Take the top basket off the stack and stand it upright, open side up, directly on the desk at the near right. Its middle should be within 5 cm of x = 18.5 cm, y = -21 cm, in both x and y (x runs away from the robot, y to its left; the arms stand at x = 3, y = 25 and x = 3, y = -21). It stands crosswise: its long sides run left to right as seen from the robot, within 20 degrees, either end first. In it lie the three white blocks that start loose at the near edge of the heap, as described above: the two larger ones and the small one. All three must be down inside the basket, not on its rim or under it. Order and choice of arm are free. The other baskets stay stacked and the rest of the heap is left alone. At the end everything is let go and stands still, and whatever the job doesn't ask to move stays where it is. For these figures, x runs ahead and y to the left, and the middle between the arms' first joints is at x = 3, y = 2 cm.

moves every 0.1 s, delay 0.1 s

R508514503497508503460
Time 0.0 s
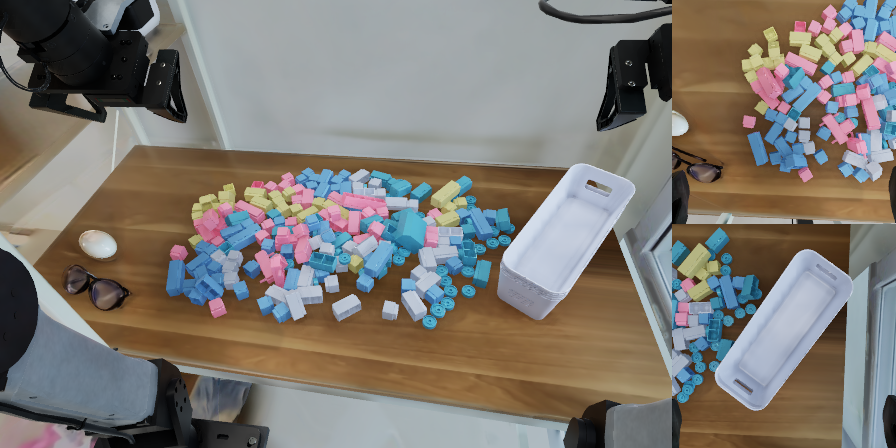C547 R576562341503590544599502488098 L438560356505589545599500488098

R516527507495515505460
R528545515493527508460
R537555520492535510474
R539557520491538510486
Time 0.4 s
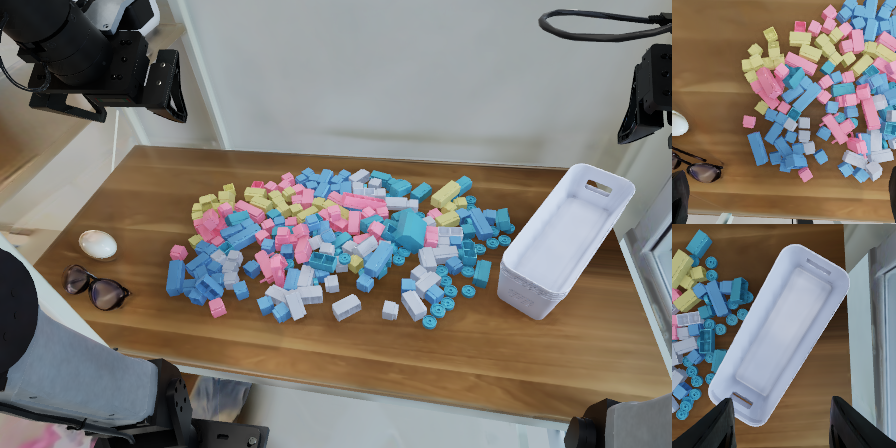C547 R580572346504592540596507474041 L438560356505589545599500488098

R537554518492538510500
R530541513495531507500
R523532508496525505500
R516524504497517503500
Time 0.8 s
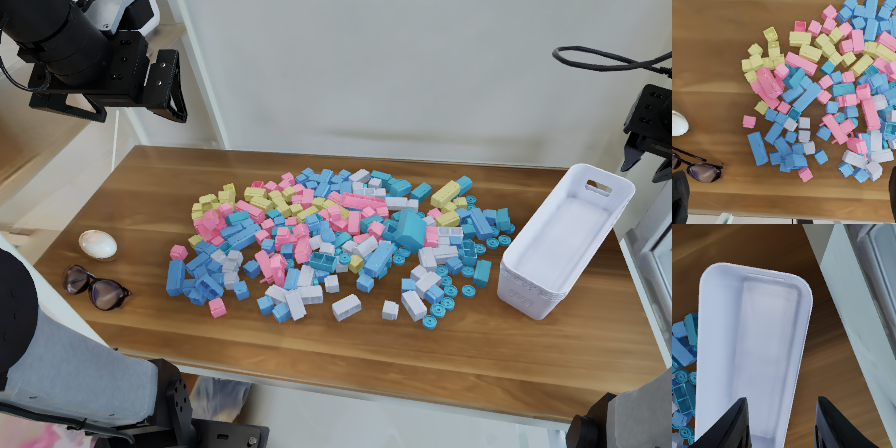C547 R591589353507595530582512444033 L438560356505589545599500488098

R512522503498513502500
R509522502498509501500
R507523501499506501500
R507518503500504500500
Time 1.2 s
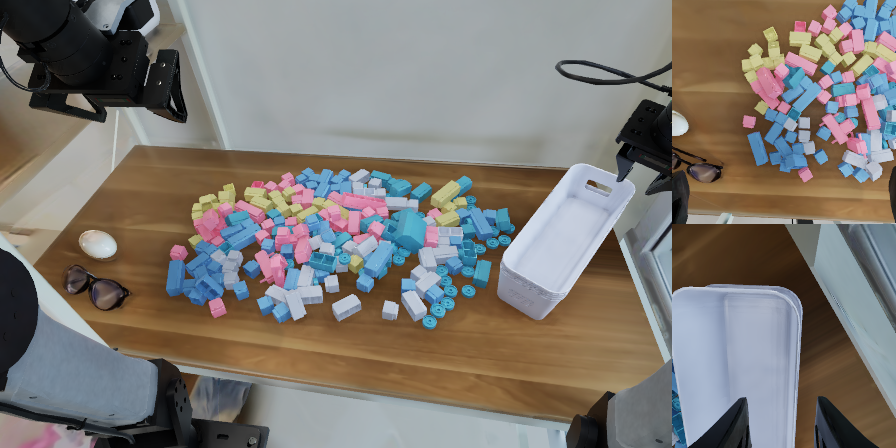C547 R593596355508596528575513435033 L438560356505589545599500488098

R507513503501503499500
R507507502
R505505499
R505503499
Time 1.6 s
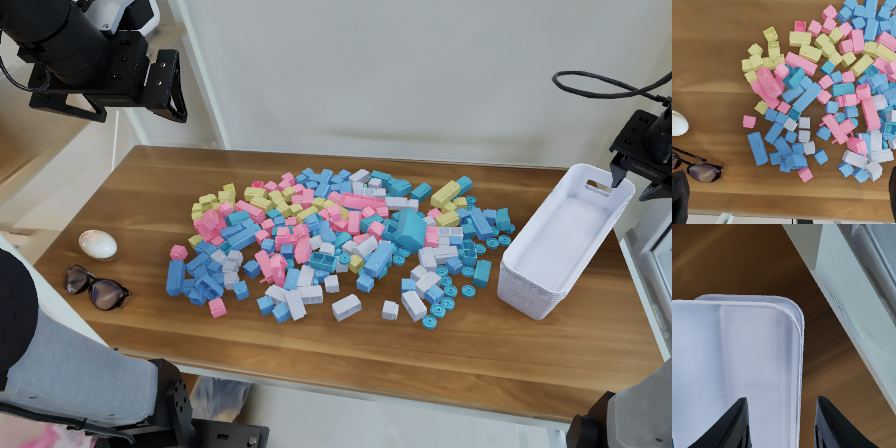C547 R594599356509595529574513434033 L438560356505589545599500488098

R505503499
R505503499
R505503499
R505503498
R503502499
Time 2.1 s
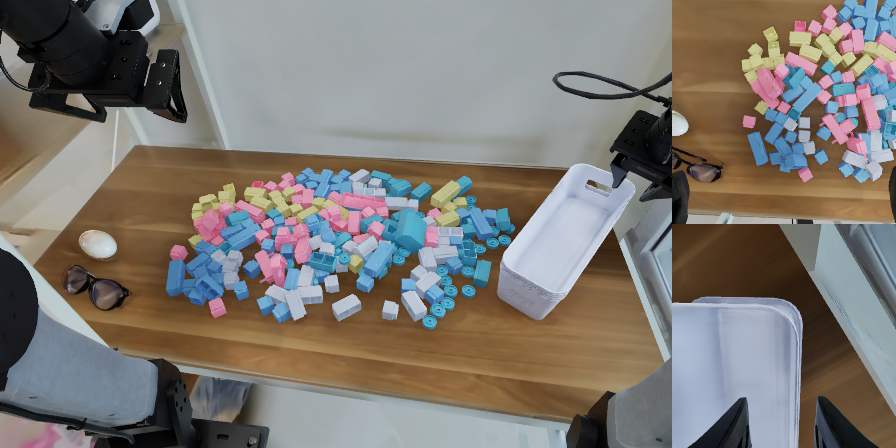C547 R594599356509595529573513433033 L438560356505589545599500488098

R502501499
hold
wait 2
R501511500499500501500
R502523500497500501500
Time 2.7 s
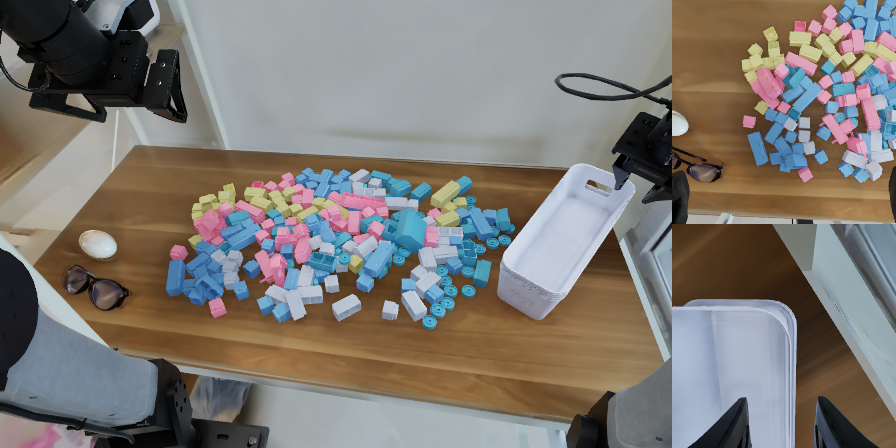C547 R595600356510595529573513433033 L438560356505589545599500488098

R501529500497500501500
R500528501
R500517504500499500500
R501510506501499500500
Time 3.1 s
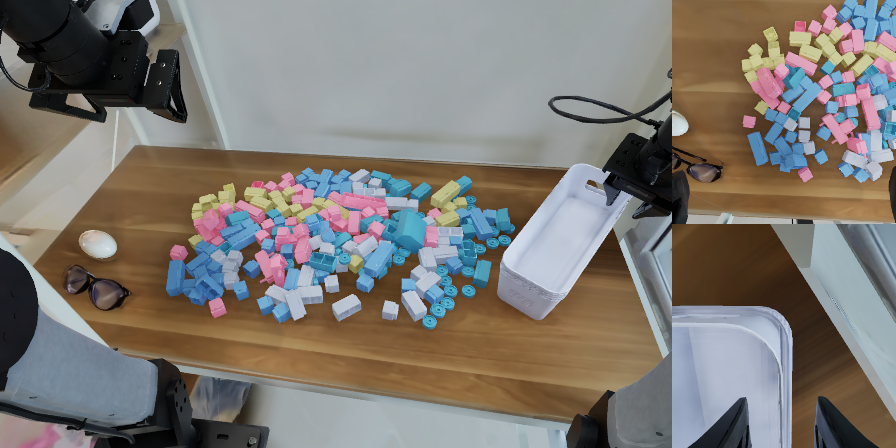C547 R596609357510596527572512432033 L438560356505589545599500488098

R500504504
R499502502
R498500500500499500468
R498499501500499500468
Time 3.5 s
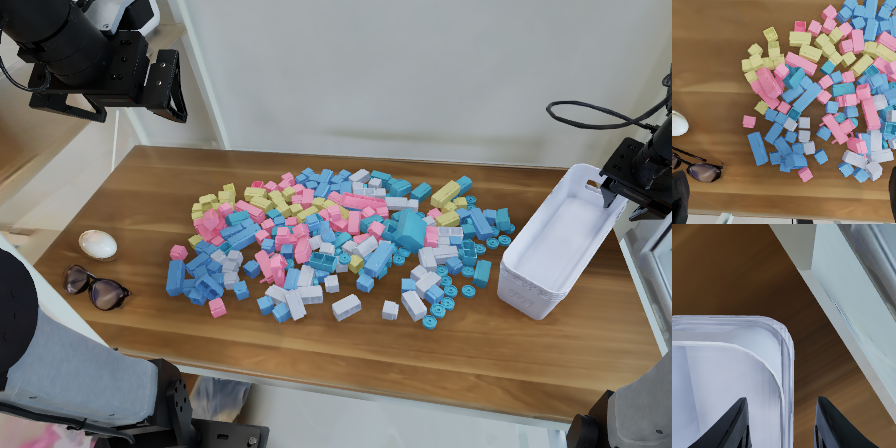C547 R597611358510596528572512432021 L438560356505589545599500488098

R498499501500499500491
hold
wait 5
R501482505502500499500
R504466510504500499500
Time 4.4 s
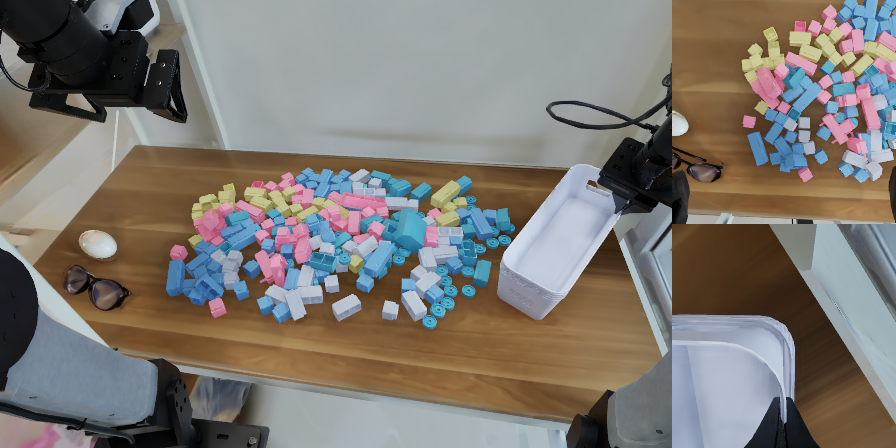C547 R596610357510596528572512432001 L438560356505589545599500488098

R505451511502500501500
R505444513500499504500
R501459506498499505500
R499476501498500505500
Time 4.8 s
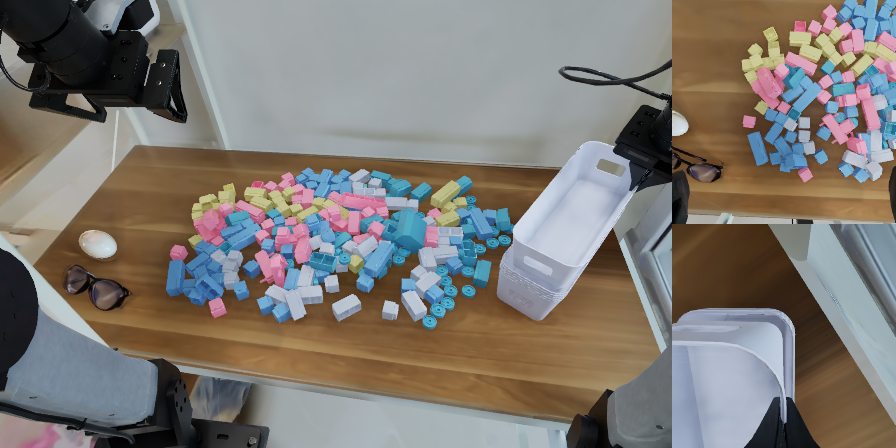C547 R597598358508597522572510431001 L438560356505589545599500488098

R498489499499500504500
R500492503502500503500
R502492505503500502500
R501492504503500501500
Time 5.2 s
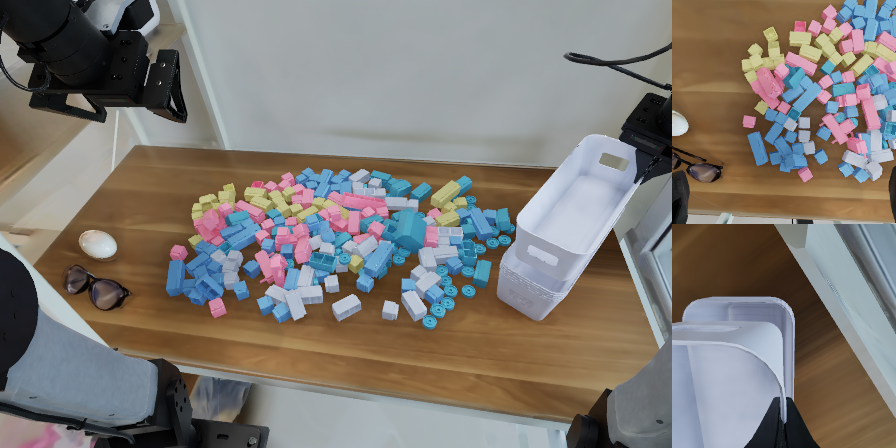C547 R596595357505598518572509431001 L438560356505589545599500488098

R502492504504500501500
R502492504504500501500
R501493504503500501500
R500494503
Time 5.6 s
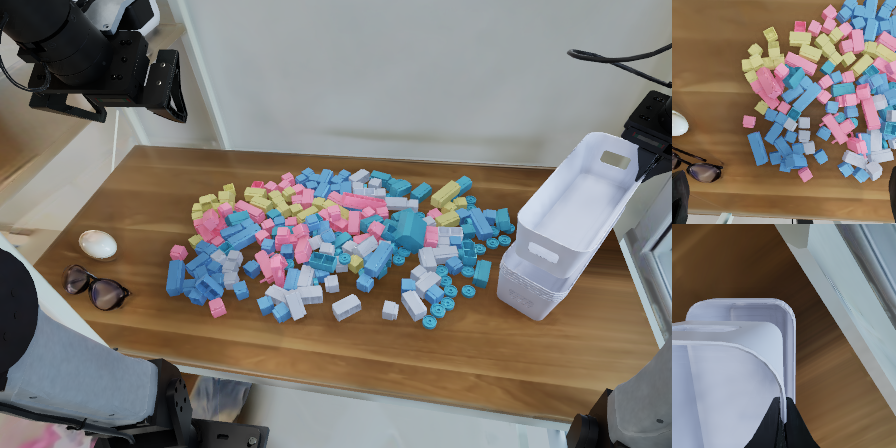C547 R596594357504598519571511431001 L438560356505589545599500488098

R499497501
hold
hold
hold
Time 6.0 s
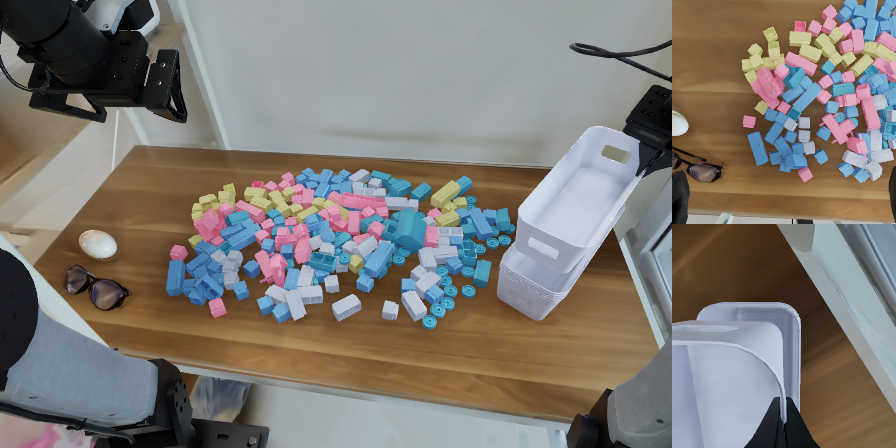C547 R596593358503598521572512431001 L438560356505589545599500488098

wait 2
R493500498500490499500
R485500497500480499500
R473500494500466499500
R462501490500455499500
R455501487500448499500
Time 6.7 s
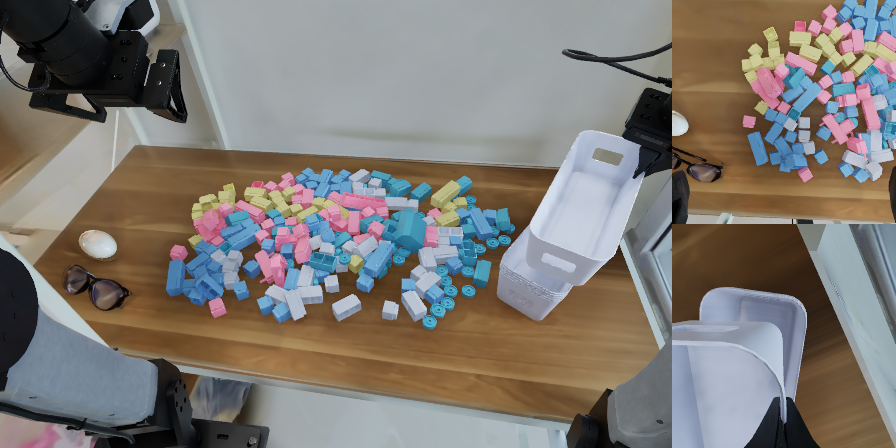C547 R593594357500598521583511446001 L438560356505589545599500488098

R451501487500445499500
R451502484500444499500
R451503481500444499500
R451503475500444499500
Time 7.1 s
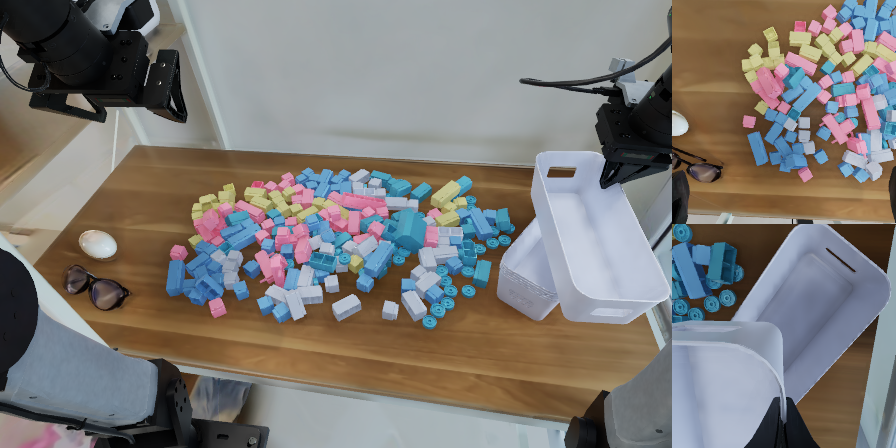C547 R580594353490598516599511495001 L438560356505589545599500488098

R451503471500444499500
R450503465500444500500
R451503461500444500500
R451504457500444500500
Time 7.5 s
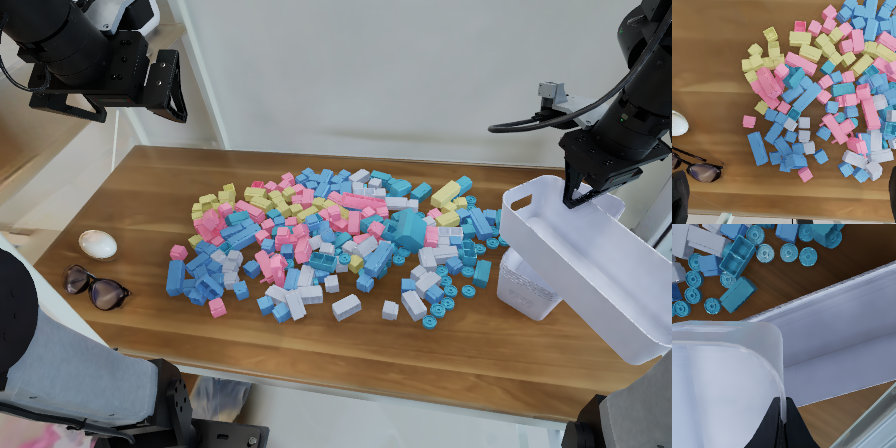C547 R565594344484598508587510548001 L438560356505589545599500488098

R451504454500445500500
R452508448498445500500
R454512444496446500500
R465534454496456500500
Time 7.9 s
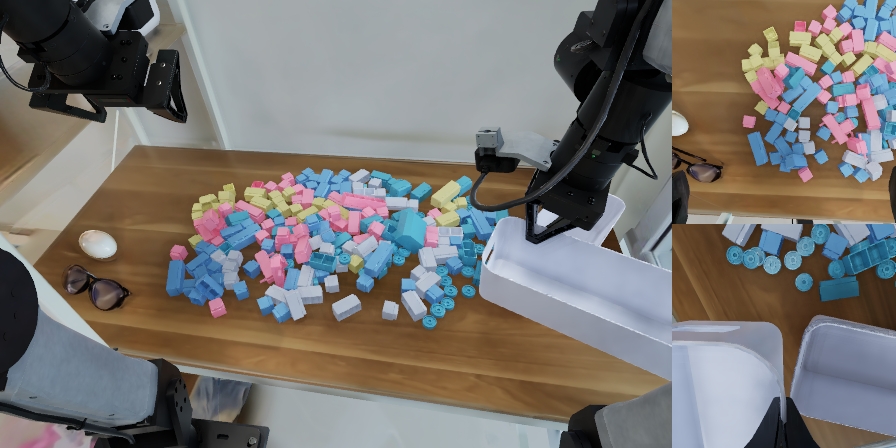C547 R549594329482598497547511588001 L438560356505589545599500488098

R476554465496467500500
R489563479496480499500
R496560485496489498500
R499546490497494498500
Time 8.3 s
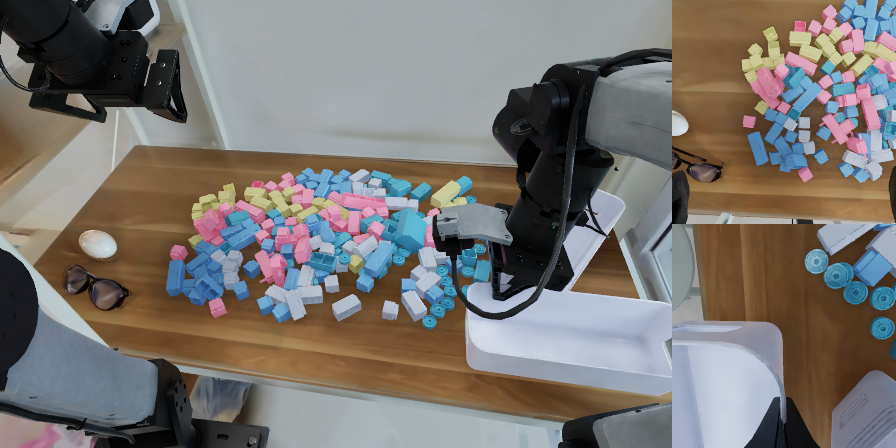C547 R541610320484598490516512598001 L438560356505589545599500488098

R500536489495496498500
R500525493497497498500
R500519497499498498500
R500513495498498498500
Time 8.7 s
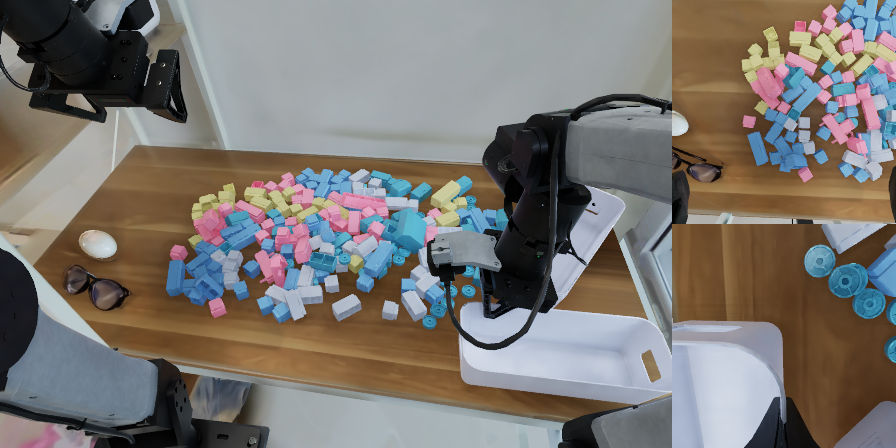C547 R541619321484598490514512598001 L438560356505589545599500488098

R501511492497498498500
R501510491497498498500
R501509491497498498500
R501509490497498498500
R501509491497498498500
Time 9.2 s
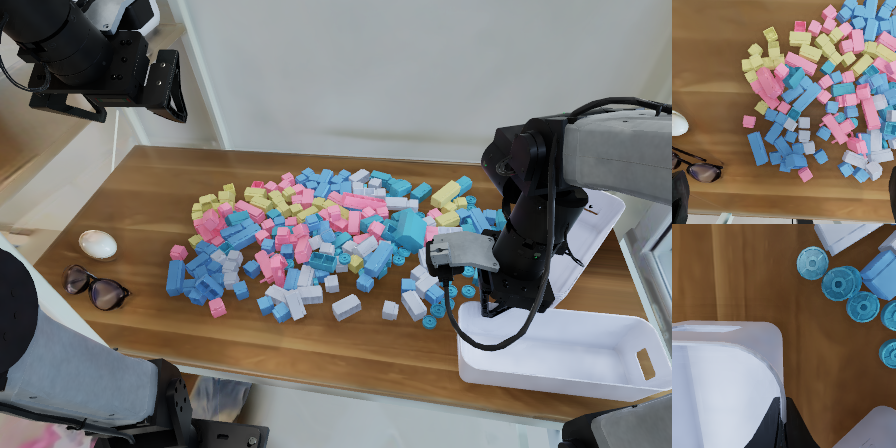C547 R541620321484598491514512598001 L438560356505589545599500488098

R500507493498498498500
R500504496
R500502498499500499532
R500501499499500500532
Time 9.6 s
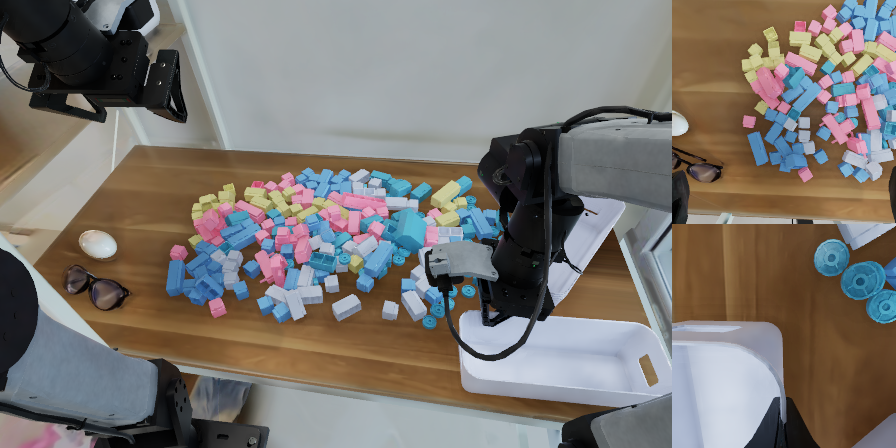C547 R541622319485598488512513598008 L438560356505589545599500488098

R500501500500500500517
hold
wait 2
R498483508502500501500
R497467515505500501500
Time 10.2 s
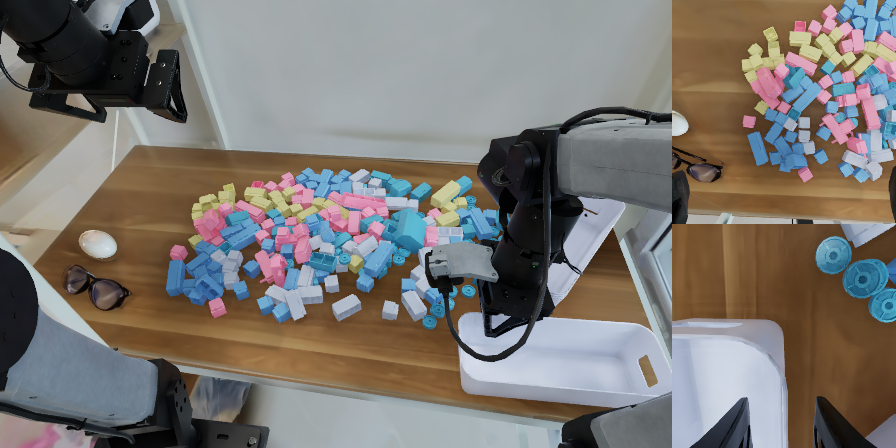C547 R541622319486598488512514598032 L438560356505589545599500488098

R481460517505493500500
R466463514503486498500
R447479516503479496507
R436494524506476495507
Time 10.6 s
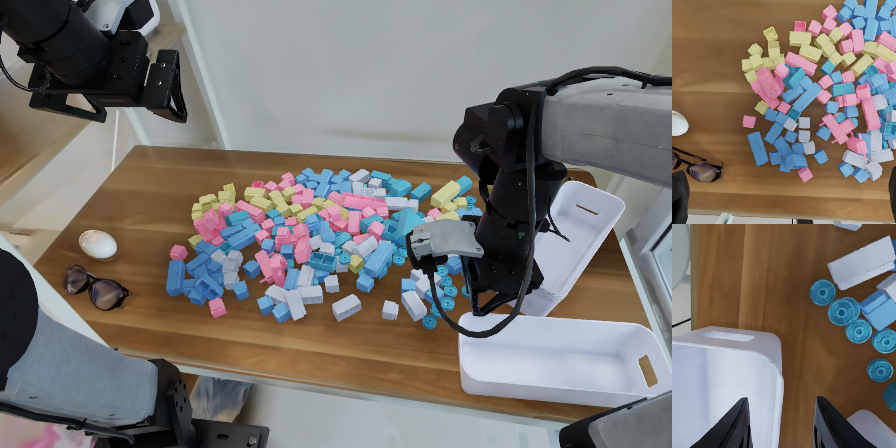C547 R533612322489599488499512599034 L438560356505589545599500488098

R429501529509475495500
R426502533511474495500
R435502531511477496500
R446503527509480496500
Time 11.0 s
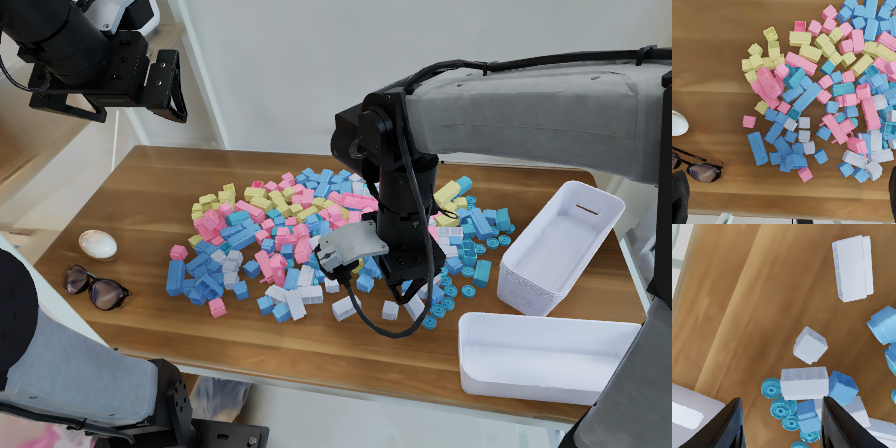C547 R509614328498600491467507594039 L438560356505589545599500488098

R465504520507486497500
R476505515505489498500
R488508510503494498500
R493512508503496499500
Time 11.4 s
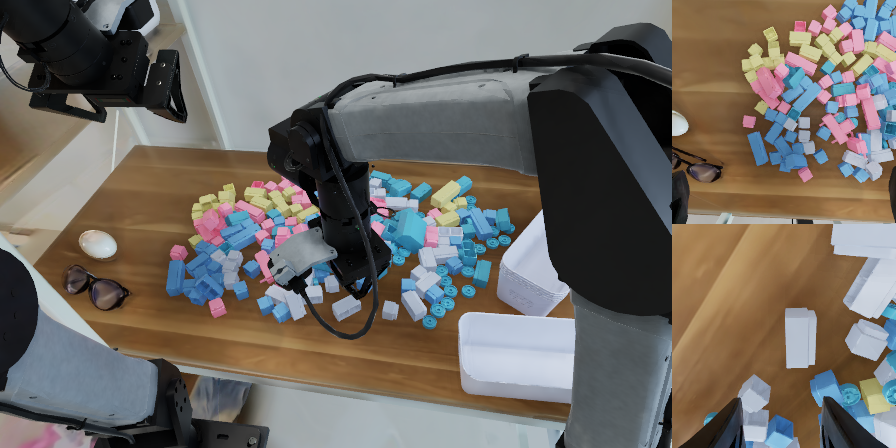C547 R497618332503600496453505588039 L438560356505589545599500488098

R494510509503498501500
R496509507503499501500
R499508503
R501506501
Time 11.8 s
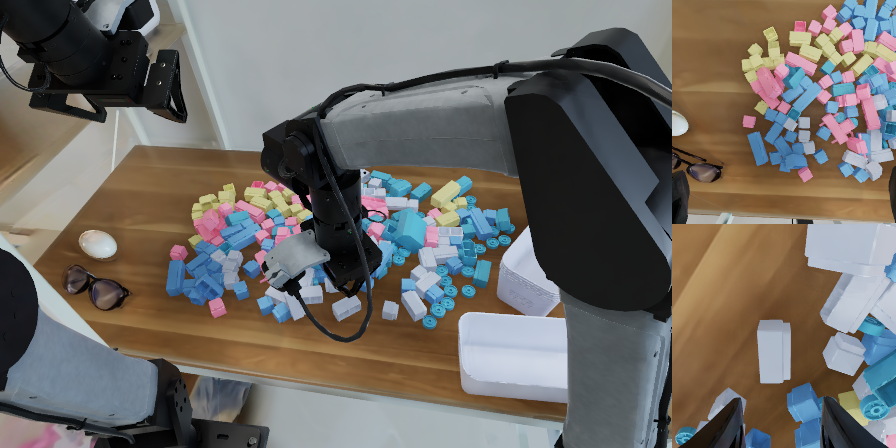C547 R495620335501600500451500587039 L438560356505589545599500488098

R501504500
R501503500
R501503500
R501502501
R500502500
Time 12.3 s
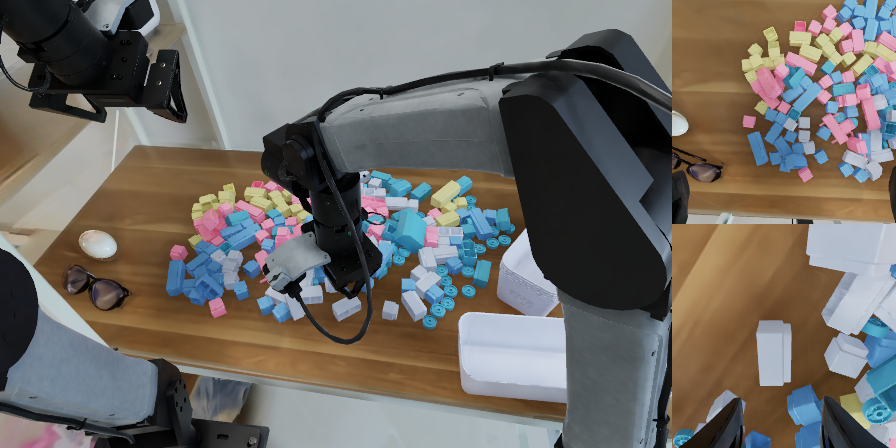C547 R495621335501600500451501587039 L438560356505589545599500488098

hold
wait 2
R501511496499501500500
R502522491
R503525491
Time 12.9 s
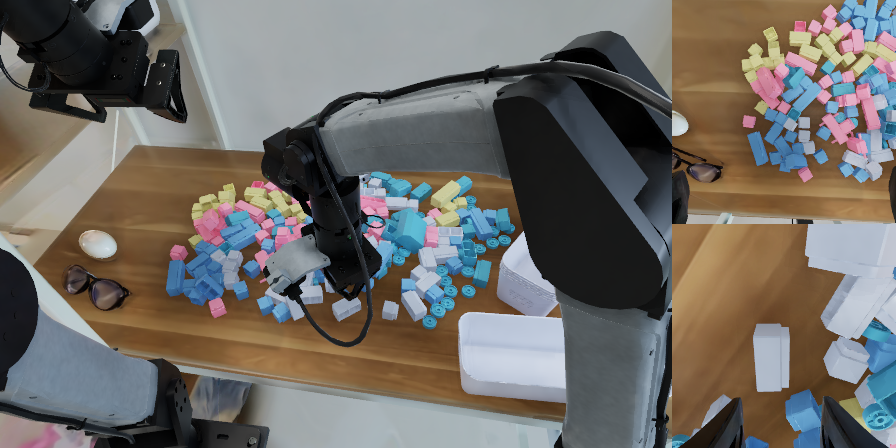C547 R495623335501600500451500587039 L438560356505589545599500488098

R501523494
R499518499
R499515500
R499508499
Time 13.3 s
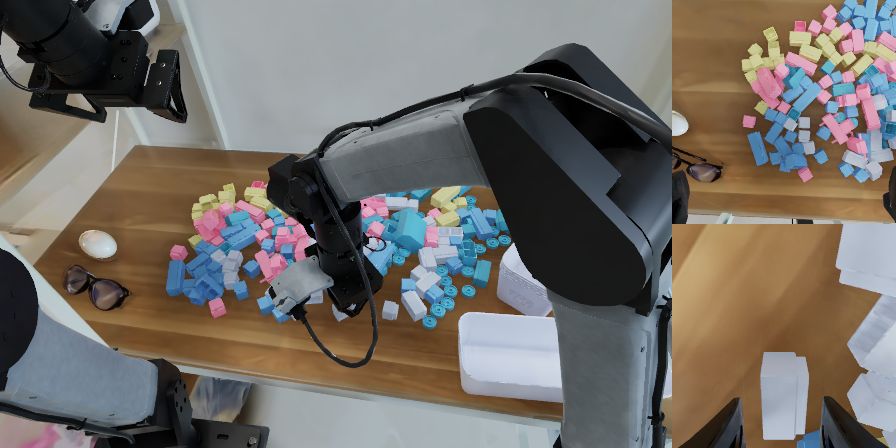C547 R495631334502600500450501587039 L438560356505589545599500488098

R499503499
R499500500500502501474
R499499500500502501474
R499499499500502501488
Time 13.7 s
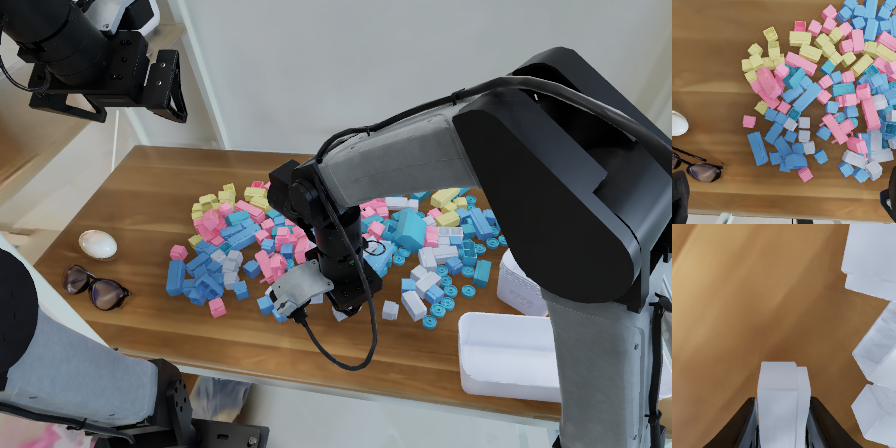C547 R495633334502600500450501587022 L438560356505589545599500488098

R499499499500502501494
R500499499500502501494
R500499499500501500494
R497490502501500502504
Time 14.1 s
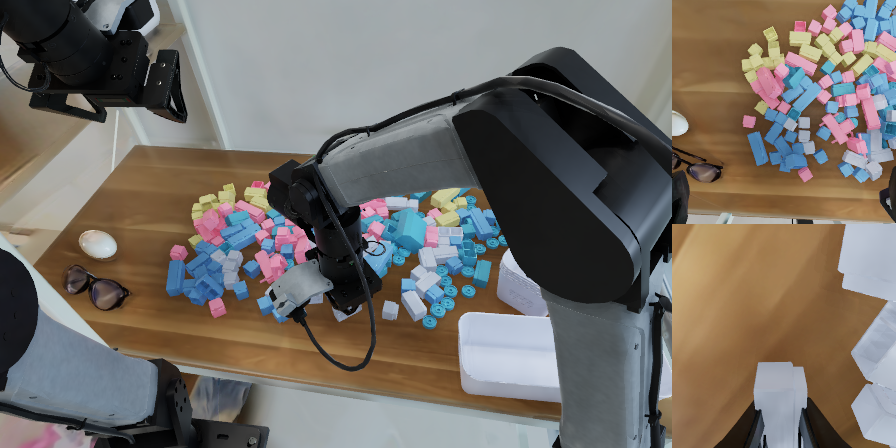C547 R495633334502600500451501587019 L438560356505589545599500488098

R494481505503500503500
R493459506503500504500
R490436509504500505500
R502426504506504506500
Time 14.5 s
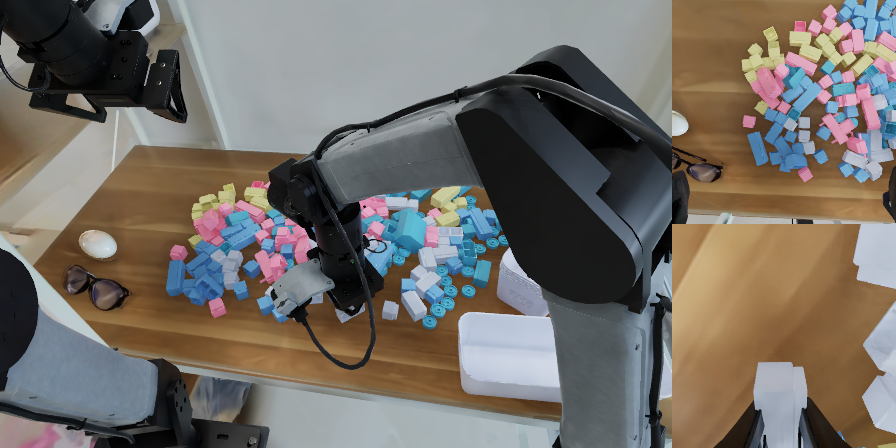C547 R496629333504600497452505588019 L438560356505589545599500488098

R517428495506508506500
R543451480503514503500
R558472474502519502500
R570488470500523501500
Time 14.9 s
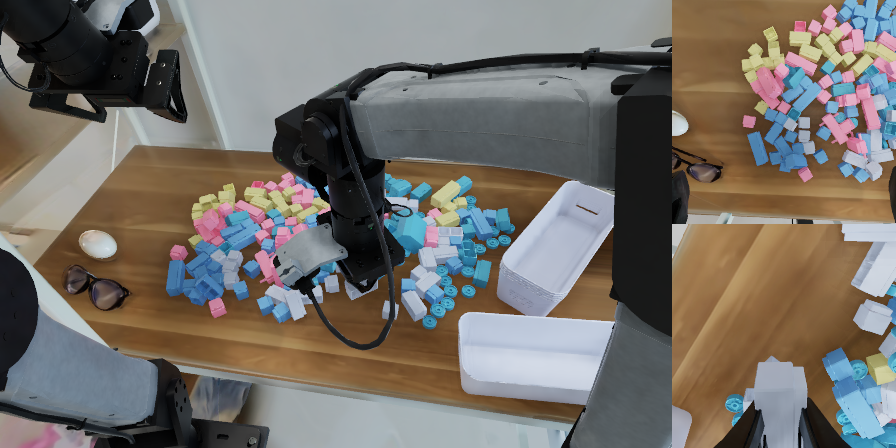C547 R504611328501600500459500591019 L438560356505589545599500488098

R568493472501523501500
R566493474503523502500
R566494474503523502500
R559507471500520501500
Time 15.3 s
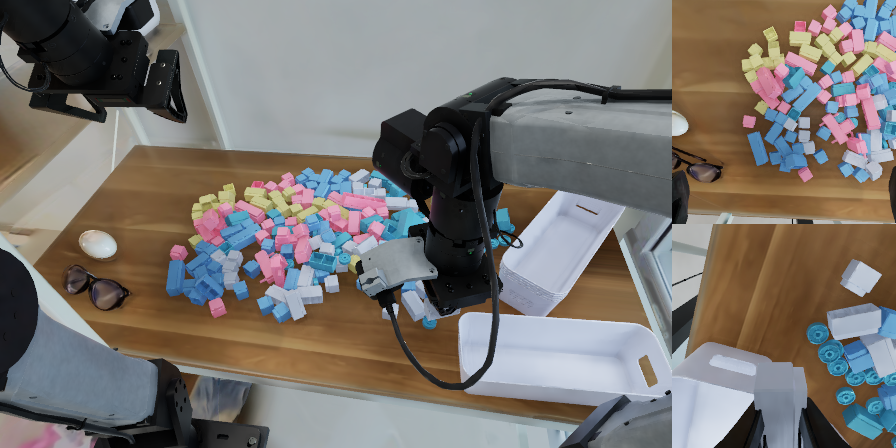C547 R528609318501600501483500599019 L438560356505589545599500488098

R553521468497516499500
R532540477496508499500
R515551489
R505545498
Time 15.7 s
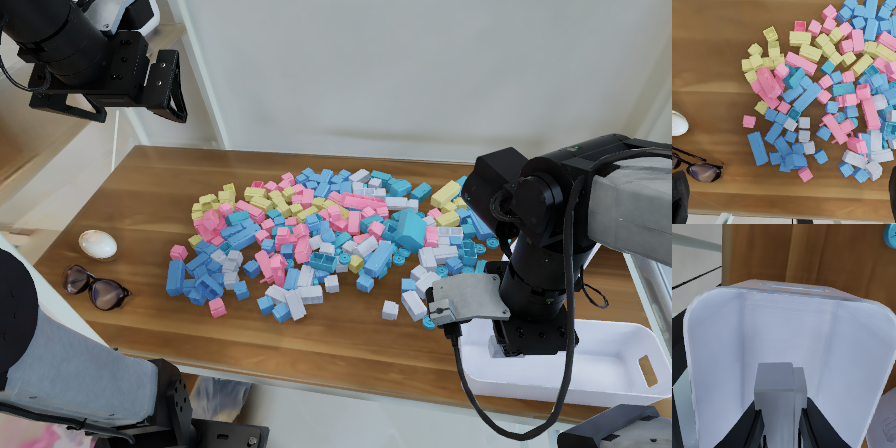C547 R543619309502600499502501600019 L438560356505589545599500488098

R504535496
R502520501500500500500
R501511504502500501500
R501503505
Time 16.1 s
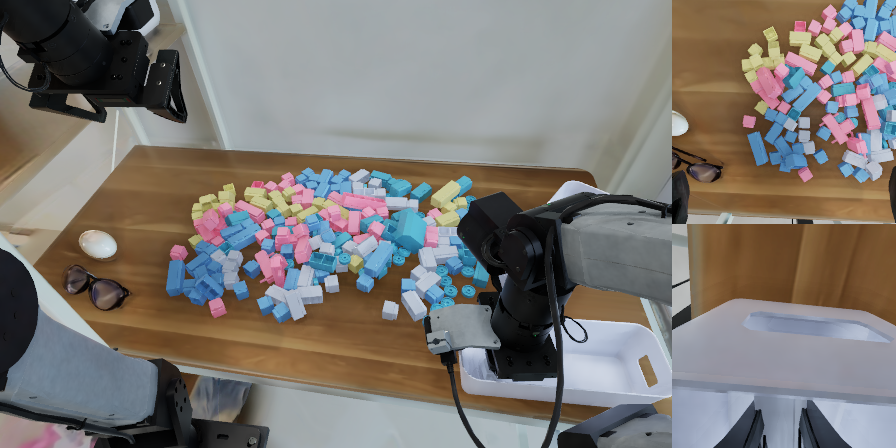C547 R544631308502600498502502600019 L438560356505589545599500488098

R502500503
R502499502500500500514
R502499503500500500514
R502499503500500500509
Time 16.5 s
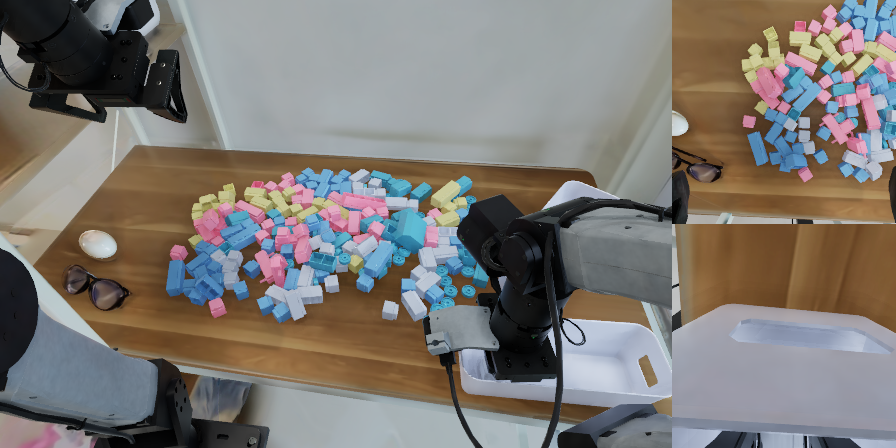C547 R544632308501600499502501600028 L438560356505589545599500488098

R501499503
R501498503
R500498503
R500498503
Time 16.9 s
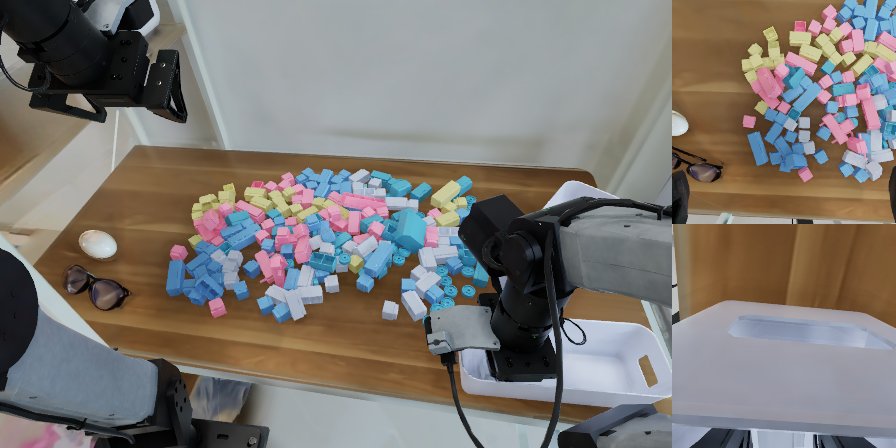C547 R544632308502600499502501600032 L438560356505589545599500488098

R500498502
R499498502
R499498502
R499498502
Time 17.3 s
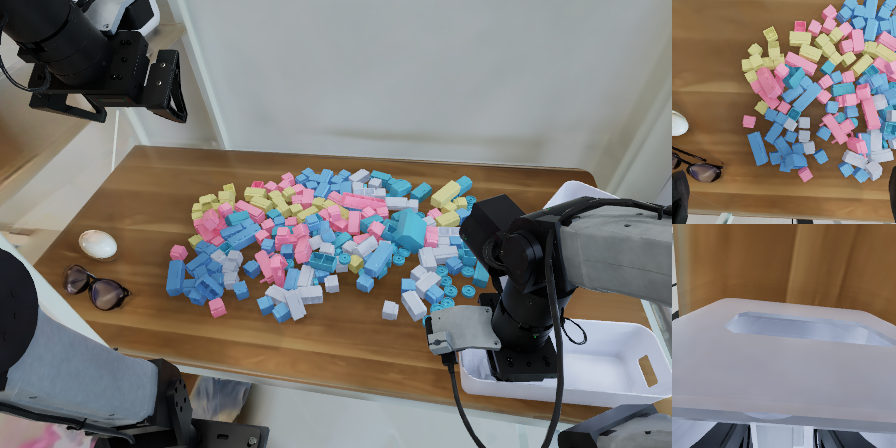C547 R544632309502600499502501600032 L438560356505589545599500488098

R499498502
R499498502
R499499502
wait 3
R498482506503500501500
R496464511505500502500
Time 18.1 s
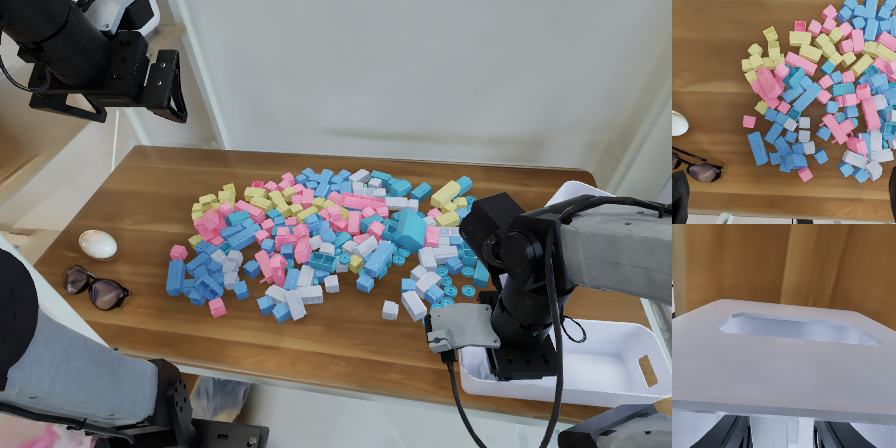C547 R544631309501600499502501600032 L438560356505589545599500488098

R492446514506501502500
R490438513505501502500
R475458515500506500500
R460480518496511499500
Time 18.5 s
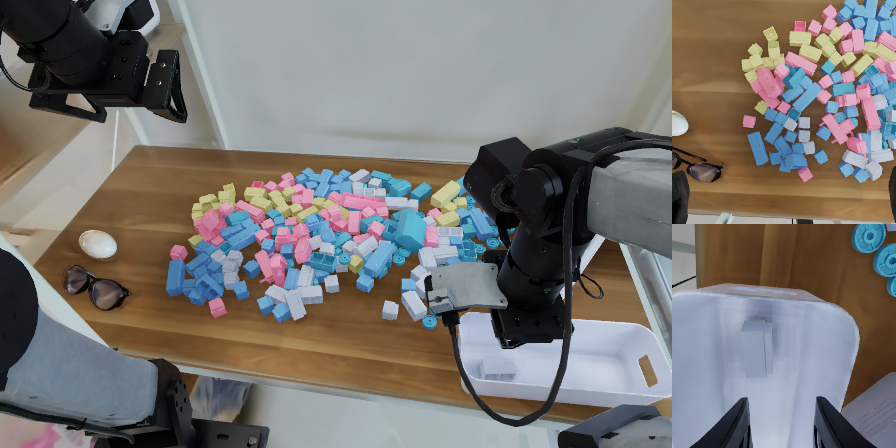C547 R542614313500600503502497600032 L438560356505589545599500488098

R447500526494517498506
R441509533496521498506
R443509534499521500500
R449509532501520500500
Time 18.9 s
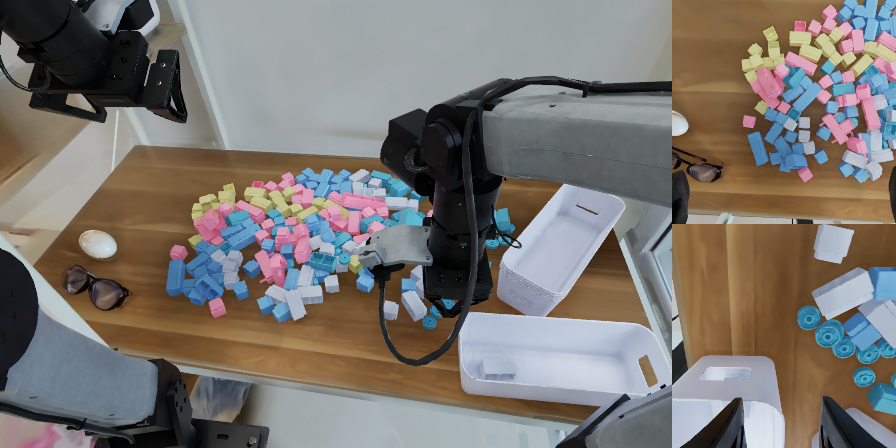C547 R524612324503600498512502599038 L438560356505589545599500488098

R465511521500516500500
R476512512500512500500
R488516504499507500500
R492519500499504500500
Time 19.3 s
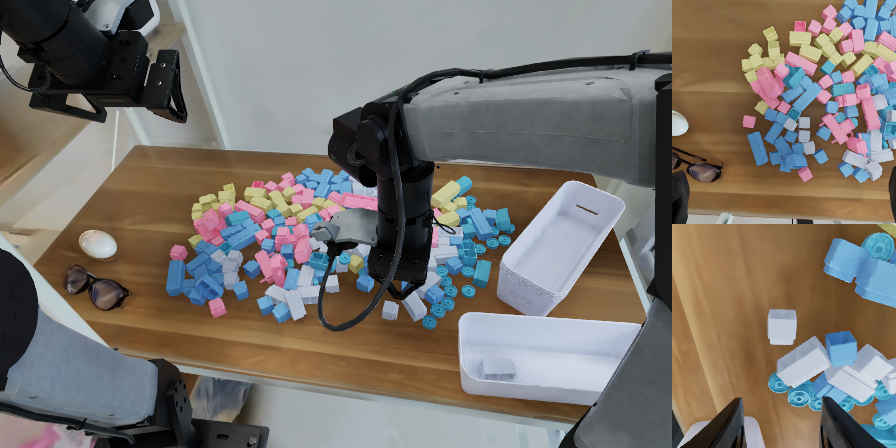C547 R513616332502600498527501596038 L438560356505589545599500488098

R494517499500502500500
R496517496
R499514493
R501512491497500498500
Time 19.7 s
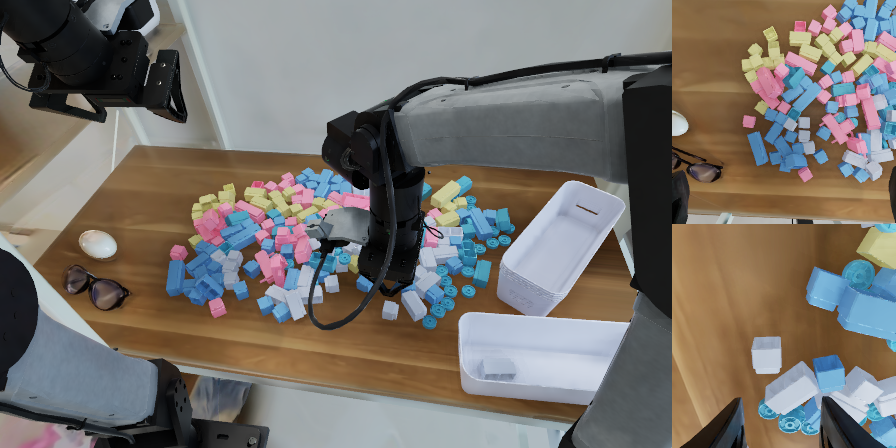C547 R511619335500600501529499596038 L438560356505589545599500488098

R501510491
R501510491
R501509491
R501509491
R501507493
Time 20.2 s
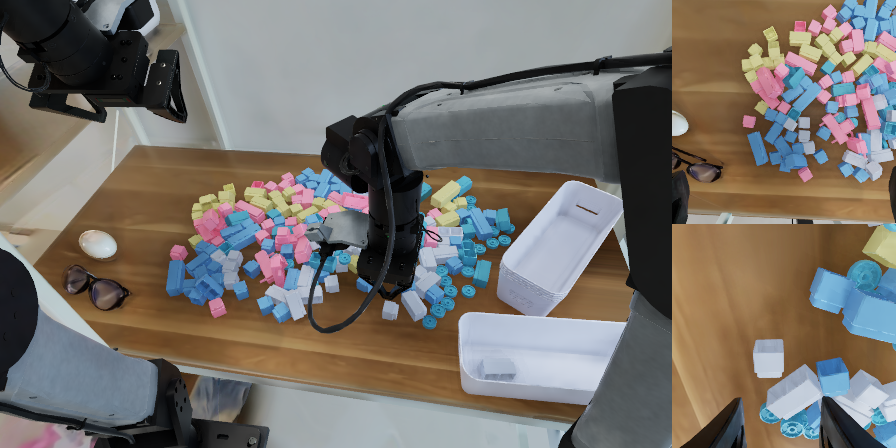C547 R511620334501600501529499596038 L438560356505589545599500488098

R501505496
R500503498
hold
hold
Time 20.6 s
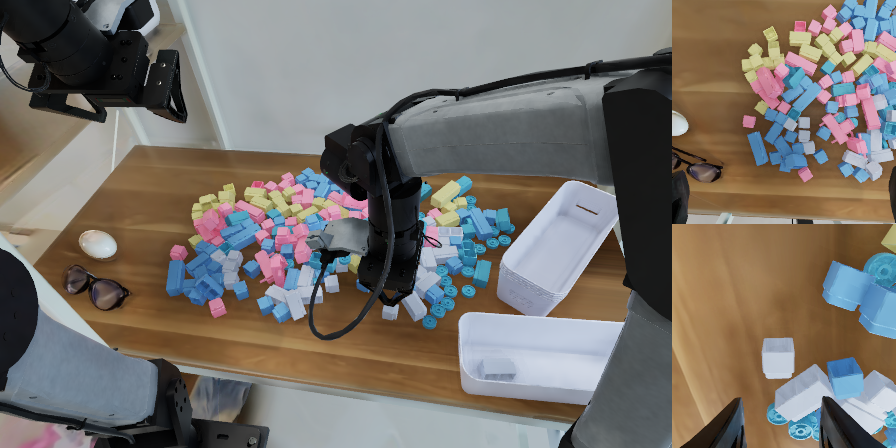C547 R511621332502600499529500596038 L438560356505589545599500488098

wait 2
R500511497
R501522495499500499500
R501526495
R501524497499500499500
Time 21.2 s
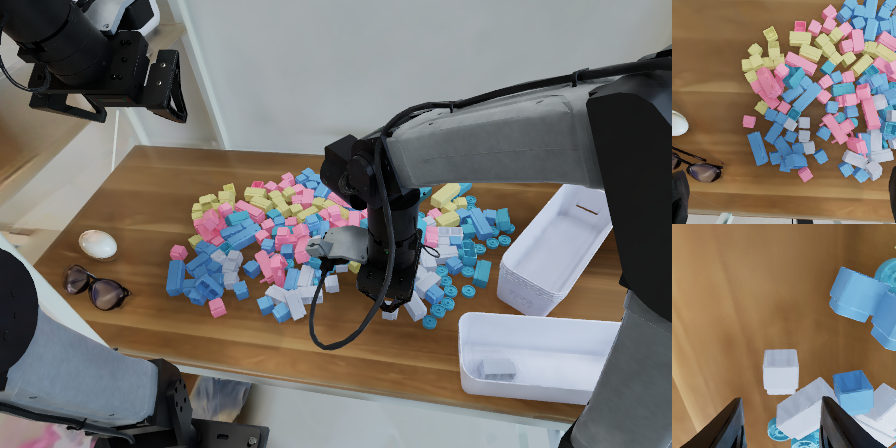C547 R511626332502600499529500596038 L438560356505589545599500488098

R500518500
R500514501500500501500
R500508501
R501503500
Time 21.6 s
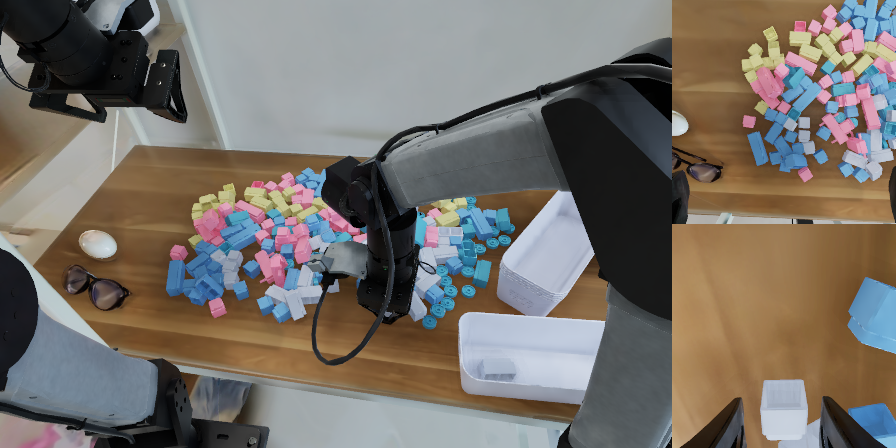C547 R511633332502600499529500596038 L438560356505589545599500488098

R501499500500500500474
R501499501500500500474
R501499501500500500488
R501499501500500500494
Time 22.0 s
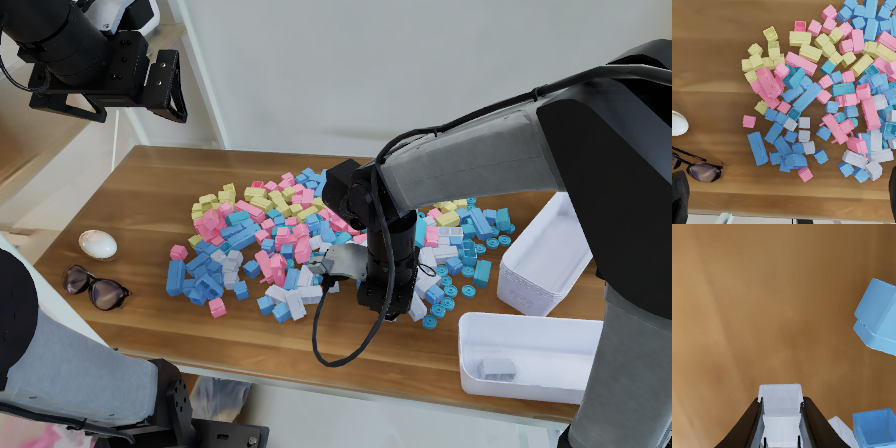C547 R511633332501600499529501596018 L438560356505589545599500488098

R500499501501500500494
R500499501501500500494
R500499501500500500504
hold
R497488505502500501500
R493478509504500503500
R493453511505500504500
R493430511506500504500
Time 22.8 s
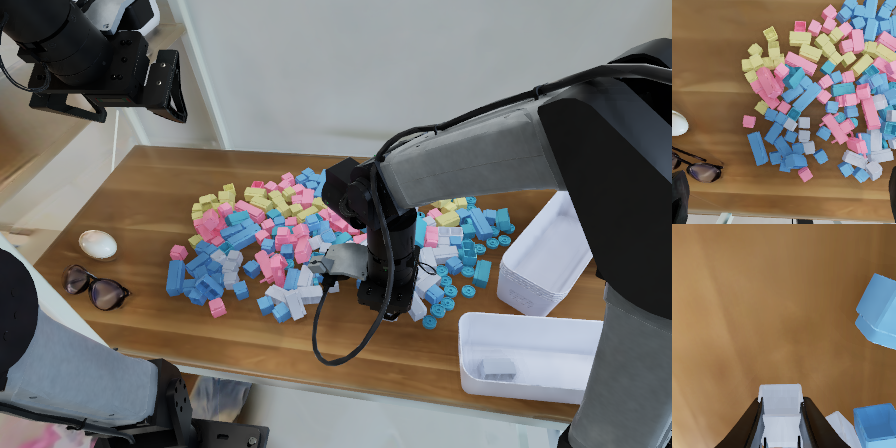C547 R511631331503600497529502596018 L438560356505589545599500488098

R512427500506499504500
R532438488506498504500
R555463475503497502500
R567483469503496501500
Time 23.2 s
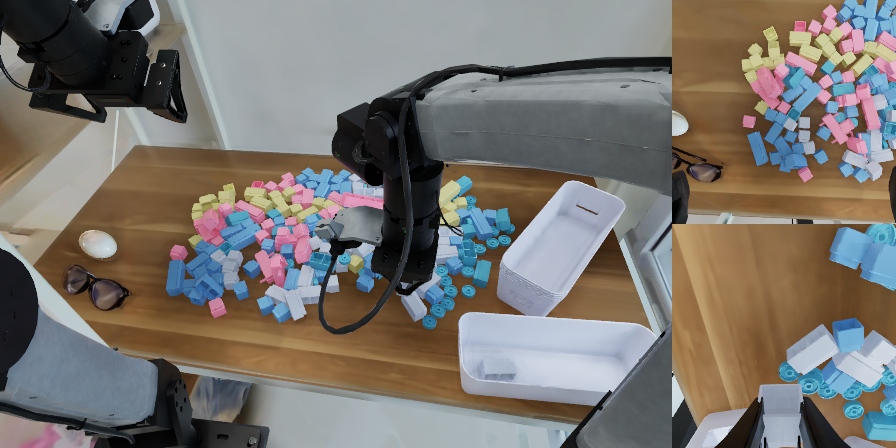C547 R517611328501600500529500596018 L438560356505589545599500488098

R572496465502494500500
R572498466502492500500
R567505462500491500500
R562514457496490499500
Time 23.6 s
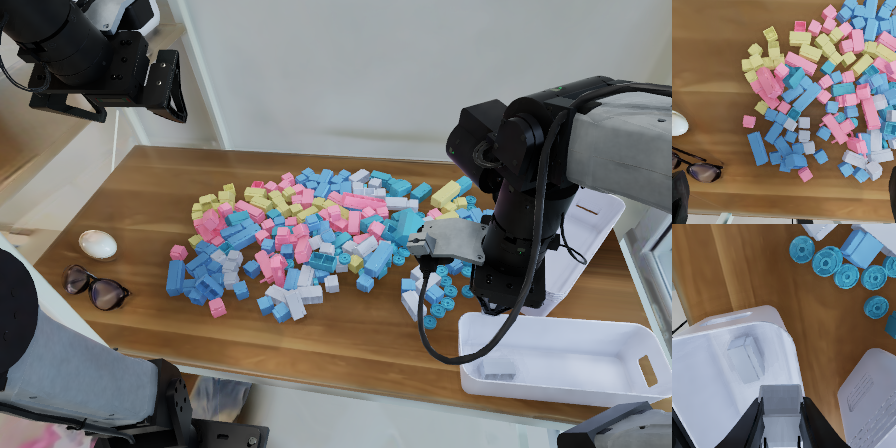C547 R542609317500600501531499595018 L438560356505589545599500488098

R540537469496489499500
R520555484498489500500
R508553492498491500500
R504542491497494500500
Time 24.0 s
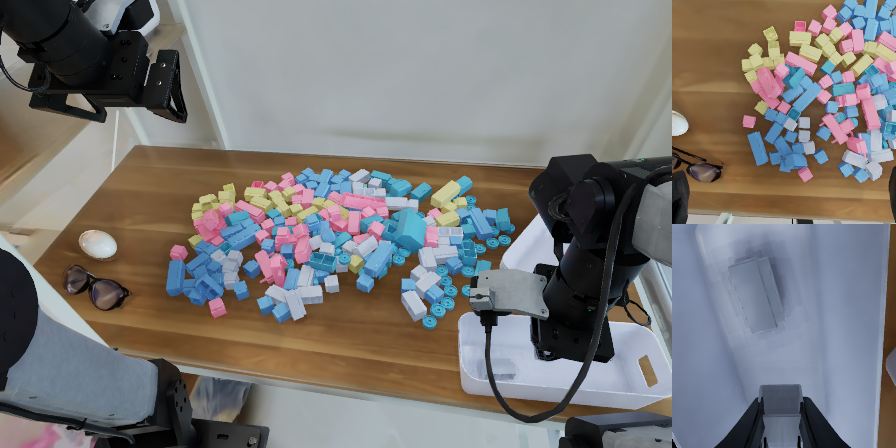C547 R555622308501600499526501597018 L438560356505589545599500488098

R502525498500497500500
R502515502
R502506502
R502503500
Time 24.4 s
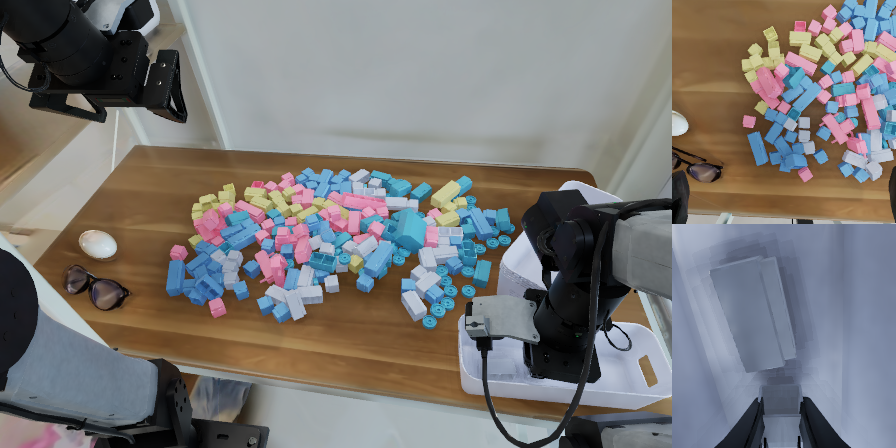C547 R555631308501600499522501597018 L438560356505589545599500488098

R502502499500500500514
R502502499500500500514
R502502499500500500508
R502501499
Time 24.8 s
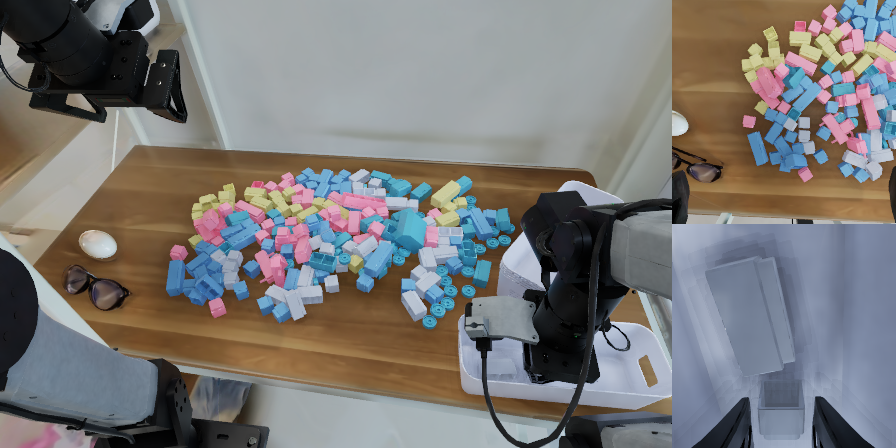C547 R555632308501600499522501597031 L438560356505589545599500488098

hold
hold
hold
hold
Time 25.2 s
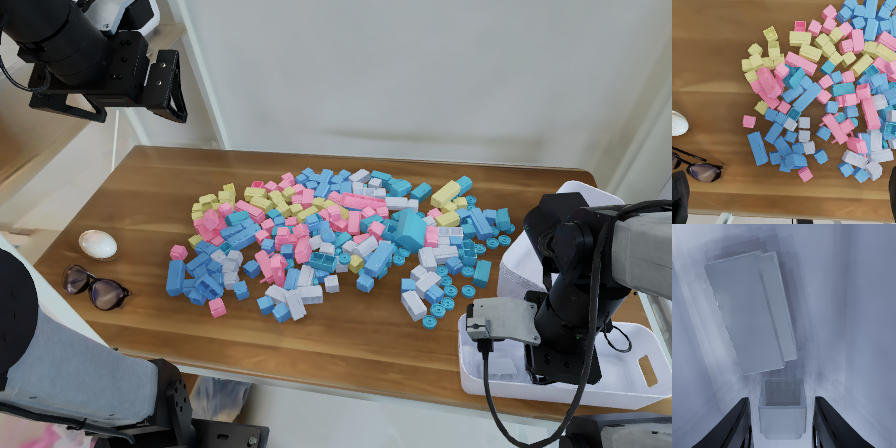C547 R556632308501600498522501597031 L438560356505589545599500488098

R500482506503500500500
R500465512506500500500
R496444518507502500500
R493432521508504500500
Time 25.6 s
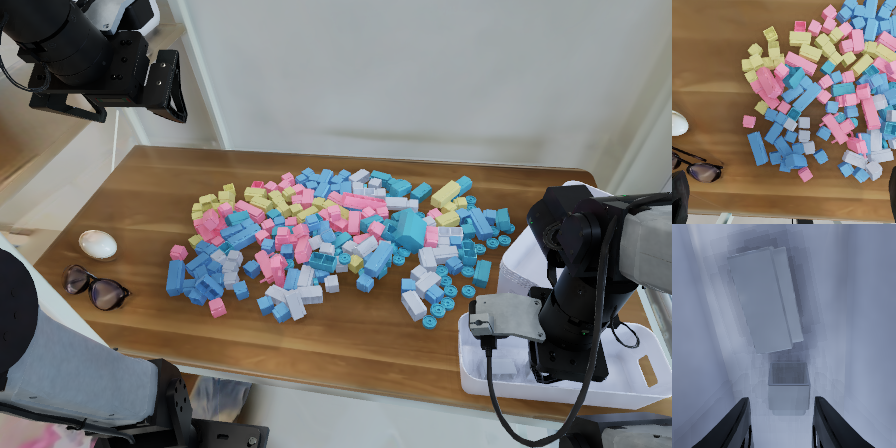C547 R556626307501600498522501597031 L438560356505589545599500488098

R476450521502518499500
R461471522498531499500
R448490530497545499500
R443499538498554498500
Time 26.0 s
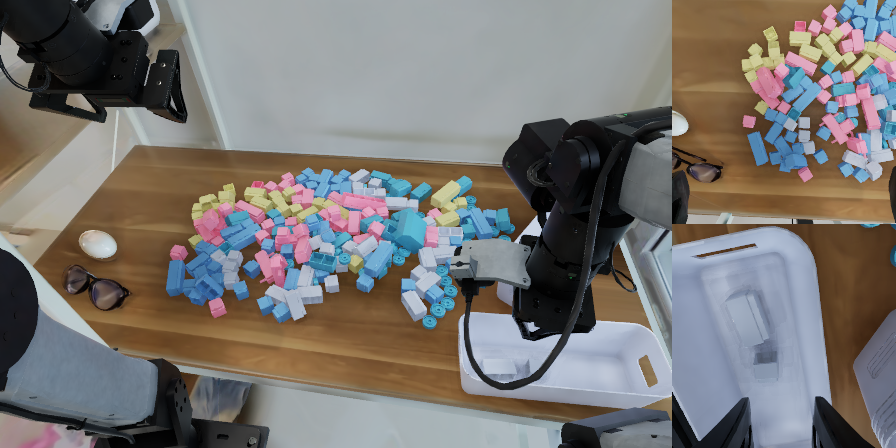C547 R547612314501600498534501594031 L438560356505589545599500488098

R441500543502557498500
R441500545504557499500
R453502535504548500500
R463503528503540500500
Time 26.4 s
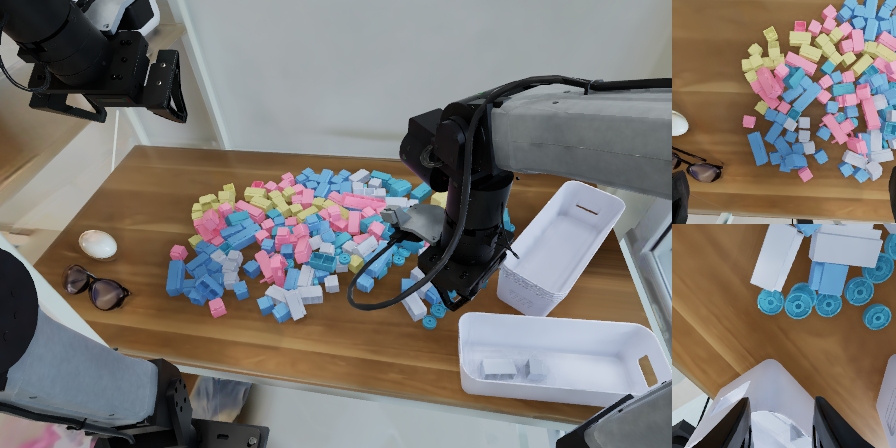C547 R529615326502600496574501568031 L438560356505589545599500488098

R476504517502528500500
R481506513502520500500
R487508507501512500500
R489511505501507500500
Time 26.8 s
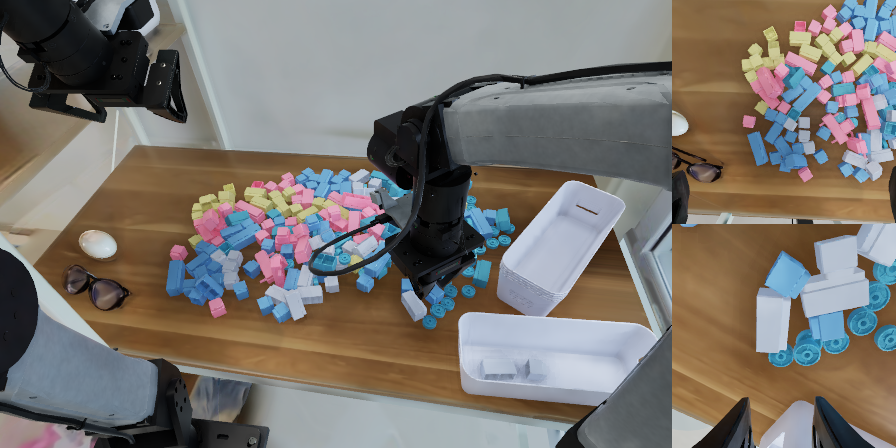C547 R523618331503600496589499545031 L438560356505589545599500488098

R490509506502504501500
R491509504502502501500
R494507500
R496505498
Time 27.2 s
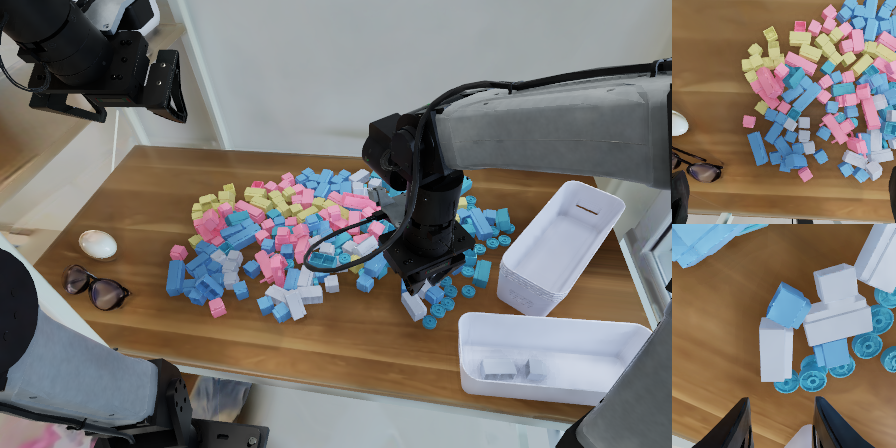C547 R521620334500600500591500541031 L438560356505589545599500488098

R496504497
R496504498
R496504497
R496503497
R496503498
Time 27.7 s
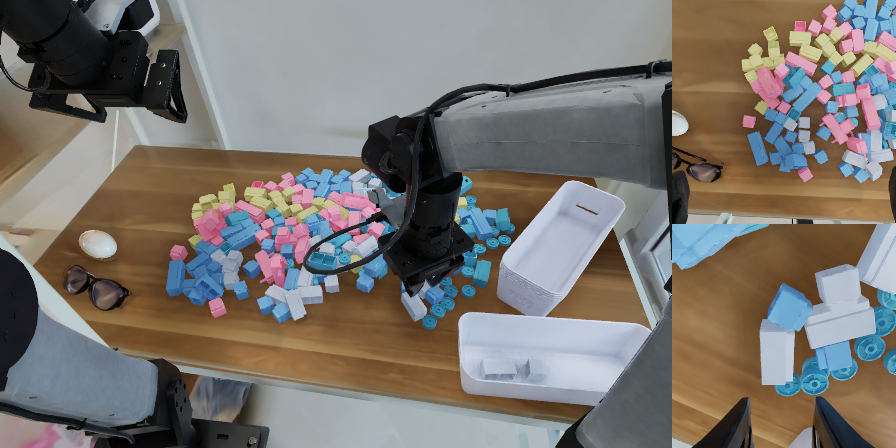C547 R521621334501600499591500541031 L438560356505589545599500488098

R497501499
hold
hold
hold
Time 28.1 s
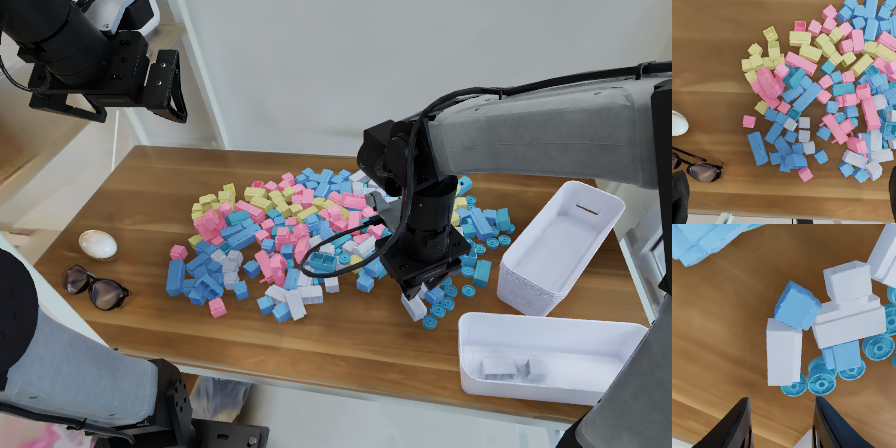C547 R520622333501600499592500540031 L438560356505589545599500488098

hold
R500505501
R501510502500501499500
R502515501
R504517499498502499500
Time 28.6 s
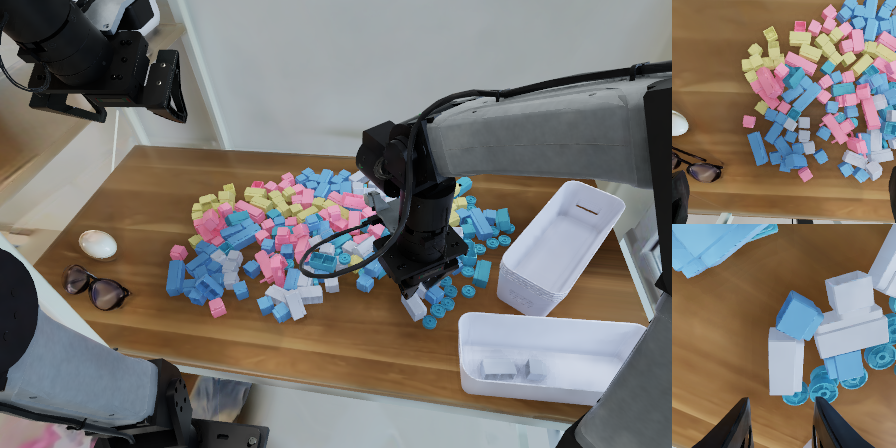C547 R520623334500600500592500540031 L438560356505589545599500488098

R503516499
R504515499
R503515499
R503514498
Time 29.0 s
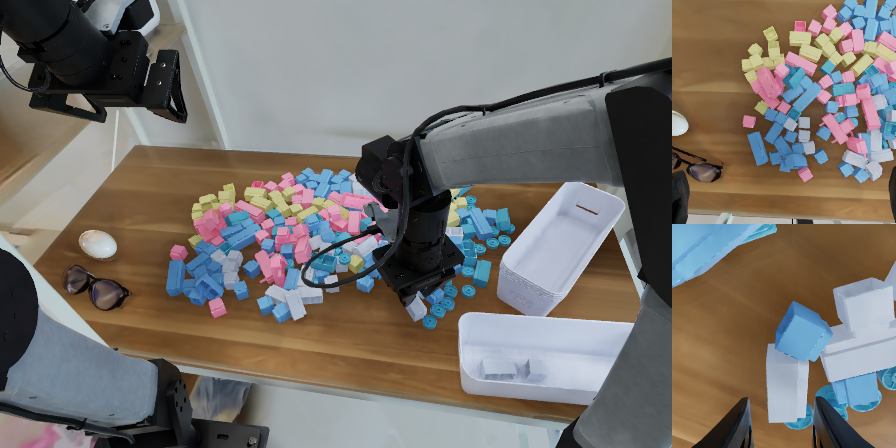C547 R520628334501600499592500539031 L438560356505589545599500488098

R503512498
R503511499
R503507500
R503505499
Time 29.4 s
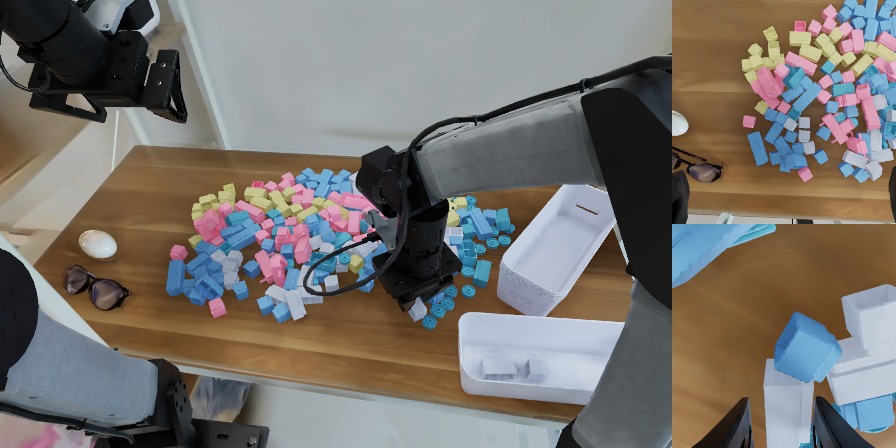C547 R520632334501600499592500539031 L438560356505589545599500488098

R503502499500501500481
R503501499500501500481
R503501499500501500492
R503501499500500500494
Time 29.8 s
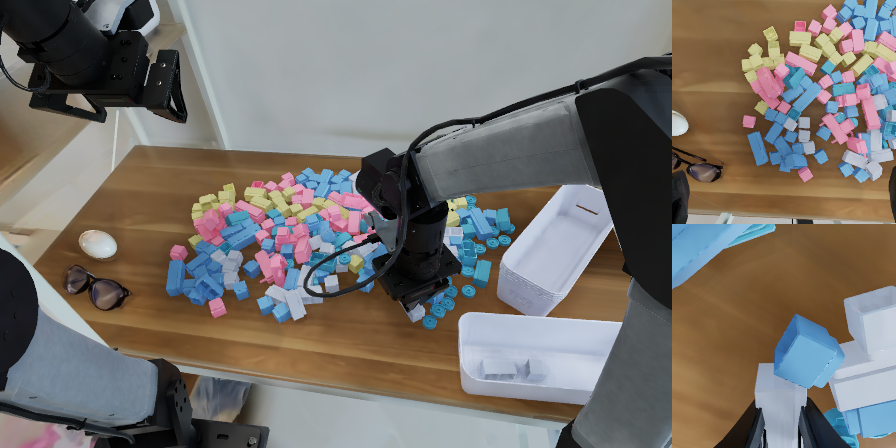C547 R520632334501600499592500539018 L438560356505589545599500488098

R502501498500500500494
R502501498500500500495
R502501498500500499505
R502500498
R502501499
R502501499
R500492502501500501500
R497482506503500502500
R496460507504500502500
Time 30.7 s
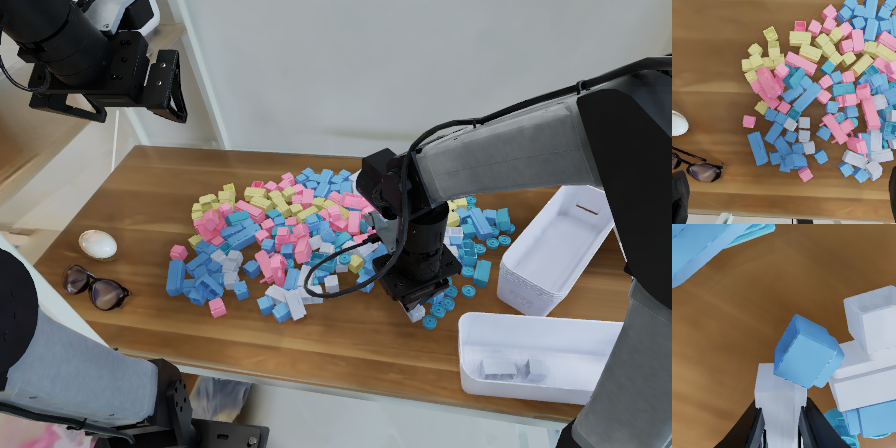C547 R520632334501600499592500539018 L438560356505589545599500488098

R495438511505500503500
R504429510508492504500
R517432502508485504500
R541454484505474502500
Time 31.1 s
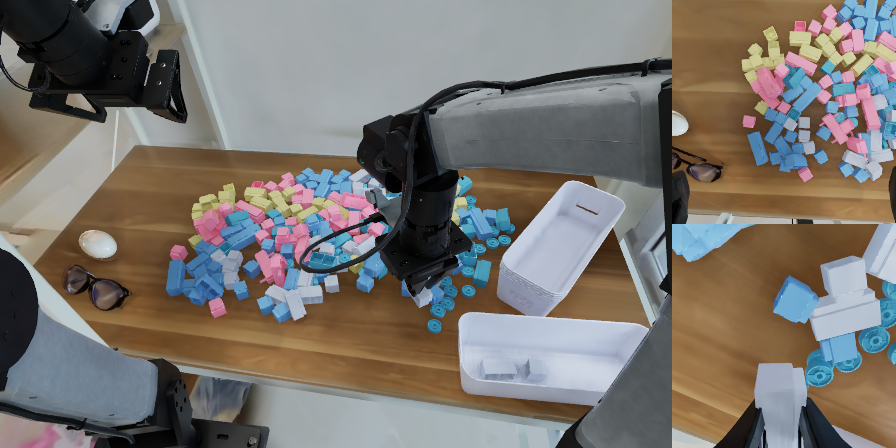C547 R522618332502600498591499541019 L438560356505589545599500488098

R555473475504464502500
R564487468503457500500
R565494465502452499500
R564495467502449499500
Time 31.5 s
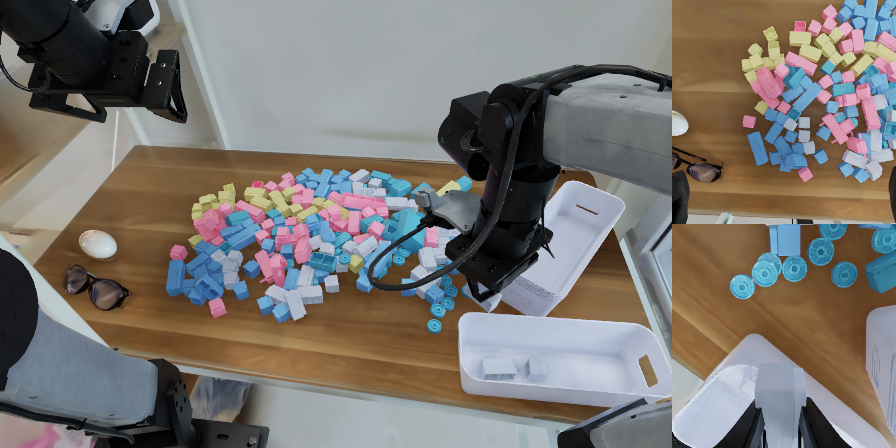C547 R541610322501600499577500564019 L438560356505589545599500488098

R565495466502447499500
R555509464499450500500
R544522464497452501500
R524540475496463501500
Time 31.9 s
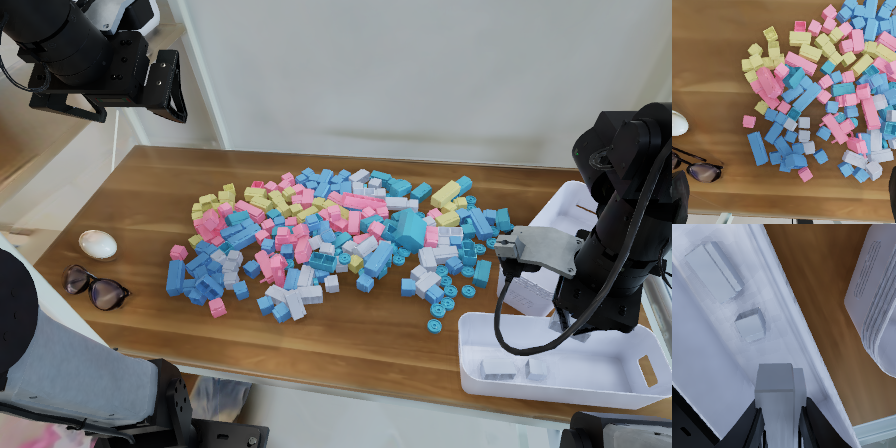C547 R562612310500600499548501588019 L438560356505589545599500488098

R511550490500474500500
R503544496500484500500
R501534494498491500500
R503519500500495500500
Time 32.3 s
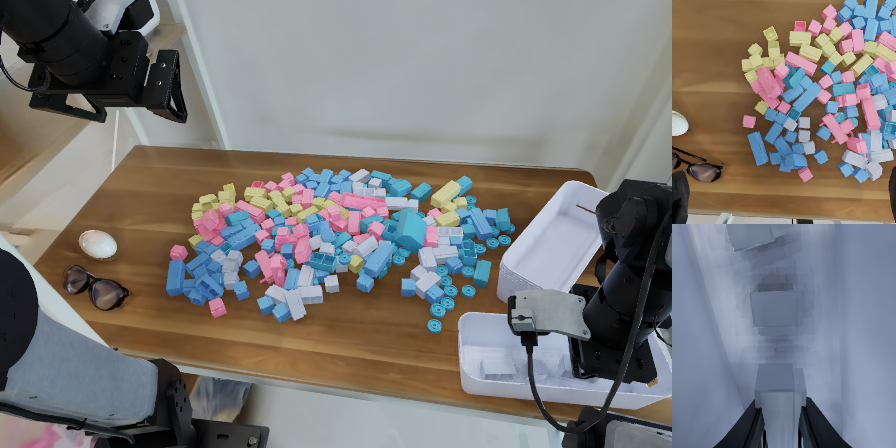C547 R566628306500600498525502597019 L438560356505589545599500488098

R504510504
R504502504
R503500502
R502499503501499499514
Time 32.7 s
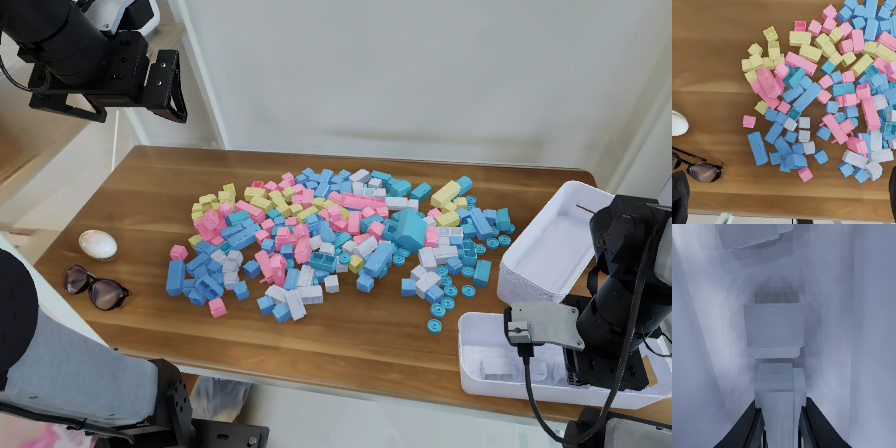C547 R566632306500600498523502597019 L438560356505589545599500488098

R502500502501499499514
R502499502501499500508
R502499501
R502498502
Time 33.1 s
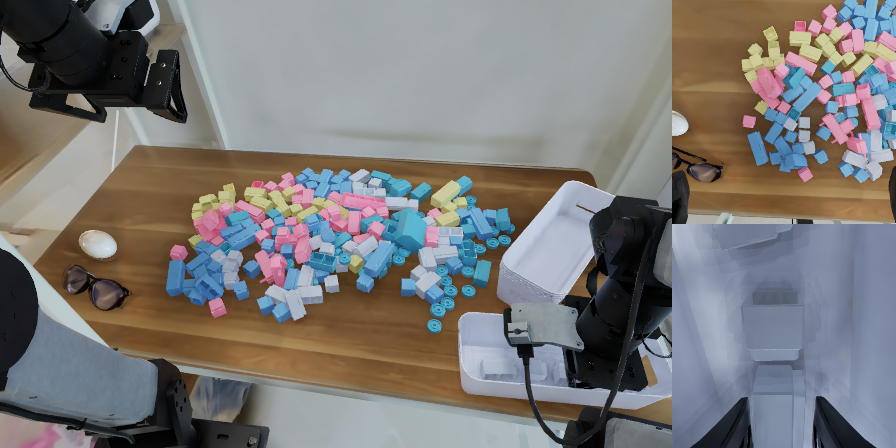C547 R566632306500600499522501597032 L438560356505589545599500488098

R501498502
R501498502
R501498502
R501498502
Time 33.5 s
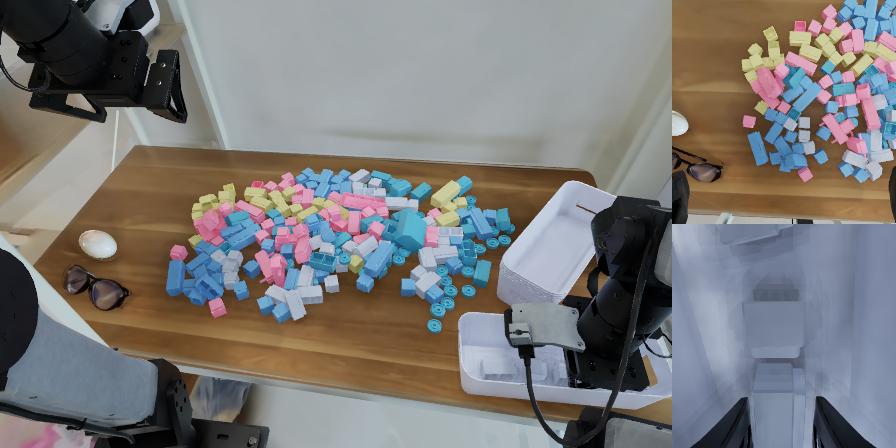C547 R567632306500600499522501598032 L438560356505589545599500488098

R501498502
R501498502
R500498502
R500498502
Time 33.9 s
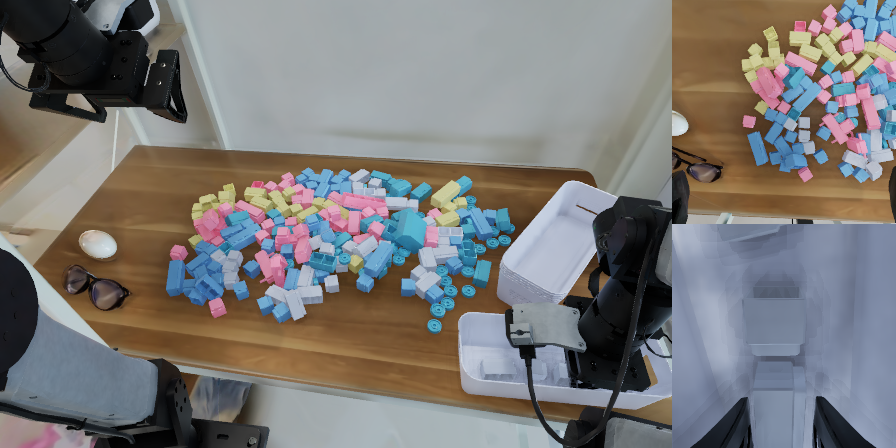C547 R567632306500600499522501598032 L438560356505589545599500488098

R500498502
R500499502
R500499502
R500499502
R500499502
R500499502
R500499502
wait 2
R501481506502501499500
R503463511505501498500
R504441512505500498500
R502431507503500499500
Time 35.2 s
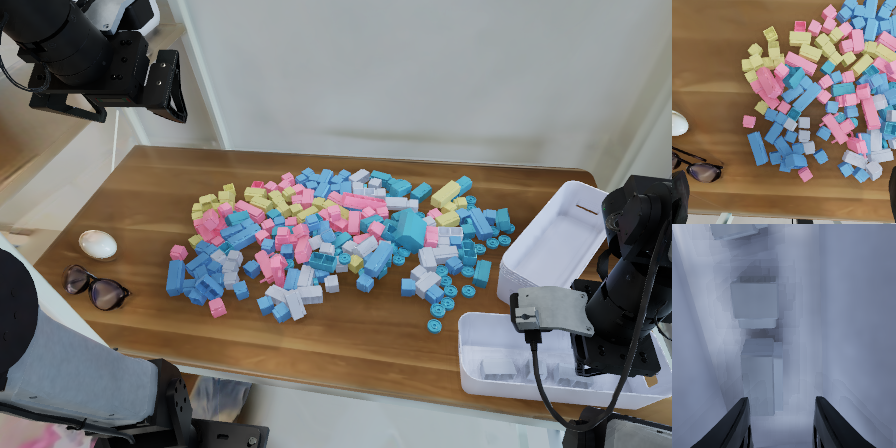C547 R568624308501600502522498598032 L438560356505589545599500488098

R501437504
R501448504
R499469496498500500500
R497484491495500501500
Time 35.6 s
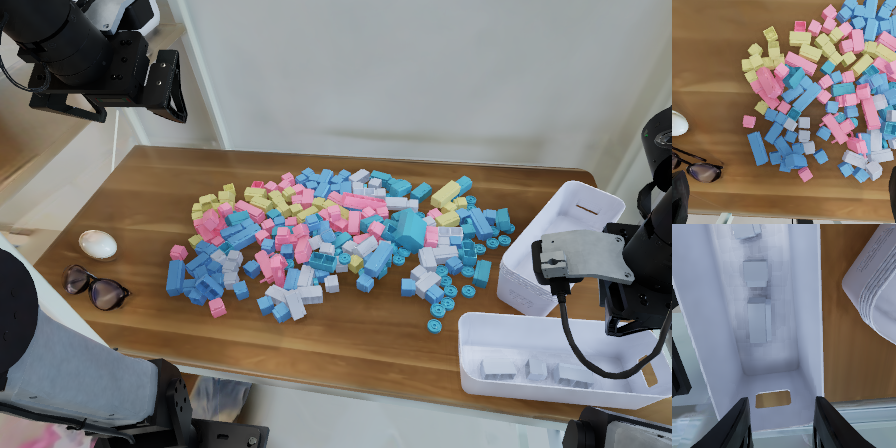C547 R568602309502600504522496597032 L438560356505589545599500488098

R497496492495500501500
R499500497497500500500
hold
hold
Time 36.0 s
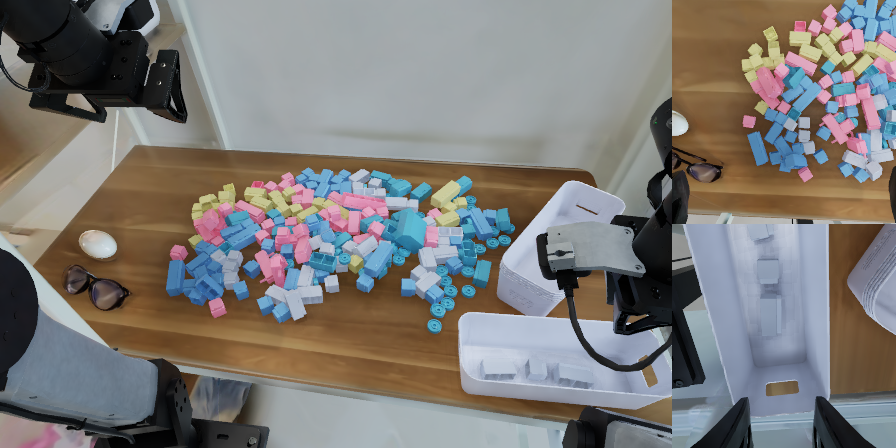C547 R567599307501600502522498598032 L438560356505589545599500488098

hold
R500501498
hold
hold
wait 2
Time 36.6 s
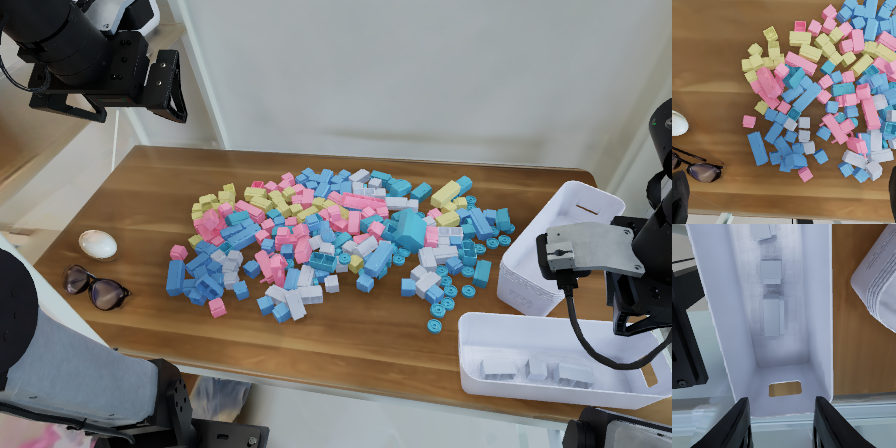C547 R567600307500600500523500597032 L438560356505589545599500488098

hold
hold
hold
hold
hold
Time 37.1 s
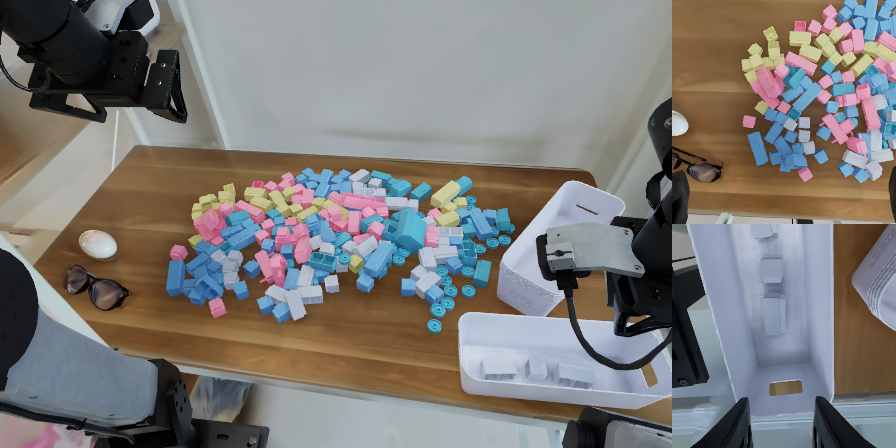C547 R567600307501600500523500597032 L438560356505589545599500488098

hold
hold
hold
hold
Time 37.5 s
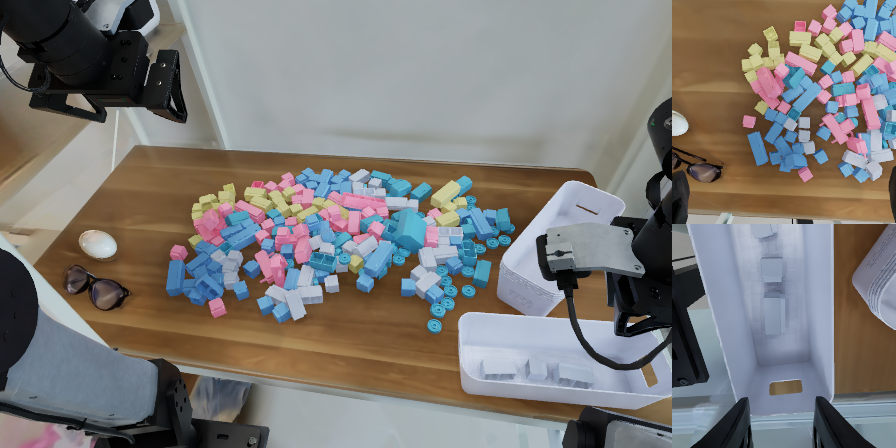C547 R567600307501600500523500597032 L438560356505589545599500488098

hold
hold
hold
hold
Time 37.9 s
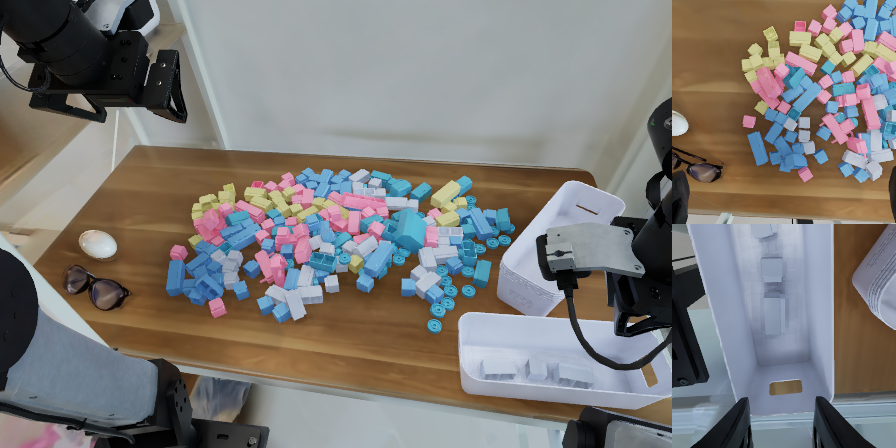C547 R567600307501600500523500597032 L438560356505589545599500488098

done
